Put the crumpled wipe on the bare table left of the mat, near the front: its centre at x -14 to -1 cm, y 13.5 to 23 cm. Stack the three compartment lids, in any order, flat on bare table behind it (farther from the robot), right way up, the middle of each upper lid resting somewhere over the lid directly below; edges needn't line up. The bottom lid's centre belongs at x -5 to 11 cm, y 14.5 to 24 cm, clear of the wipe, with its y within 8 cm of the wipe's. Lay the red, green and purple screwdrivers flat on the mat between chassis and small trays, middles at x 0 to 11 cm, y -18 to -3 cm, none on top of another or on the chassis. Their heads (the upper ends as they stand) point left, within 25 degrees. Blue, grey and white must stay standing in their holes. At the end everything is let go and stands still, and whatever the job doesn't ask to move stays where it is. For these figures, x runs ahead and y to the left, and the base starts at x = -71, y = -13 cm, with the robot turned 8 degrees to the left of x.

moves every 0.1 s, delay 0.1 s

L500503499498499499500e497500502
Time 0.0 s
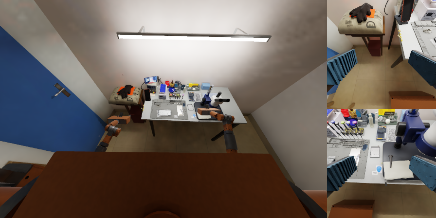C554 R599688386500567574600499501089e603651254 L404700371500567574600502498088e396653238 E500554

R498498500 L500511496494497495500e489498507
R498498500 L498521491489495490500e478496513
L493528484483492488500e468493519
L487531476478489489500e461489524
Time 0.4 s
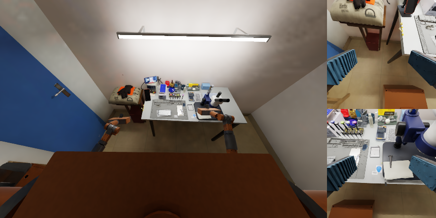C554 R599688386500568574600499501089e603651254 L403710366504579561599489507088e388651243 E500554

L481530469475487490500e457485527
L473526462473484492500e456482527
L467519457473483496500e458479526
L465510457475484499500e462478523
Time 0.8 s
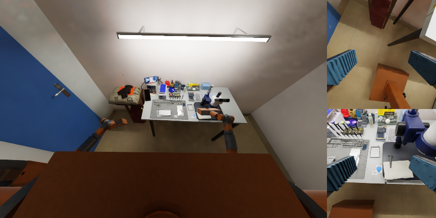C554 R599688386500567574600499501089e603651254 L393722348504597525592487536088e371645253 E500554

L466503461478485501500e468479519
L472498470484488502500e476483514
L484497483491494501500e486490507
L495499495497498500500e495497502
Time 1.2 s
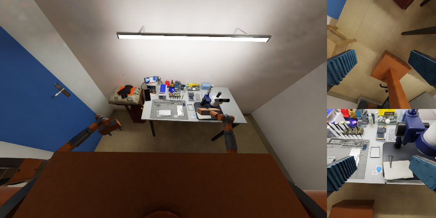C554 R599688386500567574600499501089e603651254 L380722334499600500584501554088e360638260 E500554

hold
L502500501
L502500501
L503500501
hold
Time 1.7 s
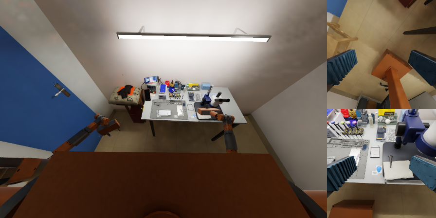C554 R599688386500567574600499501089e603651254 L380722334499600499584501554088e359637260 E500554

hold
B504498495
B509497489
B513495484
B516494482
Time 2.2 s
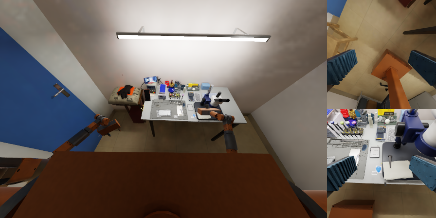C554 R600688386501567574600499500089e604651254 L381722336499600499584501554088e360637263 E500554

B517493480
B517493480
B517493480
B517493480
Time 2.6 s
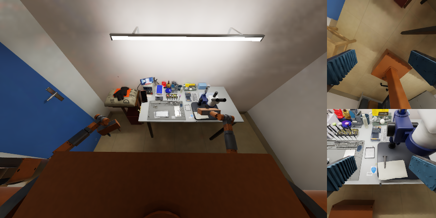C554 R605681386501567574600499499089e607644253 L386715336499600499585501553088e364630263 E500554

B517493480
B517493480
B517493479
B517493479
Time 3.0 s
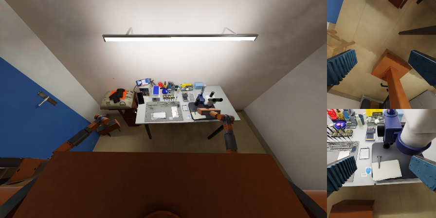C554 R602688388501567574600499500089e606651255 L383722336499600499584501554088e362637262 E500554

B517493479
B517493480
B517493480
B517493480
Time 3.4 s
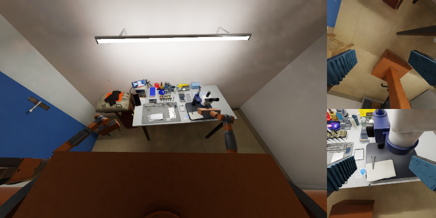C554 R601687388501567574600499499089e603650255 L382721338499600499585501553088e360636265 E500554

B517493480
B517493479
B517493479
B517493479
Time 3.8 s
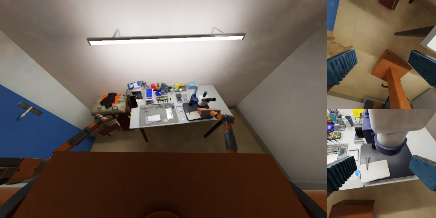C555 R595687384500567574600499501089e599650251 L377721331499600499584501554088e356636258 E500554

B517493480
B517493480
B517493480
B517493480
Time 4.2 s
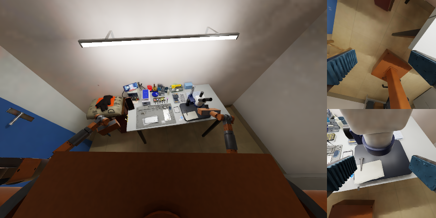C554 R603686385501567574600499500089e606649252 L384721334499600499584501554088e362636260 E500554

B517494479
B517494479
B517494479
B517493480
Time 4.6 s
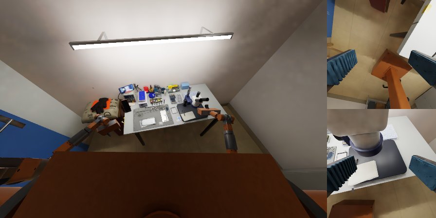C554 R602686388502567574600499499089e605649255 L383720339499600499585501553088e361635265 E500554

B517493480
B517493480
B517493480
B517493479
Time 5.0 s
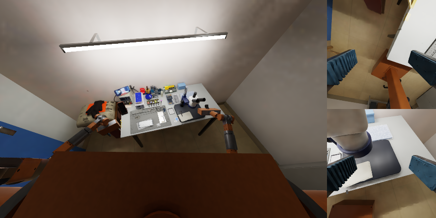C554 R600686388501567574600499499089e603649255 L381720338499600499585501553088e359635265 E500554

B518493479
B518493479
B518494480
B517494480
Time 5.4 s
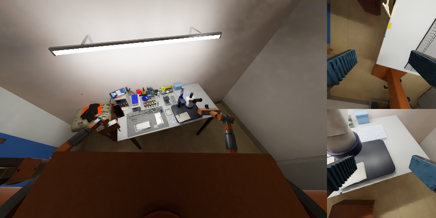C553 R599686388501567574600499499089e602648256 L380720339499600499585501553088e358635266 E500554

B517494480
B517493480
B517493480
B517493479
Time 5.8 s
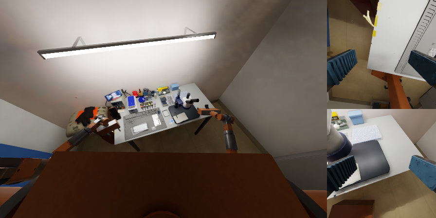C555 R602685383502567574600499499089e603648250 L382719335499600499585501553088e360634261 E500554

B517493479
B517493479
B517493480
B517494480
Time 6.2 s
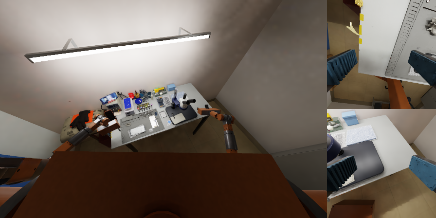C554 R603684389501567574600499500089e606647256 L384719338499600499584501554088e362634265 E500554

B518494480
B518494480
B518493480
B517493479
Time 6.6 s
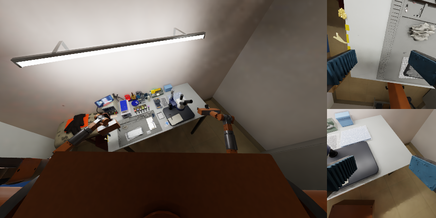C554 R601681390501567574600499500089e604644257 L382716339499600499584501554088e360631265 E500554

B517493479
B517494479
B517494479
B517494480
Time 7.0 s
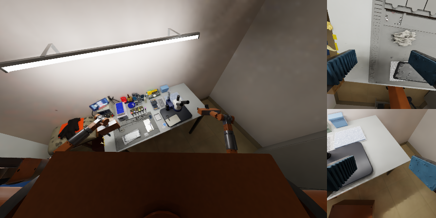C554 R607688386502567574600499498089e608651254 L387722340499600499585501552088e364637266 E500554

B513495486
B508497491
hold
hold
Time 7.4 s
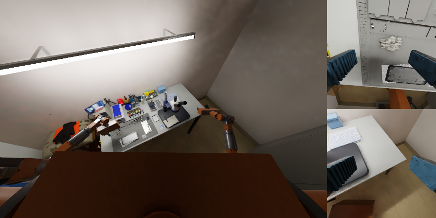C554 R601682389501567574600499500089e605645256 L382717338499600499584501554088e361631264 E500554

hold
hold
L501502502500500500495
L503505505500500500495
L504507507500500500492
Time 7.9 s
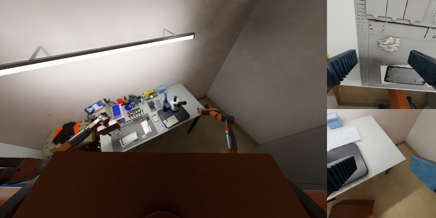C554 R601682389501567574600499500089e605645256 L383717338500600499584501554085e362632265 E500554

L505509509500501500492
L504517508500501500492
L504524506500500500495
L502521502
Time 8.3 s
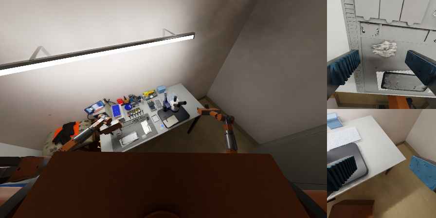C554 R601682389501567574600499500089e605645256 L384725342500600500584501553076e365633268 E500554

L501516500
L500512500
L500511500
L500508500
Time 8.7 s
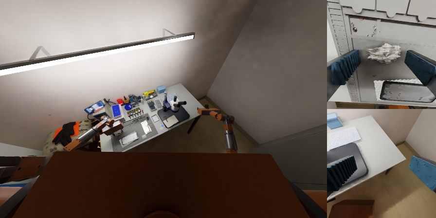C554 R601682389501567574600499500089e605645256 L385730342500600500584501554075e368634269 E500554

L500506500
L500503500500500500495
L500501500500500500495
L500501500500500500492
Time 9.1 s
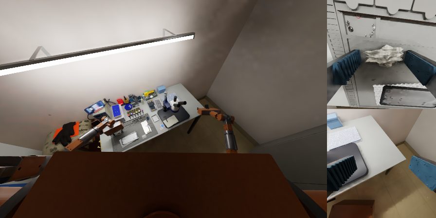C554 R601682389501567574600499500089e605645256 L385732342500600499584501554073e369634269 E500554

L500500500500500500492
L500500500500500500492
L500500500500500500492
L500500500500500500492
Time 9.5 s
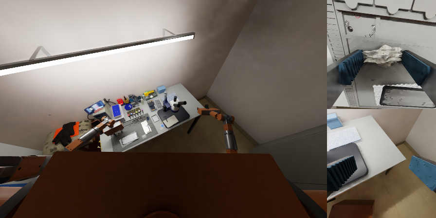C554 R601682389501567574600499500089e605645256 L385732342500600499584501554062e369634269 E500554

L500500500500500500492
L500500500500500500495
L500490500500500500495
L500479500500500500506
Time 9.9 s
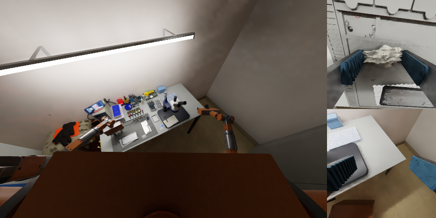C554 R601682389501567574600499500089e605645256 L385731342500600499585501553061e368634268 E500554

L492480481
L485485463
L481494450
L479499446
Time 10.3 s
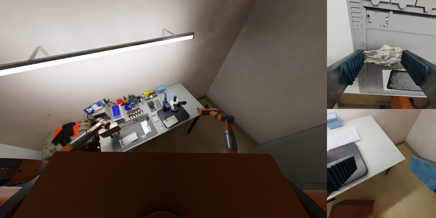C554 R601682389501567574600499500089e605645256 L380724329500600500585500553061e360632256 E500554

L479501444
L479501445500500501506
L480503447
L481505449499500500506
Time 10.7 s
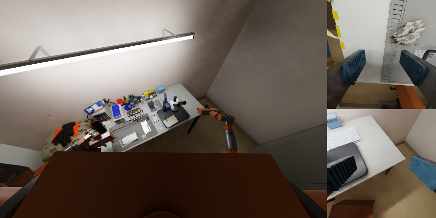C554 R601682389501567574600499500089e605645256 L372724307499600500585500553057e351629238 E500554

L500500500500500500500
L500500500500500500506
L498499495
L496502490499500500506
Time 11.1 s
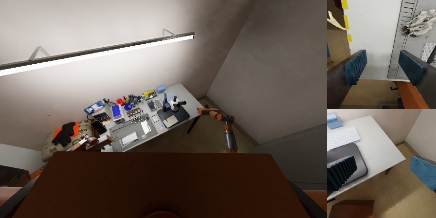C554 R601682389501567574600498500089e605645256 L369725302499600500585501553053e349627232 E500554

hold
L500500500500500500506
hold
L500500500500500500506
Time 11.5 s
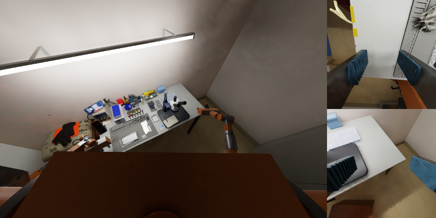C554 R601682389501567574600498500089e605645256 L369725302500600500585500553050e348626231 E500554

hold
L500500500500500500506
hold
L500500500500500500506
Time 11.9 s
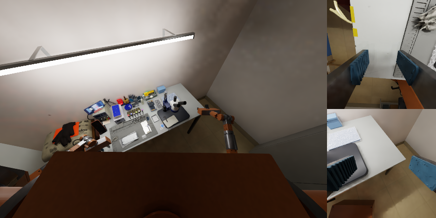C554 R601682389501567574600498500089e605645256 L369725302500600500585500553045e348626231 E500554

hold
L500500500500500500506
hold
L500500500500500500506
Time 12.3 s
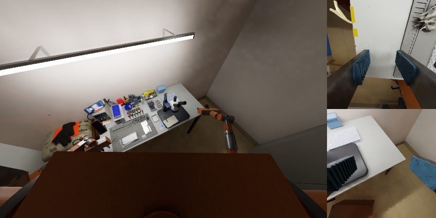C554 R601682389501567574600498500089e605645256 L369725302500600500585500553042e348626231 E500554

hold
L500500500500500500506
hold
L500500500500500500506
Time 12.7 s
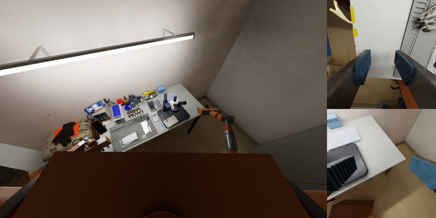C554 R601682389501567574600498500089e605645256 L369725302500600500585500553038e348626231 E500554

hold
L500500500500500500506
hold
L500500500500500500506
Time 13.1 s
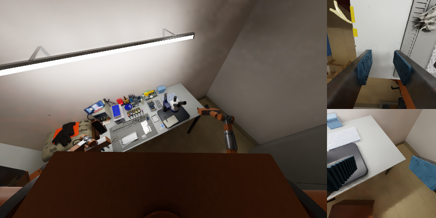C554 R601682389501567574600498500089e605645256 L369725302500600500585500553034e348626231 E500554

hold
L500500500500500500506
hold
L500500500500500500506
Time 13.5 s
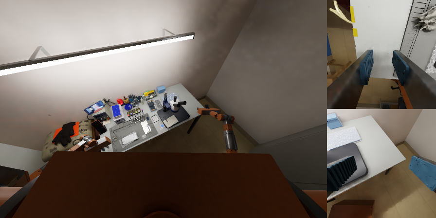C554 R601682389501567574600498500089e605645256 L369725302500600500585500553031e348626231 E500554

hold
L500500499500500500506
hold
L500500500500500500506
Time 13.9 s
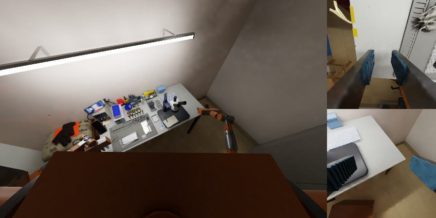C554 R601682389501567574600498500089e605645256 L370724302500600500585500553027e348626231 E500554

hold
L500500500500500500506
hold
L500500500500500500506
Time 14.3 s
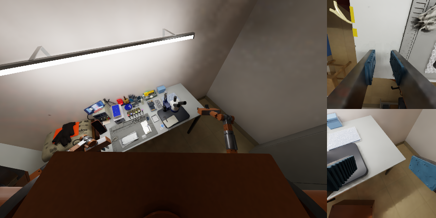C554 R601682389501567574600498500089e605645256 L370724302500600500585500553023e348626231 E500554

hold
L500500500500500500506
hold
L500500500500500500506
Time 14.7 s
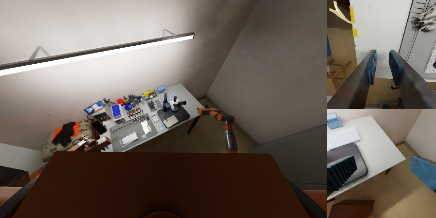C554 R601682389501567574600498500089e605645256 L370724302500600500585500553019e348626231 E500554

hold
L500500500500500500506
hold
L500500500500500500506
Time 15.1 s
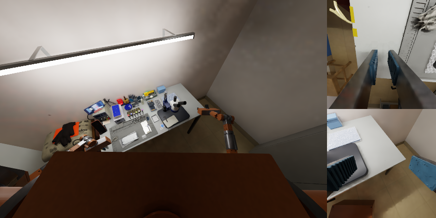C554 R601682389501567574600498500089e605645256 L370724302500600500585500553016e348626231 E500554

hold
L500500500500500500506
hold
L500500500500500500506
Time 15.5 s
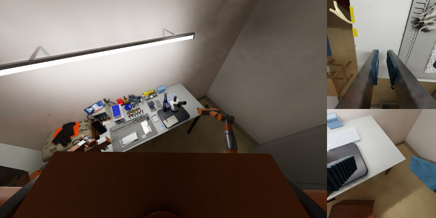C554 R601682389501567574600498500089e605645256 L370724302500600500585500553012e348626231 E500554

hold
L500500500500500500506
hold
L500500500500500500506
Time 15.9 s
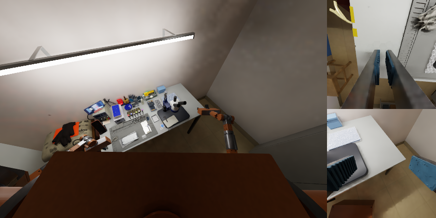C554 R601682389501567574600498500089e605645256 L370724302500600500585500553009e348626231 E500554

hold
L500500500500500500506
hold
L500501500500500500506
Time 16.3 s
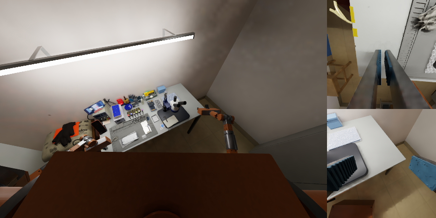C554 R601682389501567574600498500089e605645256 L370724302500600500585500553005e348626231 E500554

hold
L500500500500500500506
hold
L500500500500500500506
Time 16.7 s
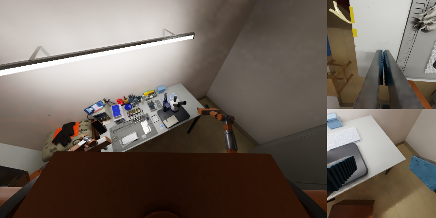C554 R601682389501567574600498500089e605645256 L370724303500600500585500553001e348626231 E500554

hold
hold
hold
L501498503500506500540
L503497506500513500540
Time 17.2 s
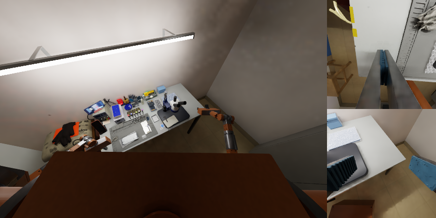C554 R601682389501567574600498500089e605645256 L370724303500600500586500550009e347625232 E500554

L504495511500522501540
L505493515500529501536
L505492517500532500524
L505491518500533500512
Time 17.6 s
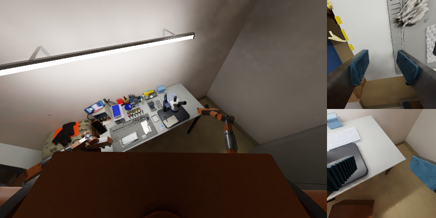C554 R601682389501567574600498500089e605645256 L373722308500600500599500512057e343622240 E500554

L505491518500533501500
L505491518500533501500
L506491518500533500500
L505491518500533500500
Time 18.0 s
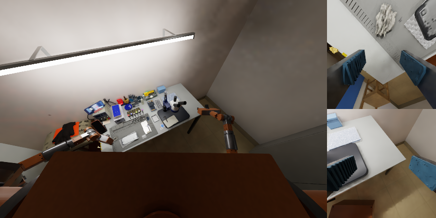C554 R601682389501567574600498500089e605645256 L375718315500600500592500461058e339617252 E500554

L505492516500529501500
L504493515500525501500
L505501516500513500500
L505508517
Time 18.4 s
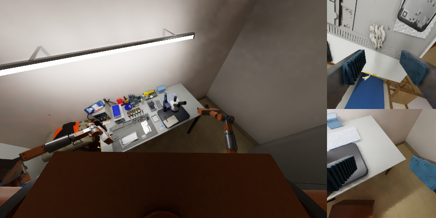C554 R601682389501567574600498500089e605645256 L377716322499600500574501433058e339614260 E500554

L506508512
L504505508
L501503504
hold
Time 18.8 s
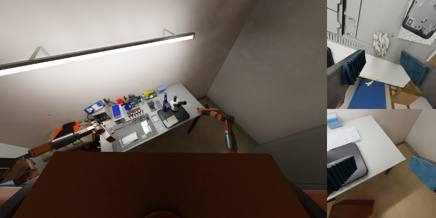C554 R601682389501567574600498500089e605645256 L378719325499600500574500433058e341616263 E500554

hold
hold
L502507504
L504515507500501500500
L504517506
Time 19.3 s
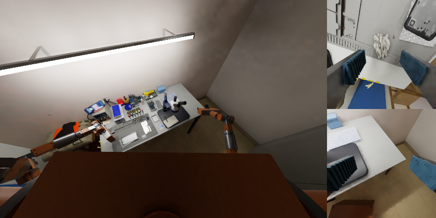C554 R601682389501567574600498500089e605645256 L379722327499600499574500432058e343618264 E500554

L502517504
L501516501
L501515500
L500512500
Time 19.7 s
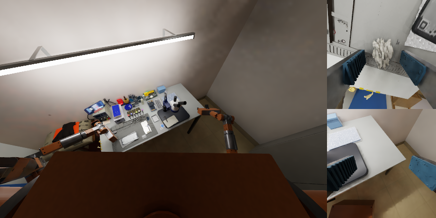C554 R601682389501567574600498500089e605645256 L380729328499600499573500432058e347621265 E500554

L501508500
L500504500500500500495
L500502500500500500495
L500501500500500500492
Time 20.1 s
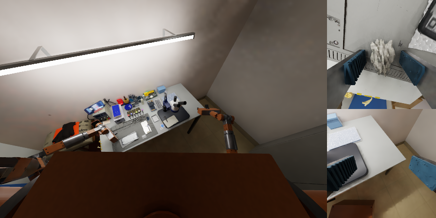C554 R601682389501567574600498500089e605645256 L380731328499600499573500432055e348622266 E500554

L500500500500500500492
L500500500500500500492
L500500500500500500492
L500500500500500500492
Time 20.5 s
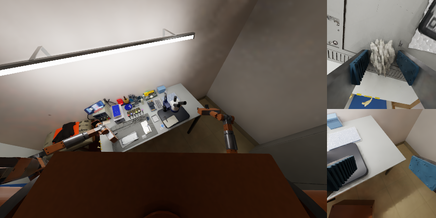C554 R601682389501567574600498500089e605645256 L380731328499600499573500432044e348622266 E500554

L500500500500501500492
L500500500500500500492
L500500500500500500492
L500500499500500500492
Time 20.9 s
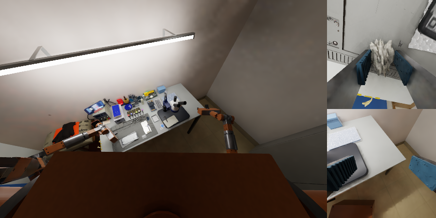C554 R601682389501567574600498500089e605645256 L380731328499600499573500432036e348622266 E500554

L500500500500500500495
L499487498500500500495
L499473497500500500506
L489479473
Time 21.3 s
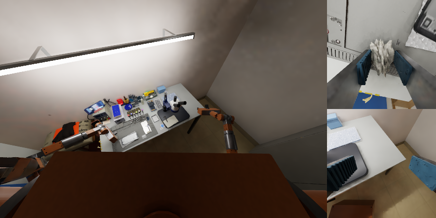C554 R601682389501567574600498500089e605645256 L380726327499600499573500432036e344619262 E500554

L480489450
L476498437
L475501438
L483513456499499500500
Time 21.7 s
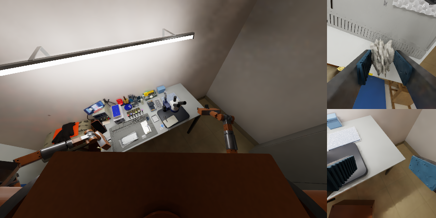C554 R601682389501567574600498500089e605645256 L371723305499600500573500432036e335612251 E500554

L490524474
L497519489
L500512496
L500507500
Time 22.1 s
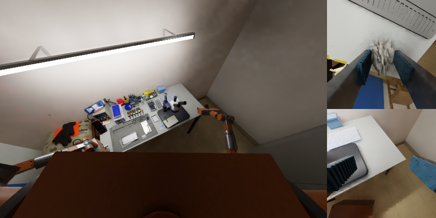C554 R601682389501567574600498500089e605645256 L369730299500600499574500433036e333611245 E500554

L500504500
L500502500500500500514
L500501500500500500513
L500501500500500500506
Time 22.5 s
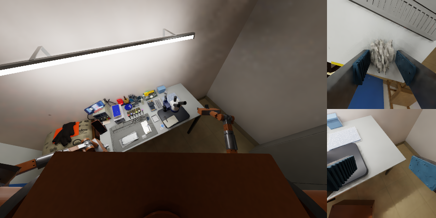C554 R601682389501567574600498500089e605645256 L369732299500600499574500433046e334612245 E500554

hold
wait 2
L500488502500501500500
L499476505500502500500
L495479528500511500512
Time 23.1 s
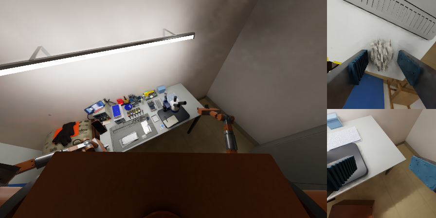C554 R601682389501567574600498500089e605645256 L369727299500600499573500431049e333611248 E500554

L492487550500519500512
L490490564502522500505
L491492565501523500500
L491492565501522500500
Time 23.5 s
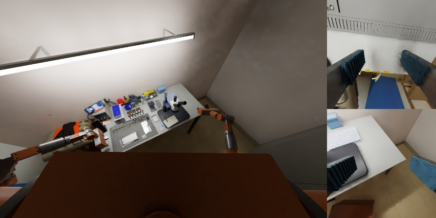C554 R601682389501567574600498500089e605645256 L365723322500600499547499412061e335608263 E500554

L492491566501522500500
L493492559501520500500
L495493553501518500500
L500501536501509500500
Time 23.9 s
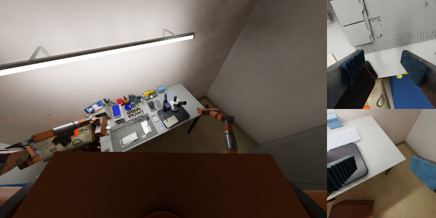C554 R601682389501567574600498500089e605645256 L361720346499600499517500401061e342608279 E500554

L506508524
L505509512
L504505508
L502502504
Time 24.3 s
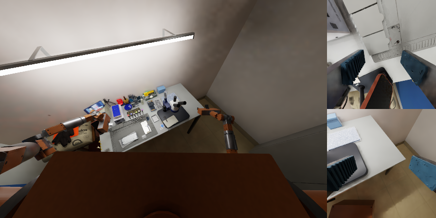C554 R601682389501567574600498500089e605645256 L363723352499600500516500401061e348610285 E500554

hold
Le503504499
Le503504499
hold
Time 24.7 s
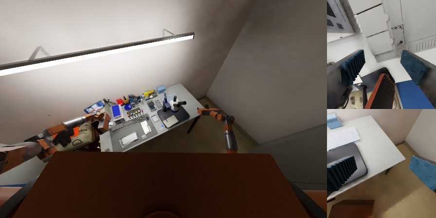C554 R601682389501567574600498500089e605645256 L363723354500600501516501401061e349611286 E500554

hold
hold
hold
L501506501
L501512503500501500500
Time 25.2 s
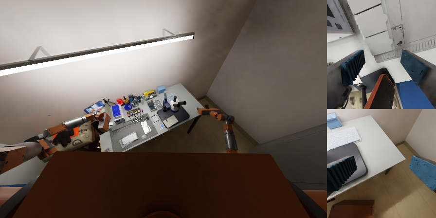C554 R601682389501567574600498500089e605645256 L363724354500600500516500401061e350612286 E500554

L502515503
L503515503
L502511502
L501506501
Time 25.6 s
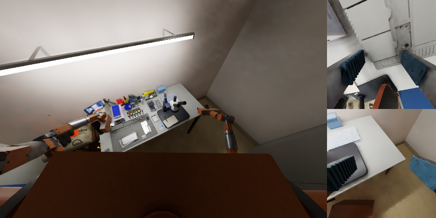C554 R601682389501567574600498500089e605645256 L364730354500600500515500401061e354614288 E500554

L501504500
L500504500
L500502501500501500495
L500501501500501500495
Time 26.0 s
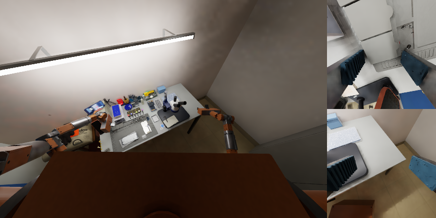C554 R601682389501567574600498500089e605645256 L364731355500600500515500401061e355615289 E500554

L500500499500500500494e503502500
L501498499500500500494
L500500499500500500494
L500500500500500500494
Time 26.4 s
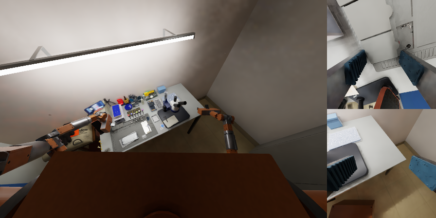C554 R601682389501567574600498500089e605645256 L364731355500600500515500401054e355615288 E500554

L500500500500500500494
L500500500500500500494
L500500500500500500494
L500500500500500500495
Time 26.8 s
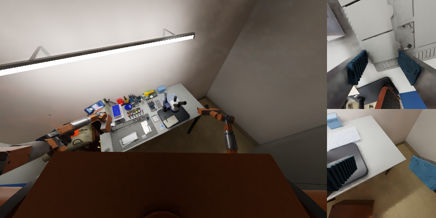C554 R601682389501567574600498500089e605645256 L364730355500600500515500401051e355615288 E500554

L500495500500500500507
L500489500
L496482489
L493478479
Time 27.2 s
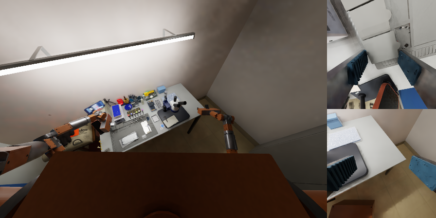C554 R601682389501567574600498500089e605645256 L364727354500600500515500401051e352614286 E500554

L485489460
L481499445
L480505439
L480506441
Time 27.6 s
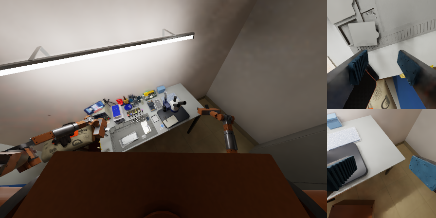C554 R601682389501567574600498500089e605645256 L359724336500600500515500401049e339609273 E500554

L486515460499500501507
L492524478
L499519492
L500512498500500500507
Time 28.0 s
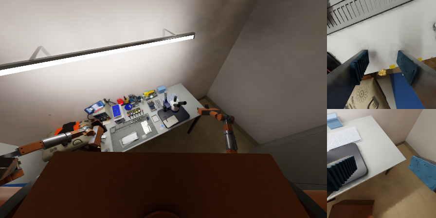C554 R601682389501567574600498500089e605645256 L354731322499600500515500401047e335608264 E500554

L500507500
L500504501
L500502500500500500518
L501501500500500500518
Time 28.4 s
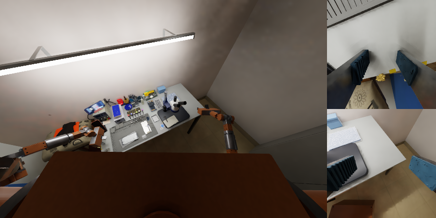C554 R601682389501567574600498500089e605645256 L354733321499600499514499401052e336610264 E500554

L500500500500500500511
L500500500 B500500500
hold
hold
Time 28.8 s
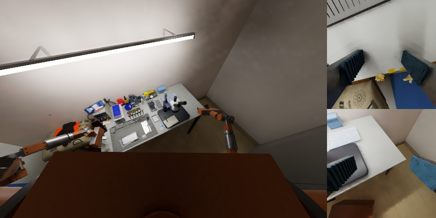C554 R601682389501567574600498500089e605645256 L354733322499600499514499401063e335609263 E500554

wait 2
L501488502501496500500
L502477503501493500500
L503479508500481500495
L506485513500468500495
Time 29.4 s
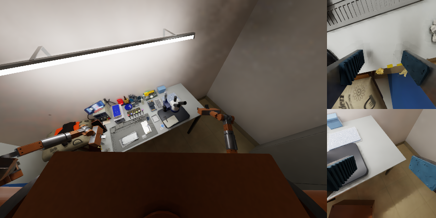C554 R601682389501567574600498500089e605645256 L354727323499600499525500403062e334608263 E500554

L510491515501464500494
L510493517501464500494
L510494516500464500494
L510494516501464500494
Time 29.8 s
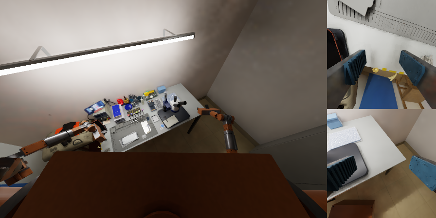C554 R601682389501567574600498500089e605645256 L358722329499600499576500435054e338612263 E500554

L510494516501464500495
L511495516501464499500
L511494517501464499500
L510494516500464500500
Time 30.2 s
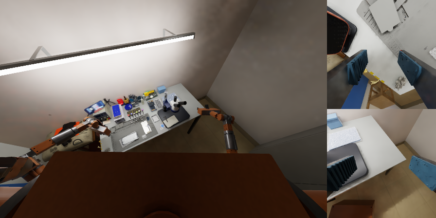C554 R601682389501567574600498500089e605645256 L362720336499600500599501485051e345618265 E500554

L509495515500468500500
L509495513501472499500
L508502514501485500500
L507510516500497500500
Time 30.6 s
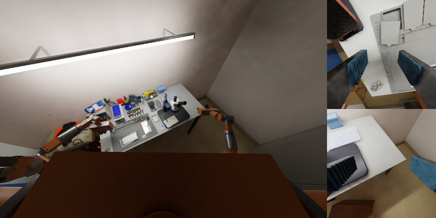C554 R601682389501567574600498500089e605645256 L365719341499600500597502523050e351623268 E500554

L506508513
L504504509
L502502505
hold
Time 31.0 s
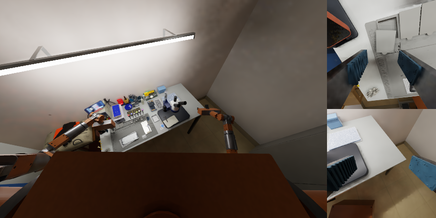C554 R601682389501567574600498500089e605645256 L367721345499600499597501523050e355624272 E500554

hold
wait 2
L500507502
L501514504
L502517504
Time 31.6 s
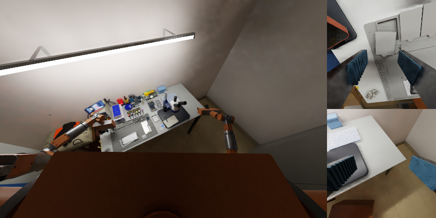C554 R601682389501567574600498500089e605645256 L367724346499600499597501523050e357625273 E500554

L502517504
L502512503
L502507502
L501505501
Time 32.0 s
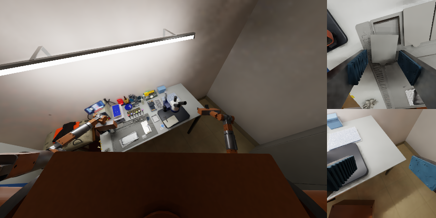C554 R601682389501567574600498500089e605645256 L367730347499600499597501523050e360626276 E500554

L500504501
L500502501500500500495
L500500500500500500495
L500500500500499500494
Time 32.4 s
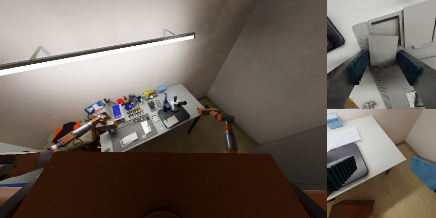C554 R601682389501567574600498500089e605645256 L368730348499600499597501523047e361626276 E500554

L500500500500500500494
L500500500500500500494
L500500500500500500494
L500500500500500500494
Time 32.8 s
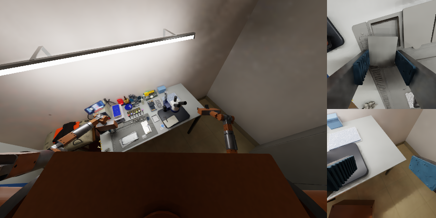C554 R601682389501567574600498500089e605645256 L368730348499600500597501523040e361626276 E500554

L500500500500500500494
L500500500500500500494
L500500500500500500495
L500495500500500500507
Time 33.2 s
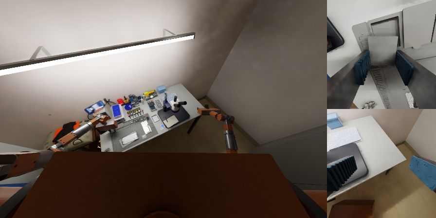C554 R601682389501567574600498500089e605645256 L368730348499600500597501523039e360626276 E500554

L500490500
L496484491500498500500
L493481482500495500500
L487490469500492500500
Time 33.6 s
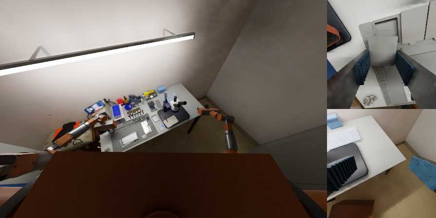C554 R601682389501567574600498500089e605645256 L367725346499600500597501525039e357625272 E500554

L484499461500489500500
L482504456499488500500
L482506455499489500500
L487513467500492501500
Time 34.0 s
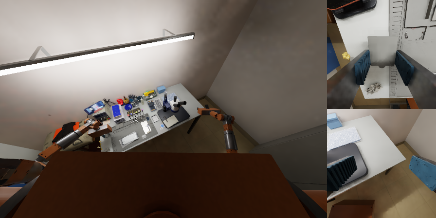C554 R601682389501567574600498500089e605645256 L359725328499600499591501543039e350626257 E500554

L492521479500495501500
L498518491
L500512497
L500507500
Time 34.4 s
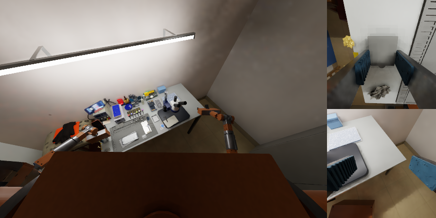C554 R601682389501567574600498500089e605645256 L357731323499600500588501547039e350627251 E500554

L500504500
L500502500500500500514
L500501500500500500513
L500500500500500500506
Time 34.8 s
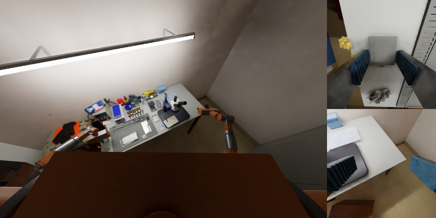C554 R601682389501567574600498500089e605645256 L357732323499600500588501547052e351627251 E500554

hold
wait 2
L501488502500503500500
L502476504500505500500
L508479518500518500511
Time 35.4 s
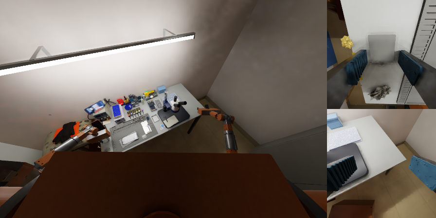C554 R601682389501567574600498500089e605645256 L358728323499600499590501543052e350626254 E500554

L514486530500531500511
L517489536501535500500
L517491536500536500500
L518492537500536500500
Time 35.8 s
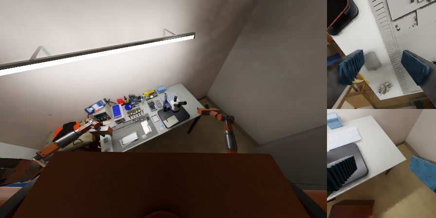C554 R601682389501567574600498500089e605645256 L364723336499600499600501493063e349622265 E500554

L518492538501536500500
L516492533501532500500
L514493529500528500500
L510501523500515500500
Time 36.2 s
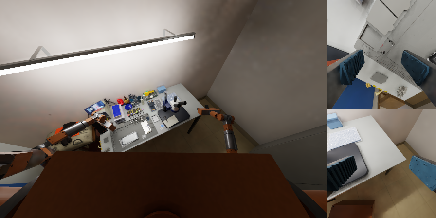C554 R601682389501567574600498500089e605645256 L371720350499600500584501446063e353619278 E500554

L508508520
L506508513
L504505508
L502502504
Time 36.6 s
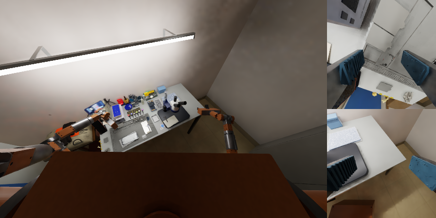C554 R601682389501567574600498500089e605645256 L374723356499600500583501444063e357619284 E500554

hold
hold
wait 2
L500505502
L501511503
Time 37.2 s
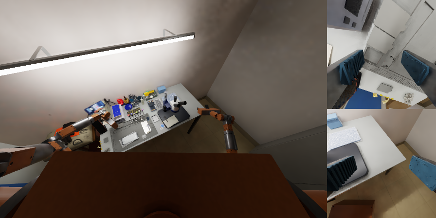C554 R601682389501567574600498500089e605645256 L374724356499600500583501444063e359620286 E500554

L502513504
L503513504500501500500
L502509503
L501506502
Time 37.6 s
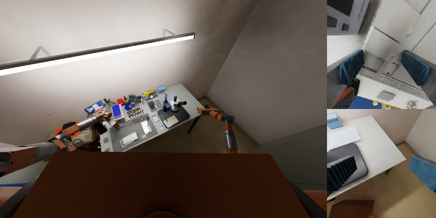C554 R601682389501567574600498500089e605645256 L375729358499600500582501443063e363621288 E500554

L500505501
L500504501
L500502501500500500495
L500501500500500500495
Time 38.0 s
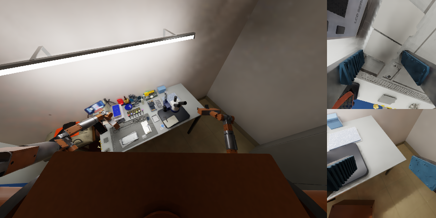C554 R601682389501567574600498500089e605645256 L375730358499600500582501442062e364621289 E500554

L500500500500499500494
L499500500500500500494
L500499500500500500494
L500500500500500500494
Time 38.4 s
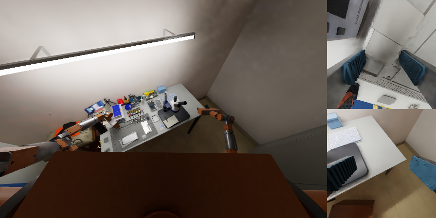C554 R601682389501567574600498500089e605645256 L375730358499600500582501443056e364621289 E500554

L500500500500500500494
L500500500500500500495
L500499500500500500507
L500497500
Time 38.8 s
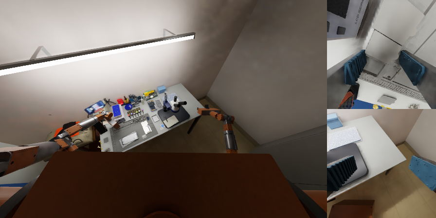C554 R601682389501567574600498500089e605645256 L375730358499600500582501443056e364621289 E500554

L500496500
L500495500
L500497500
hold
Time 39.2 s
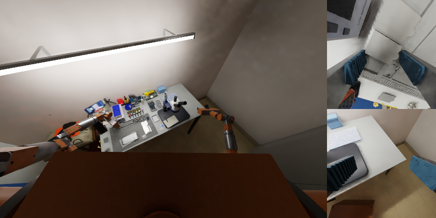C554 R601682389501567574600498500089e605645256 L375729358499600500582501443056e363620288 E500554

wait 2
L498491496
L496482492
L487486479
L481493467
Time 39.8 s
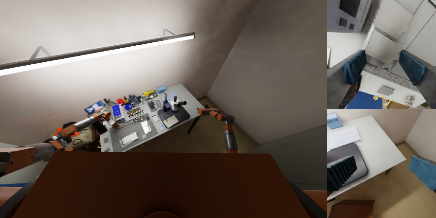C554 R601682389501567574600498500089e605645256 L374724356499600501582501443056e358619285 E500554

L478498460
L478500460
L478500460
L478500460
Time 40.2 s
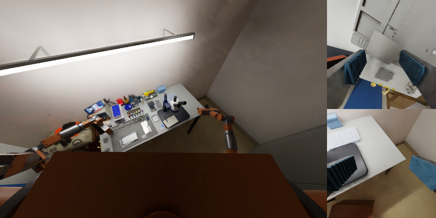C554 R601682389501567574600498500089e605645256 L364723338499600500582501443056e345616269 E500554

L478502461
L478503460
L484511471
L490519482
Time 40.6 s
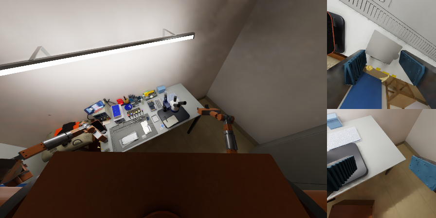C554 R601682389501567574600498501089e605645256 L356725323499600500582501443056e337613259 E500554

L497517492
L500512497
L501507500
L500504500
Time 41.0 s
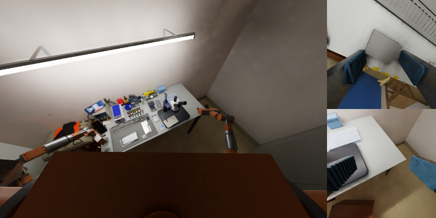C554 R601682389501567574600498500089e605645256 L355730322499600500582501443056e338614257 E500554

L500502500500499500514
L500501500500499500513
L500500501500500500506
hold
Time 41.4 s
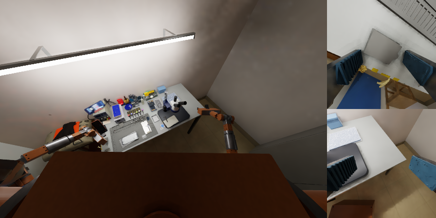C554 R601682389501567574600498500089e605645256 L355731322499600500583501444069e338615257 E500554

hold
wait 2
L502488502500498500500
L504475504500496500500
L516479520500482500495
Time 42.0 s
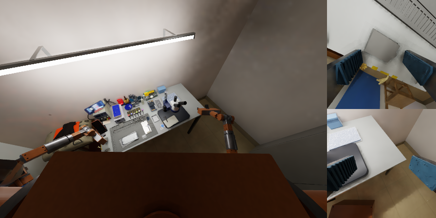C554 R601682389501567574600498500089e605645256 L356726322499600500584501446069e340616259 E500554

L529488535500469500495
L538493543501465499494
L538494544501464499494
L539495544501464500494
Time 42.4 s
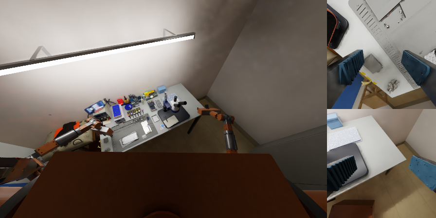C554 R601682389501567574600498500089e605645256 L367723335499600499599501488062e348621265 E500554

L539494545501464500494
L536495539501467499494
L531495535501471499494
L520502526500485499494
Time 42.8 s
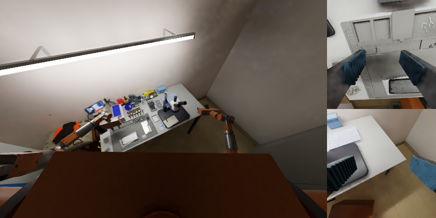C554 R601682389501567574600498500089e605645256 L383721353498600500590502544054e366628279 E500554

L512508520
L505507513
L504505508
L502502504
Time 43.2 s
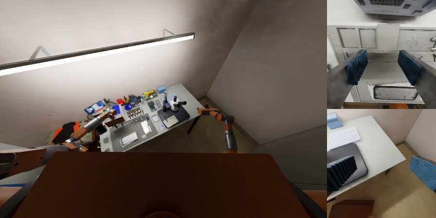C554 R601682389501567574600498500089e605645256 L386723359499600499588501547051e373628285 E500554

hold
hold
hold
L500505503
L501511504
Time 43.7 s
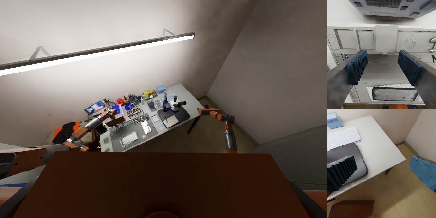C554 R601682389501567574600498500089e605645256 L386724360499600499588501547051e375628286 E500554

L502512504
L501512504
L501509503
L501506502
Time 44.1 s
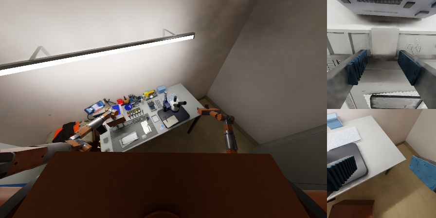C554 R601682389501567574600498500089e605645256 L386729361499600499588501547051e377628289 E500554

L501504501
L500503501
L500502501500500500495
L500501500500500500495
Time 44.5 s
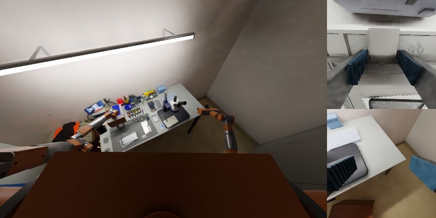C554 R601682389501567574600498500089e605645256 L387730362499600499589501546049e379628290 E500554

L500501500500499500494
L500500500500499500494
L500500500500500500494
L500500500500500500494
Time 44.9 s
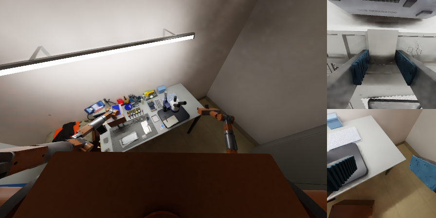C554 R601682389501567574600498500089e605645256 L387730362499600499588501547042e379628290 E500554

L500500500500500500494
L500500500500500500494
L500500500500500500494
L500500500500500500495
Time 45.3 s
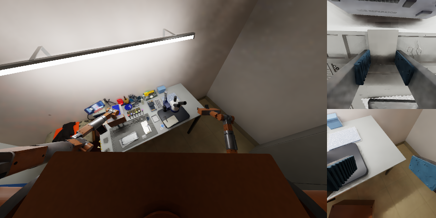C554 R601682389501567574600498500089e605645256 L387730362499600500588501547040e379628290 E500554

L500499500500500500507
L500498500
L500496500
L500495500
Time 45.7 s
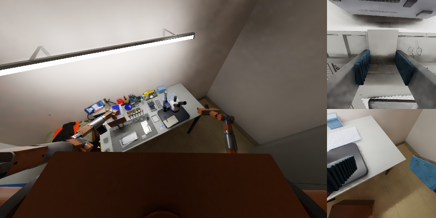C554 R601682389501567574600498500089e605645256 L387730362499600499588501547040e379628290 E500554

L500497500
hold
hold
hold
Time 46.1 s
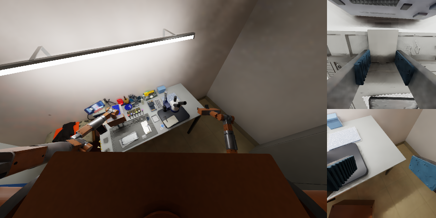C554 R601682389501567574600498500089e605645256 L387729362499600500588501547040e377628288 E500554

L498491497
L496482494
L486485481
L479491470
L474497464
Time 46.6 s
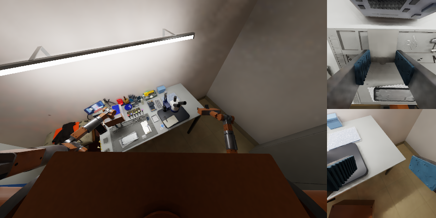C554 R601682389501567574600498500089e605645256 L382723355499600500589501546040e370629281 E500554

L474499463
L475500463
L475500463
L475499463
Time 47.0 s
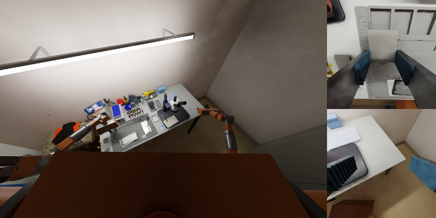C554 R601682389501567574600498500089e605645256 L371722340499600499588501547040e359629266 E500554

L475499463
L475501464
L475502464
L482510473
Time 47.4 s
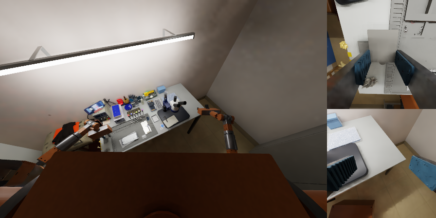C554 R601682389501567574600498500089e605645256 L361722325499600499588501547040e351627253 E500554

L489519483
L496516493
L499511497
L500507500
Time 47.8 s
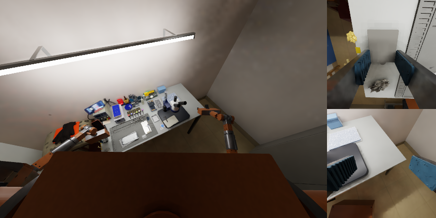C554 R601682389501567574600498500089e605645256 L358728321499600499588501547040e350627249 E500554

L500505500
L500502500500501500514
L500501500500501500513
L500500501500500500506
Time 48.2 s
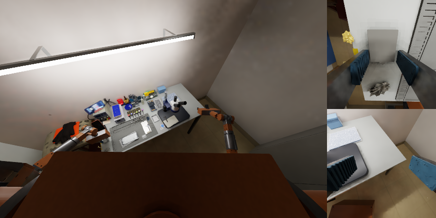C554 R601682389501567574600498500089e605645256 L358730321499600499589501546053e351628249 E500554

hold
hold
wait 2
L501489501501500501500
L503478502
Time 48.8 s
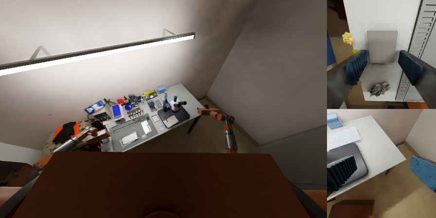C554 R601682389501567574600498500089e605645256 L359729321499600499589501546053e351628249 E500554

L518477516509500505495
L532480530517500509495
L545485533520501509494
L546487536521500510494
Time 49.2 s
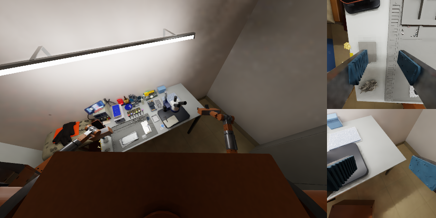C554 R601682389501567574600498500089e605645256 L369719333486597521589502546047e358633244 E500554

L548489535520500510494
L548489536520500510494
L547488536521500510494
L548488535521500510494
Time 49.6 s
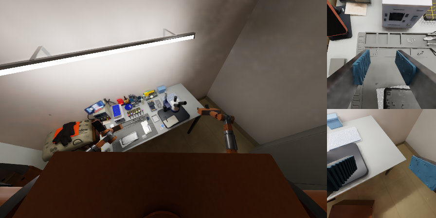C554 R601682389501567574600498500089e605645256 L388712350472581551588501547040e378643241 E500554

L548489535520500510494e549513505
L547489535520500510494e546509512
L541488533519501509494
L537490529516501508494
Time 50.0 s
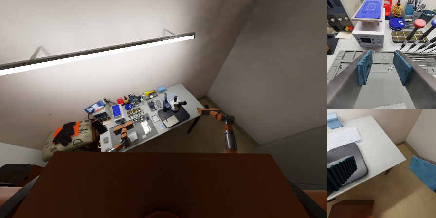C554 R601682389501567574600498500089e605645256 L407707364462557573588500547033e397648244 E500554

L522495524508500505494
L510499521502500501494
L504499515500500500494
L502499509500500500495
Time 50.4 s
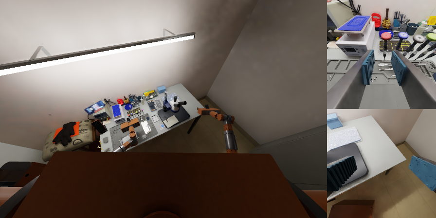C554 R601682389501567574600498500089e605645256 L413706373459550577589500547026e404648250 E500554

L501499504
hold
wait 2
L498504506501499499500
L496508511501498497500
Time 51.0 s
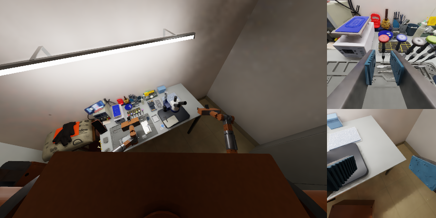C554 R601682389501567574600498500089e605645256 L413706374459549577588500547024e405648252 E500554

L494510515
L493510516
L494508514
L495506511
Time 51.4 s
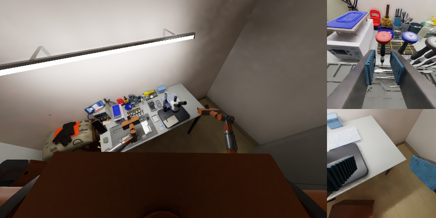C554 R601682389501567574600498500089e605645256 L411710380459550577588498548024e405647258 E500554

L496504508
L497503506
L498502503501500500483
L499500501501500500483
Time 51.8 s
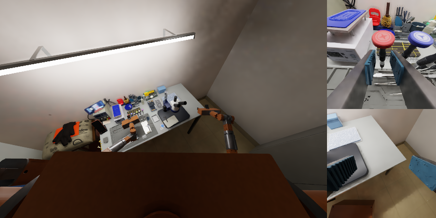C554 R601682389501567574600498500089e605645256 L409712383459549577588497548015e405646262 E500554

L500500500500500500491
hold
hold
hold
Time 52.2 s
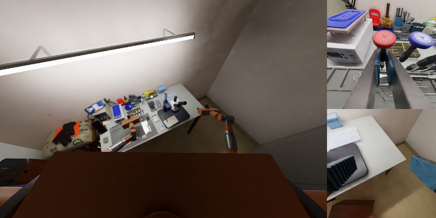C554 R601682389501567574600498500089e605645256 L409712383459549577588497548008e405646261 E500554

L500492499499499499500
L500484498499498498500
L503487493497492489500
L506494488494487481500
L509495486493483476500
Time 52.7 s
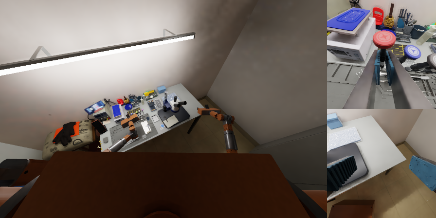C554 R601682389501567574600498500089e605645256 L410708381459557571583490556008e408646259 E500554

L509495485492481474500
L510496486492481473500
L509498487493481473500
L508501487493480474500
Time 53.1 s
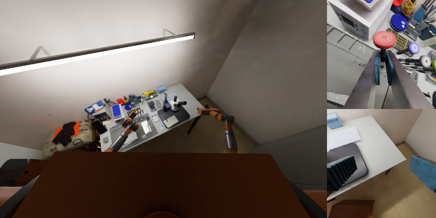C554 R601682389501567574600498500089e605645256 L414708372471582549551470581008e418646260 E500554

L507503487492480474500
L506505489492481473500e504496513
L504507489492481473500e500496512
L502509489492481474500
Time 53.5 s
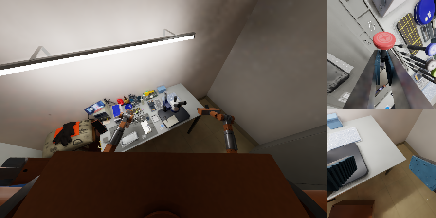C554 R601682389501567574600498500089e605645256 L417711366495595531511469594008e421644264 E500554

L503510489492480474500
L503512488492480474500
L503513488492481474500
L502518488492481475500
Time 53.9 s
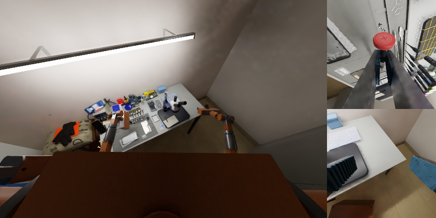C554 R601682389501567574600498500089e605645256 L419716361526594523473485595008e420643268 E500554

L502523488493482476500
L501527491495489485500
L500528494498495494500
L501519497499498497500
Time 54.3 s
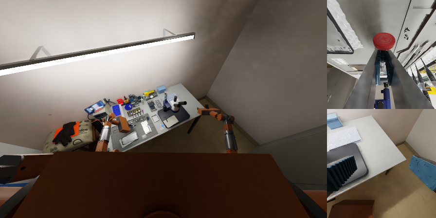C554 R601682389501567574600498500089e605645256 L420726357543587522455500589008e416642270 E500554

L500512498
L500507501
L500504500
L500502500500500500511
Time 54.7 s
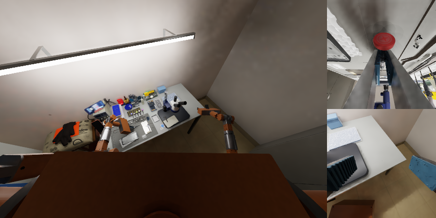C554 R601682389501567574600498500089e605645256 L420730356544587521454502589008e415642271 E500554

L500501500500500500511
L501500500500500500506
hold
hold
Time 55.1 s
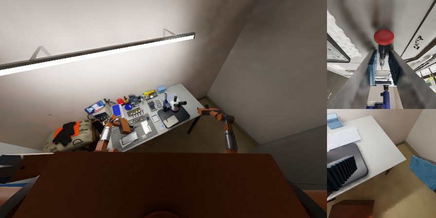C554 R601682389501567574600498500089e605645256 L420730356544587521454502589018e416642271 E500554

hold
L500489501501502502500
L501478502502503504500
L504478507505510514500
L507482510507517524500
L511486512508520526500
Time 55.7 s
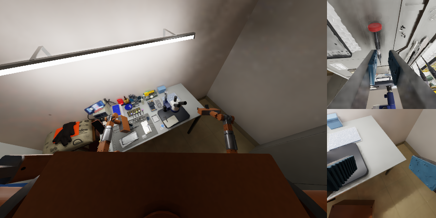C554 R601682389501567574600498500089e605645256 L420723359532592522465490593018e419643269 E500554

L510490511508521526500
L509491511508521526500
L510490512508520526500
L510490511508520527500
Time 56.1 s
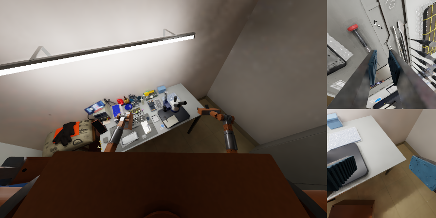C554 R601682389501567574600498500089e605645256 L423717365497595531508470595018e426644264 E500554

L510490511508521527500
L510491510508521526500
L509491511508520526500
L508491511508520527500
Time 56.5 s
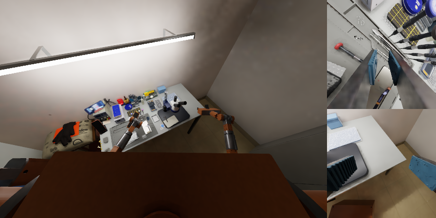C554 R601682389501567574600498500089e605645256 L426713370475585546544468584018e427645260 E500554

L508491512508520527500
L508491511508520527500
L509490512508520527500
L508492510507518524500e480501507
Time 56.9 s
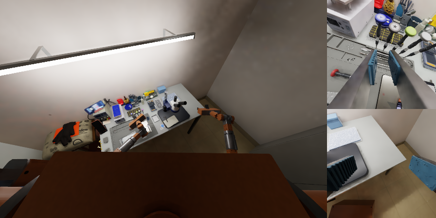C554 R601682389501567574600498500089e605645256 L430707376459561568580487559018e422646260 E500554

L506493509506516521500e480500508
L504495514503509512500
L505499517500502503500
L504498515
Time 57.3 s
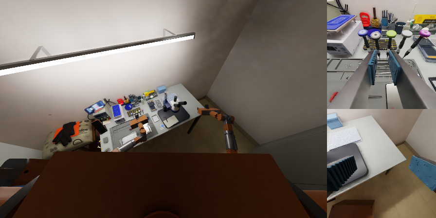C554 R601682389501567574600498500089e605645256 L431706380459550577589501547018e418645263 E500554

L503498510
L501500504
hold
hold
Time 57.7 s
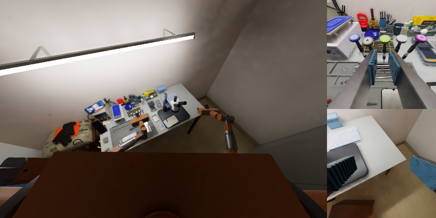C554 R601682389501567574600498500089e605645256 L432706384459550577589501547018e420644267 E500554

hold
L499504506501499498500
L498508511502498497500
L496509514
L495509515501499499500
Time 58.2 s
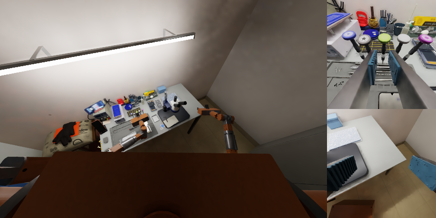C554 R601682389501567574600498500089e605645256 L432708387459550577588498548018e420643270 E500554

L494507514
L495506512
L496504508
L497502505
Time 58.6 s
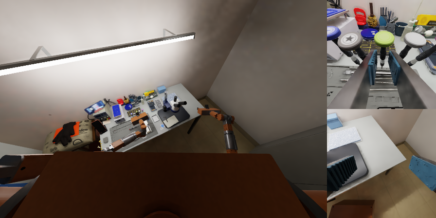C554 R601682389501567574600499500089e605645256 L429712392459549577587497549018e421641276 E500554

L498501503500500500488
L500500501500500500488
L500500500500500500495
hold
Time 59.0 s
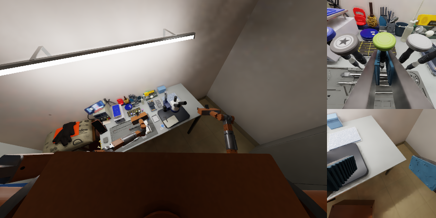C554 R601682389501567574600499500089e605645256 L429712393459549577587497549008e421640277 E500554

hold
hold
L501492499500500499500
L501483498499499498500
L505486488497493490500
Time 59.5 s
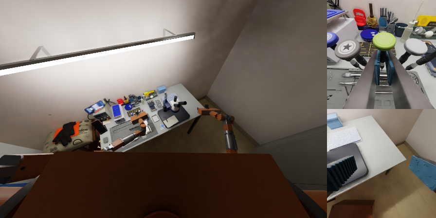C554 R601682389501567574600498500089e605645256 L429708393459550576587496549008e422641275 E500554

L510491479495487482500
L510495474493483476500
L506497472491481473500
L496502471491481472500
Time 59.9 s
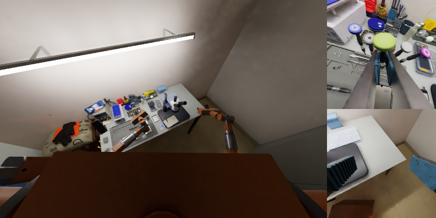C554 R601682389501567574600498500089e605645256 L432706382463571560568477570008e426643267 E500554

L489506472492481473500
L483509472492480473500
L482509474492480473500
L480509474492480473500
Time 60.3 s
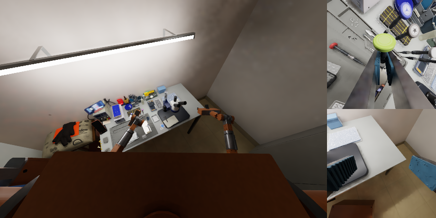C554 R601682389501567574600498500089e605645256 L427710370483590540531466589008e428644263 E500554

L480509474492480473500e486502498
L479508474491481474500e483502499
L478508475492481474500
L479508476492480473500
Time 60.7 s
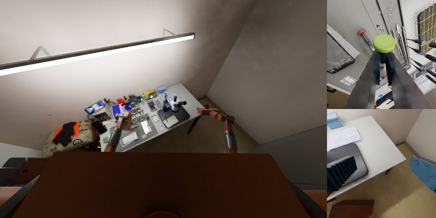C554 R601682389501567574600498500089e605645256 L419714358512596526491475596008e423644262 E500554

L478508475491480473500
L479514476492481475500
L480522475493482477500
L488527483495489486500
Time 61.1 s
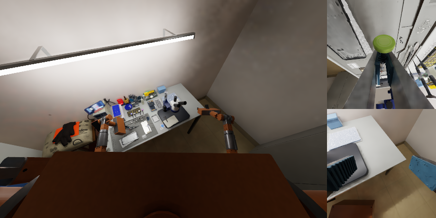C554 R601682389501567574600498500089e605645256 L412720347542588522458497591008e416645262 E500554

L495529492498496495500
L500520497
L500512498
L499506500
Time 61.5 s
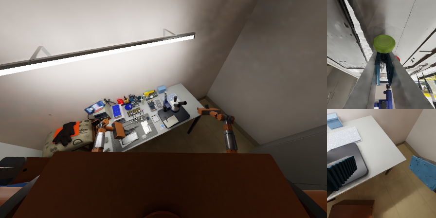C554 R601682389501567574600498500089e605645256 L410729345545587522454501589008e412645262 E500554

L500504500
L500503500500500500509
L500501500500500500509
L500500500500500500505
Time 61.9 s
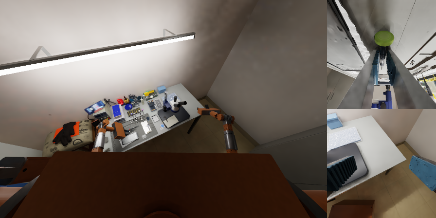C554 R601682389501567574600498500089e605645256 L410730345545587522454501589016e412645262 E500554

hold
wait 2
L501488502501502502500
L503475504502503504500
L511477513506511514507
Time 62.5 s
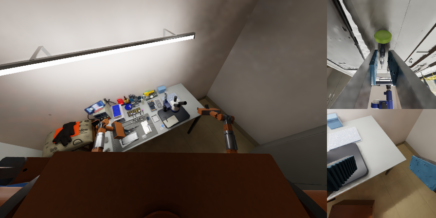C554 R601682389501567574600498500089e605645256 L410727346543587522456499590016e413645261 E500554

L517484519510520523507
L523487522511523525500
L523490522511523526500
L524490522511523526500
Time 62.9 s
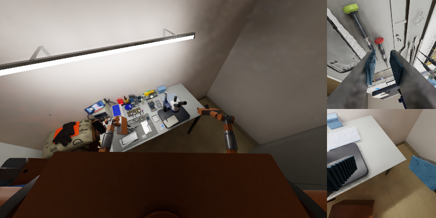C554 R601682389501567574600498500089e605645256 L417720355515595528492473596023e421645258 E500554

L523490522511523526500
L523491522511523526500
L522491521511523526500
L523491521511523526500
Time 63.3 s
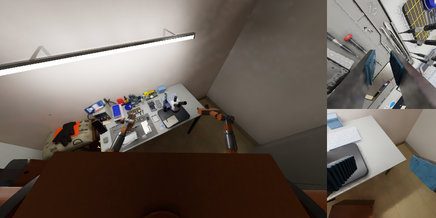C554 R601682389501567574600498500089e605645256 L426714366490589544538462585023e426646255 E500554

L522491522511523527500
L522491522511522527500
L522491522511522526500
L521491522511523526500e485501508
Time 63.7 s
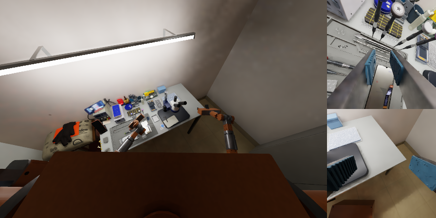C554 R601682389501567574600498500089e605645256 L434710375476574562572471563023e426646255 E500554

L521490522511523527500
L518491520510520524500
L516492518508518521500
L510496518504510511500
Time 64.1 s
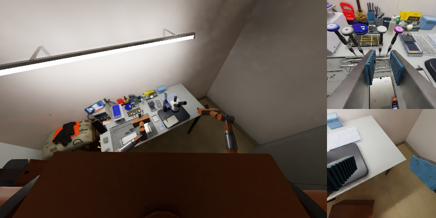C554 R601682389501567574600498500089e605645256 L443706384475551582596499529023e421646261 E500554

L506499519501502502500
L503498515
L503498509
L501500504
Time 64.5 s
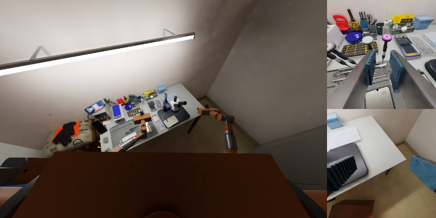C554 R601682389501567574600498500089e605645256 L445706390476550583596500527023e421644266 E500554

hold
hold
hold
L500504506500501502500
L499508512499502503500
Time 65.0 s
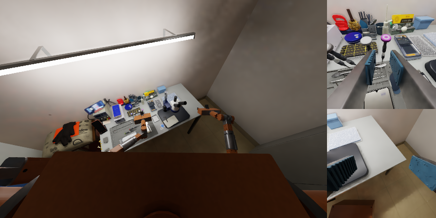C554 R601682389501567574600498500089e605645256 L445707391476550583596501527023e421643269 E500554

L498509516
L497509517500501502500
L497507516
L497506513
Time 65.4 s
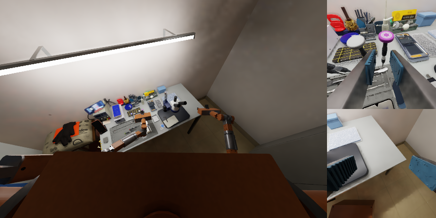C554 R601682389501567574600498500089e605645256 L443711398476550583597504525023e422640276 E500554

L498504509
L499502506
L499501503500500500483
L499500502500500500483
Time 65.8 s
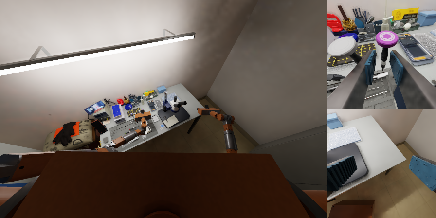C554 R601682389501567574600498500089e605645256 L443712400476550583597504525019e423638280 E500554

L500500501500500500492
hold
hold
hold
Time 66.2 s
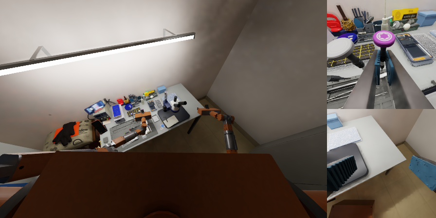C554 R601682389501567574600498500089e605645256 L443712401476550584597504525008e423639279 E500554

L501491498500499499500
L502482496499498497500
L508485485495490489500
L512491475492483481500
L507496471491480476500
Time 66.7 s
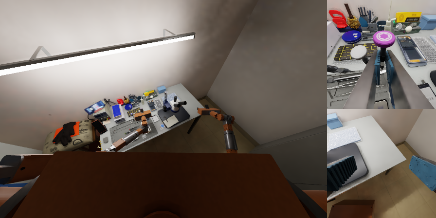C554 R601682389501567574600498500089e605645256 L446706395473559576592492538008e427640273 E500554

L495499470490477474500
L483505472489477473500
L475508475489477472500
L468509476489476473500
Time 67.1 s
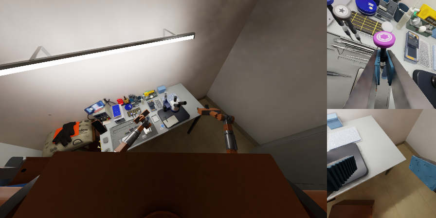C554 R601682389501567574600498500089e605645256 L441708384477578558569471566008e434641267 E500554

L469508477489476474500
L468508477489477474500e488501504
L468507478490477474500e483502506
L466507478490476474500
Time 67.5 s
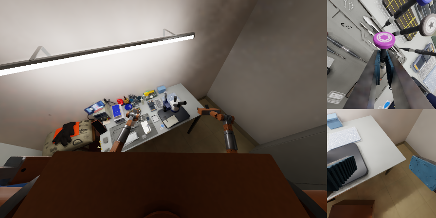C554 R601682389501567574600498500089e605645256 L426713371498594535521466592008e431641268 E500554

L467507478489476474500
L466507479489477474500
L466507479490476474500
L467513478490477475500
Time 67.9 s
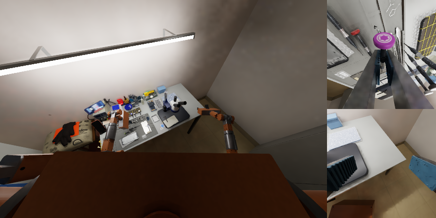C554 R601682389501567574600498500089e605645256 L413716362527593523476483596008e422641272 E500554

L469519478490478476500
L480526486493486486500
L491530493497495495500
L499521496
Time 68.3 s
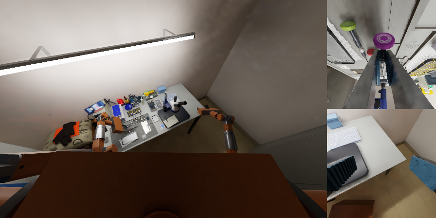C554 R601682389501567574600498500089e605645256 L405725355543588521455500589008e413641274 E500554

L499512498
L500507500
L500504500
L500502500500500500509
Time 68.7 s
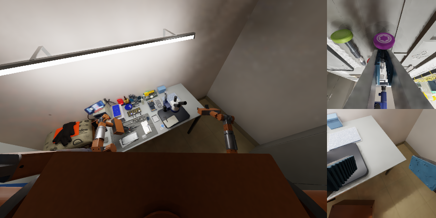C554 R601682389501567574600498500089e605645256 L405730355544588521455502589008e411640275 E500554

L500501500500500500509
L500501500500500500505
hold
hold
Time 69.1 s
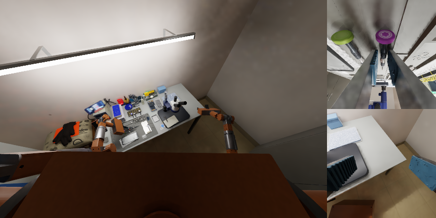C554 R601682389501567574600498500089e605645256 L405730354544587520455502589015e411641274 E500554

hold
L500488500
L499477498
L496470480501499500540
L492467462500499500540
L491471456500500500540
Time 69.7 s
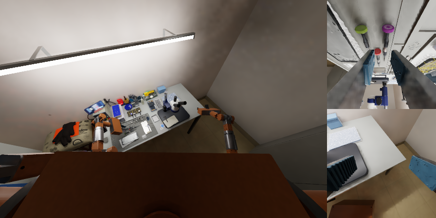C554 R601682389501567574600498500089e605645256 L403718347544587521455501589039e414643268 E500554

L491475458500500500540
L493483468500500500537
L495488480500500500525
L498494490500500500513
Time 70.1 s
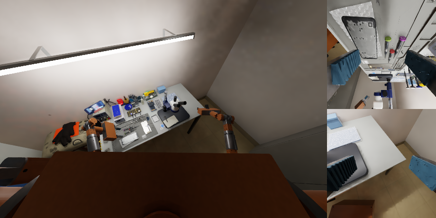C554 R601682389501567574600498500089e605645256 L400709333544587521455501589087e417645258 E500554

L500499498
hold
hold
hold
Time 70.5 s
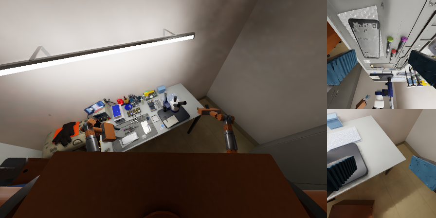C554 R601682389501567574600498500089e605645256 L400709333544587521455501589088e418646257 E500554

hold
hold
hold
hold
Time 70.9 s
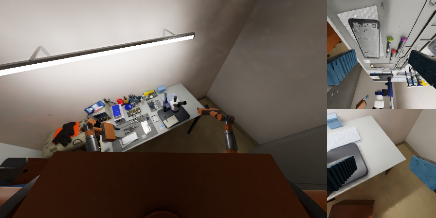C554 R601682389501567574600498500089e605645256 L400709333544587521455501589088e418646257 E500554

hold
hold
hold
hold
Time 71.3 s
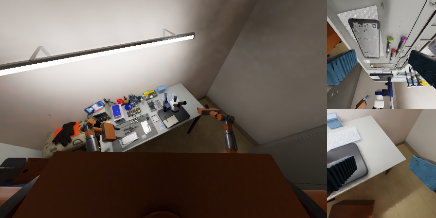C554 R601682389501567574600498500089e605645256 L400709333544587521455501589088e418646257 E500554

hold
hold
hold
hold
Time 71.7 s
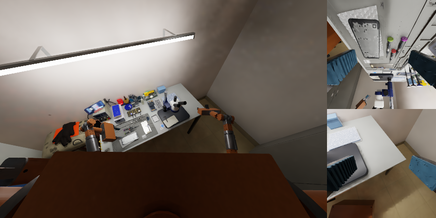C554 R601682389501567574600498500089e605645256 L400709333544587521455501589088e418646257 E500554

done
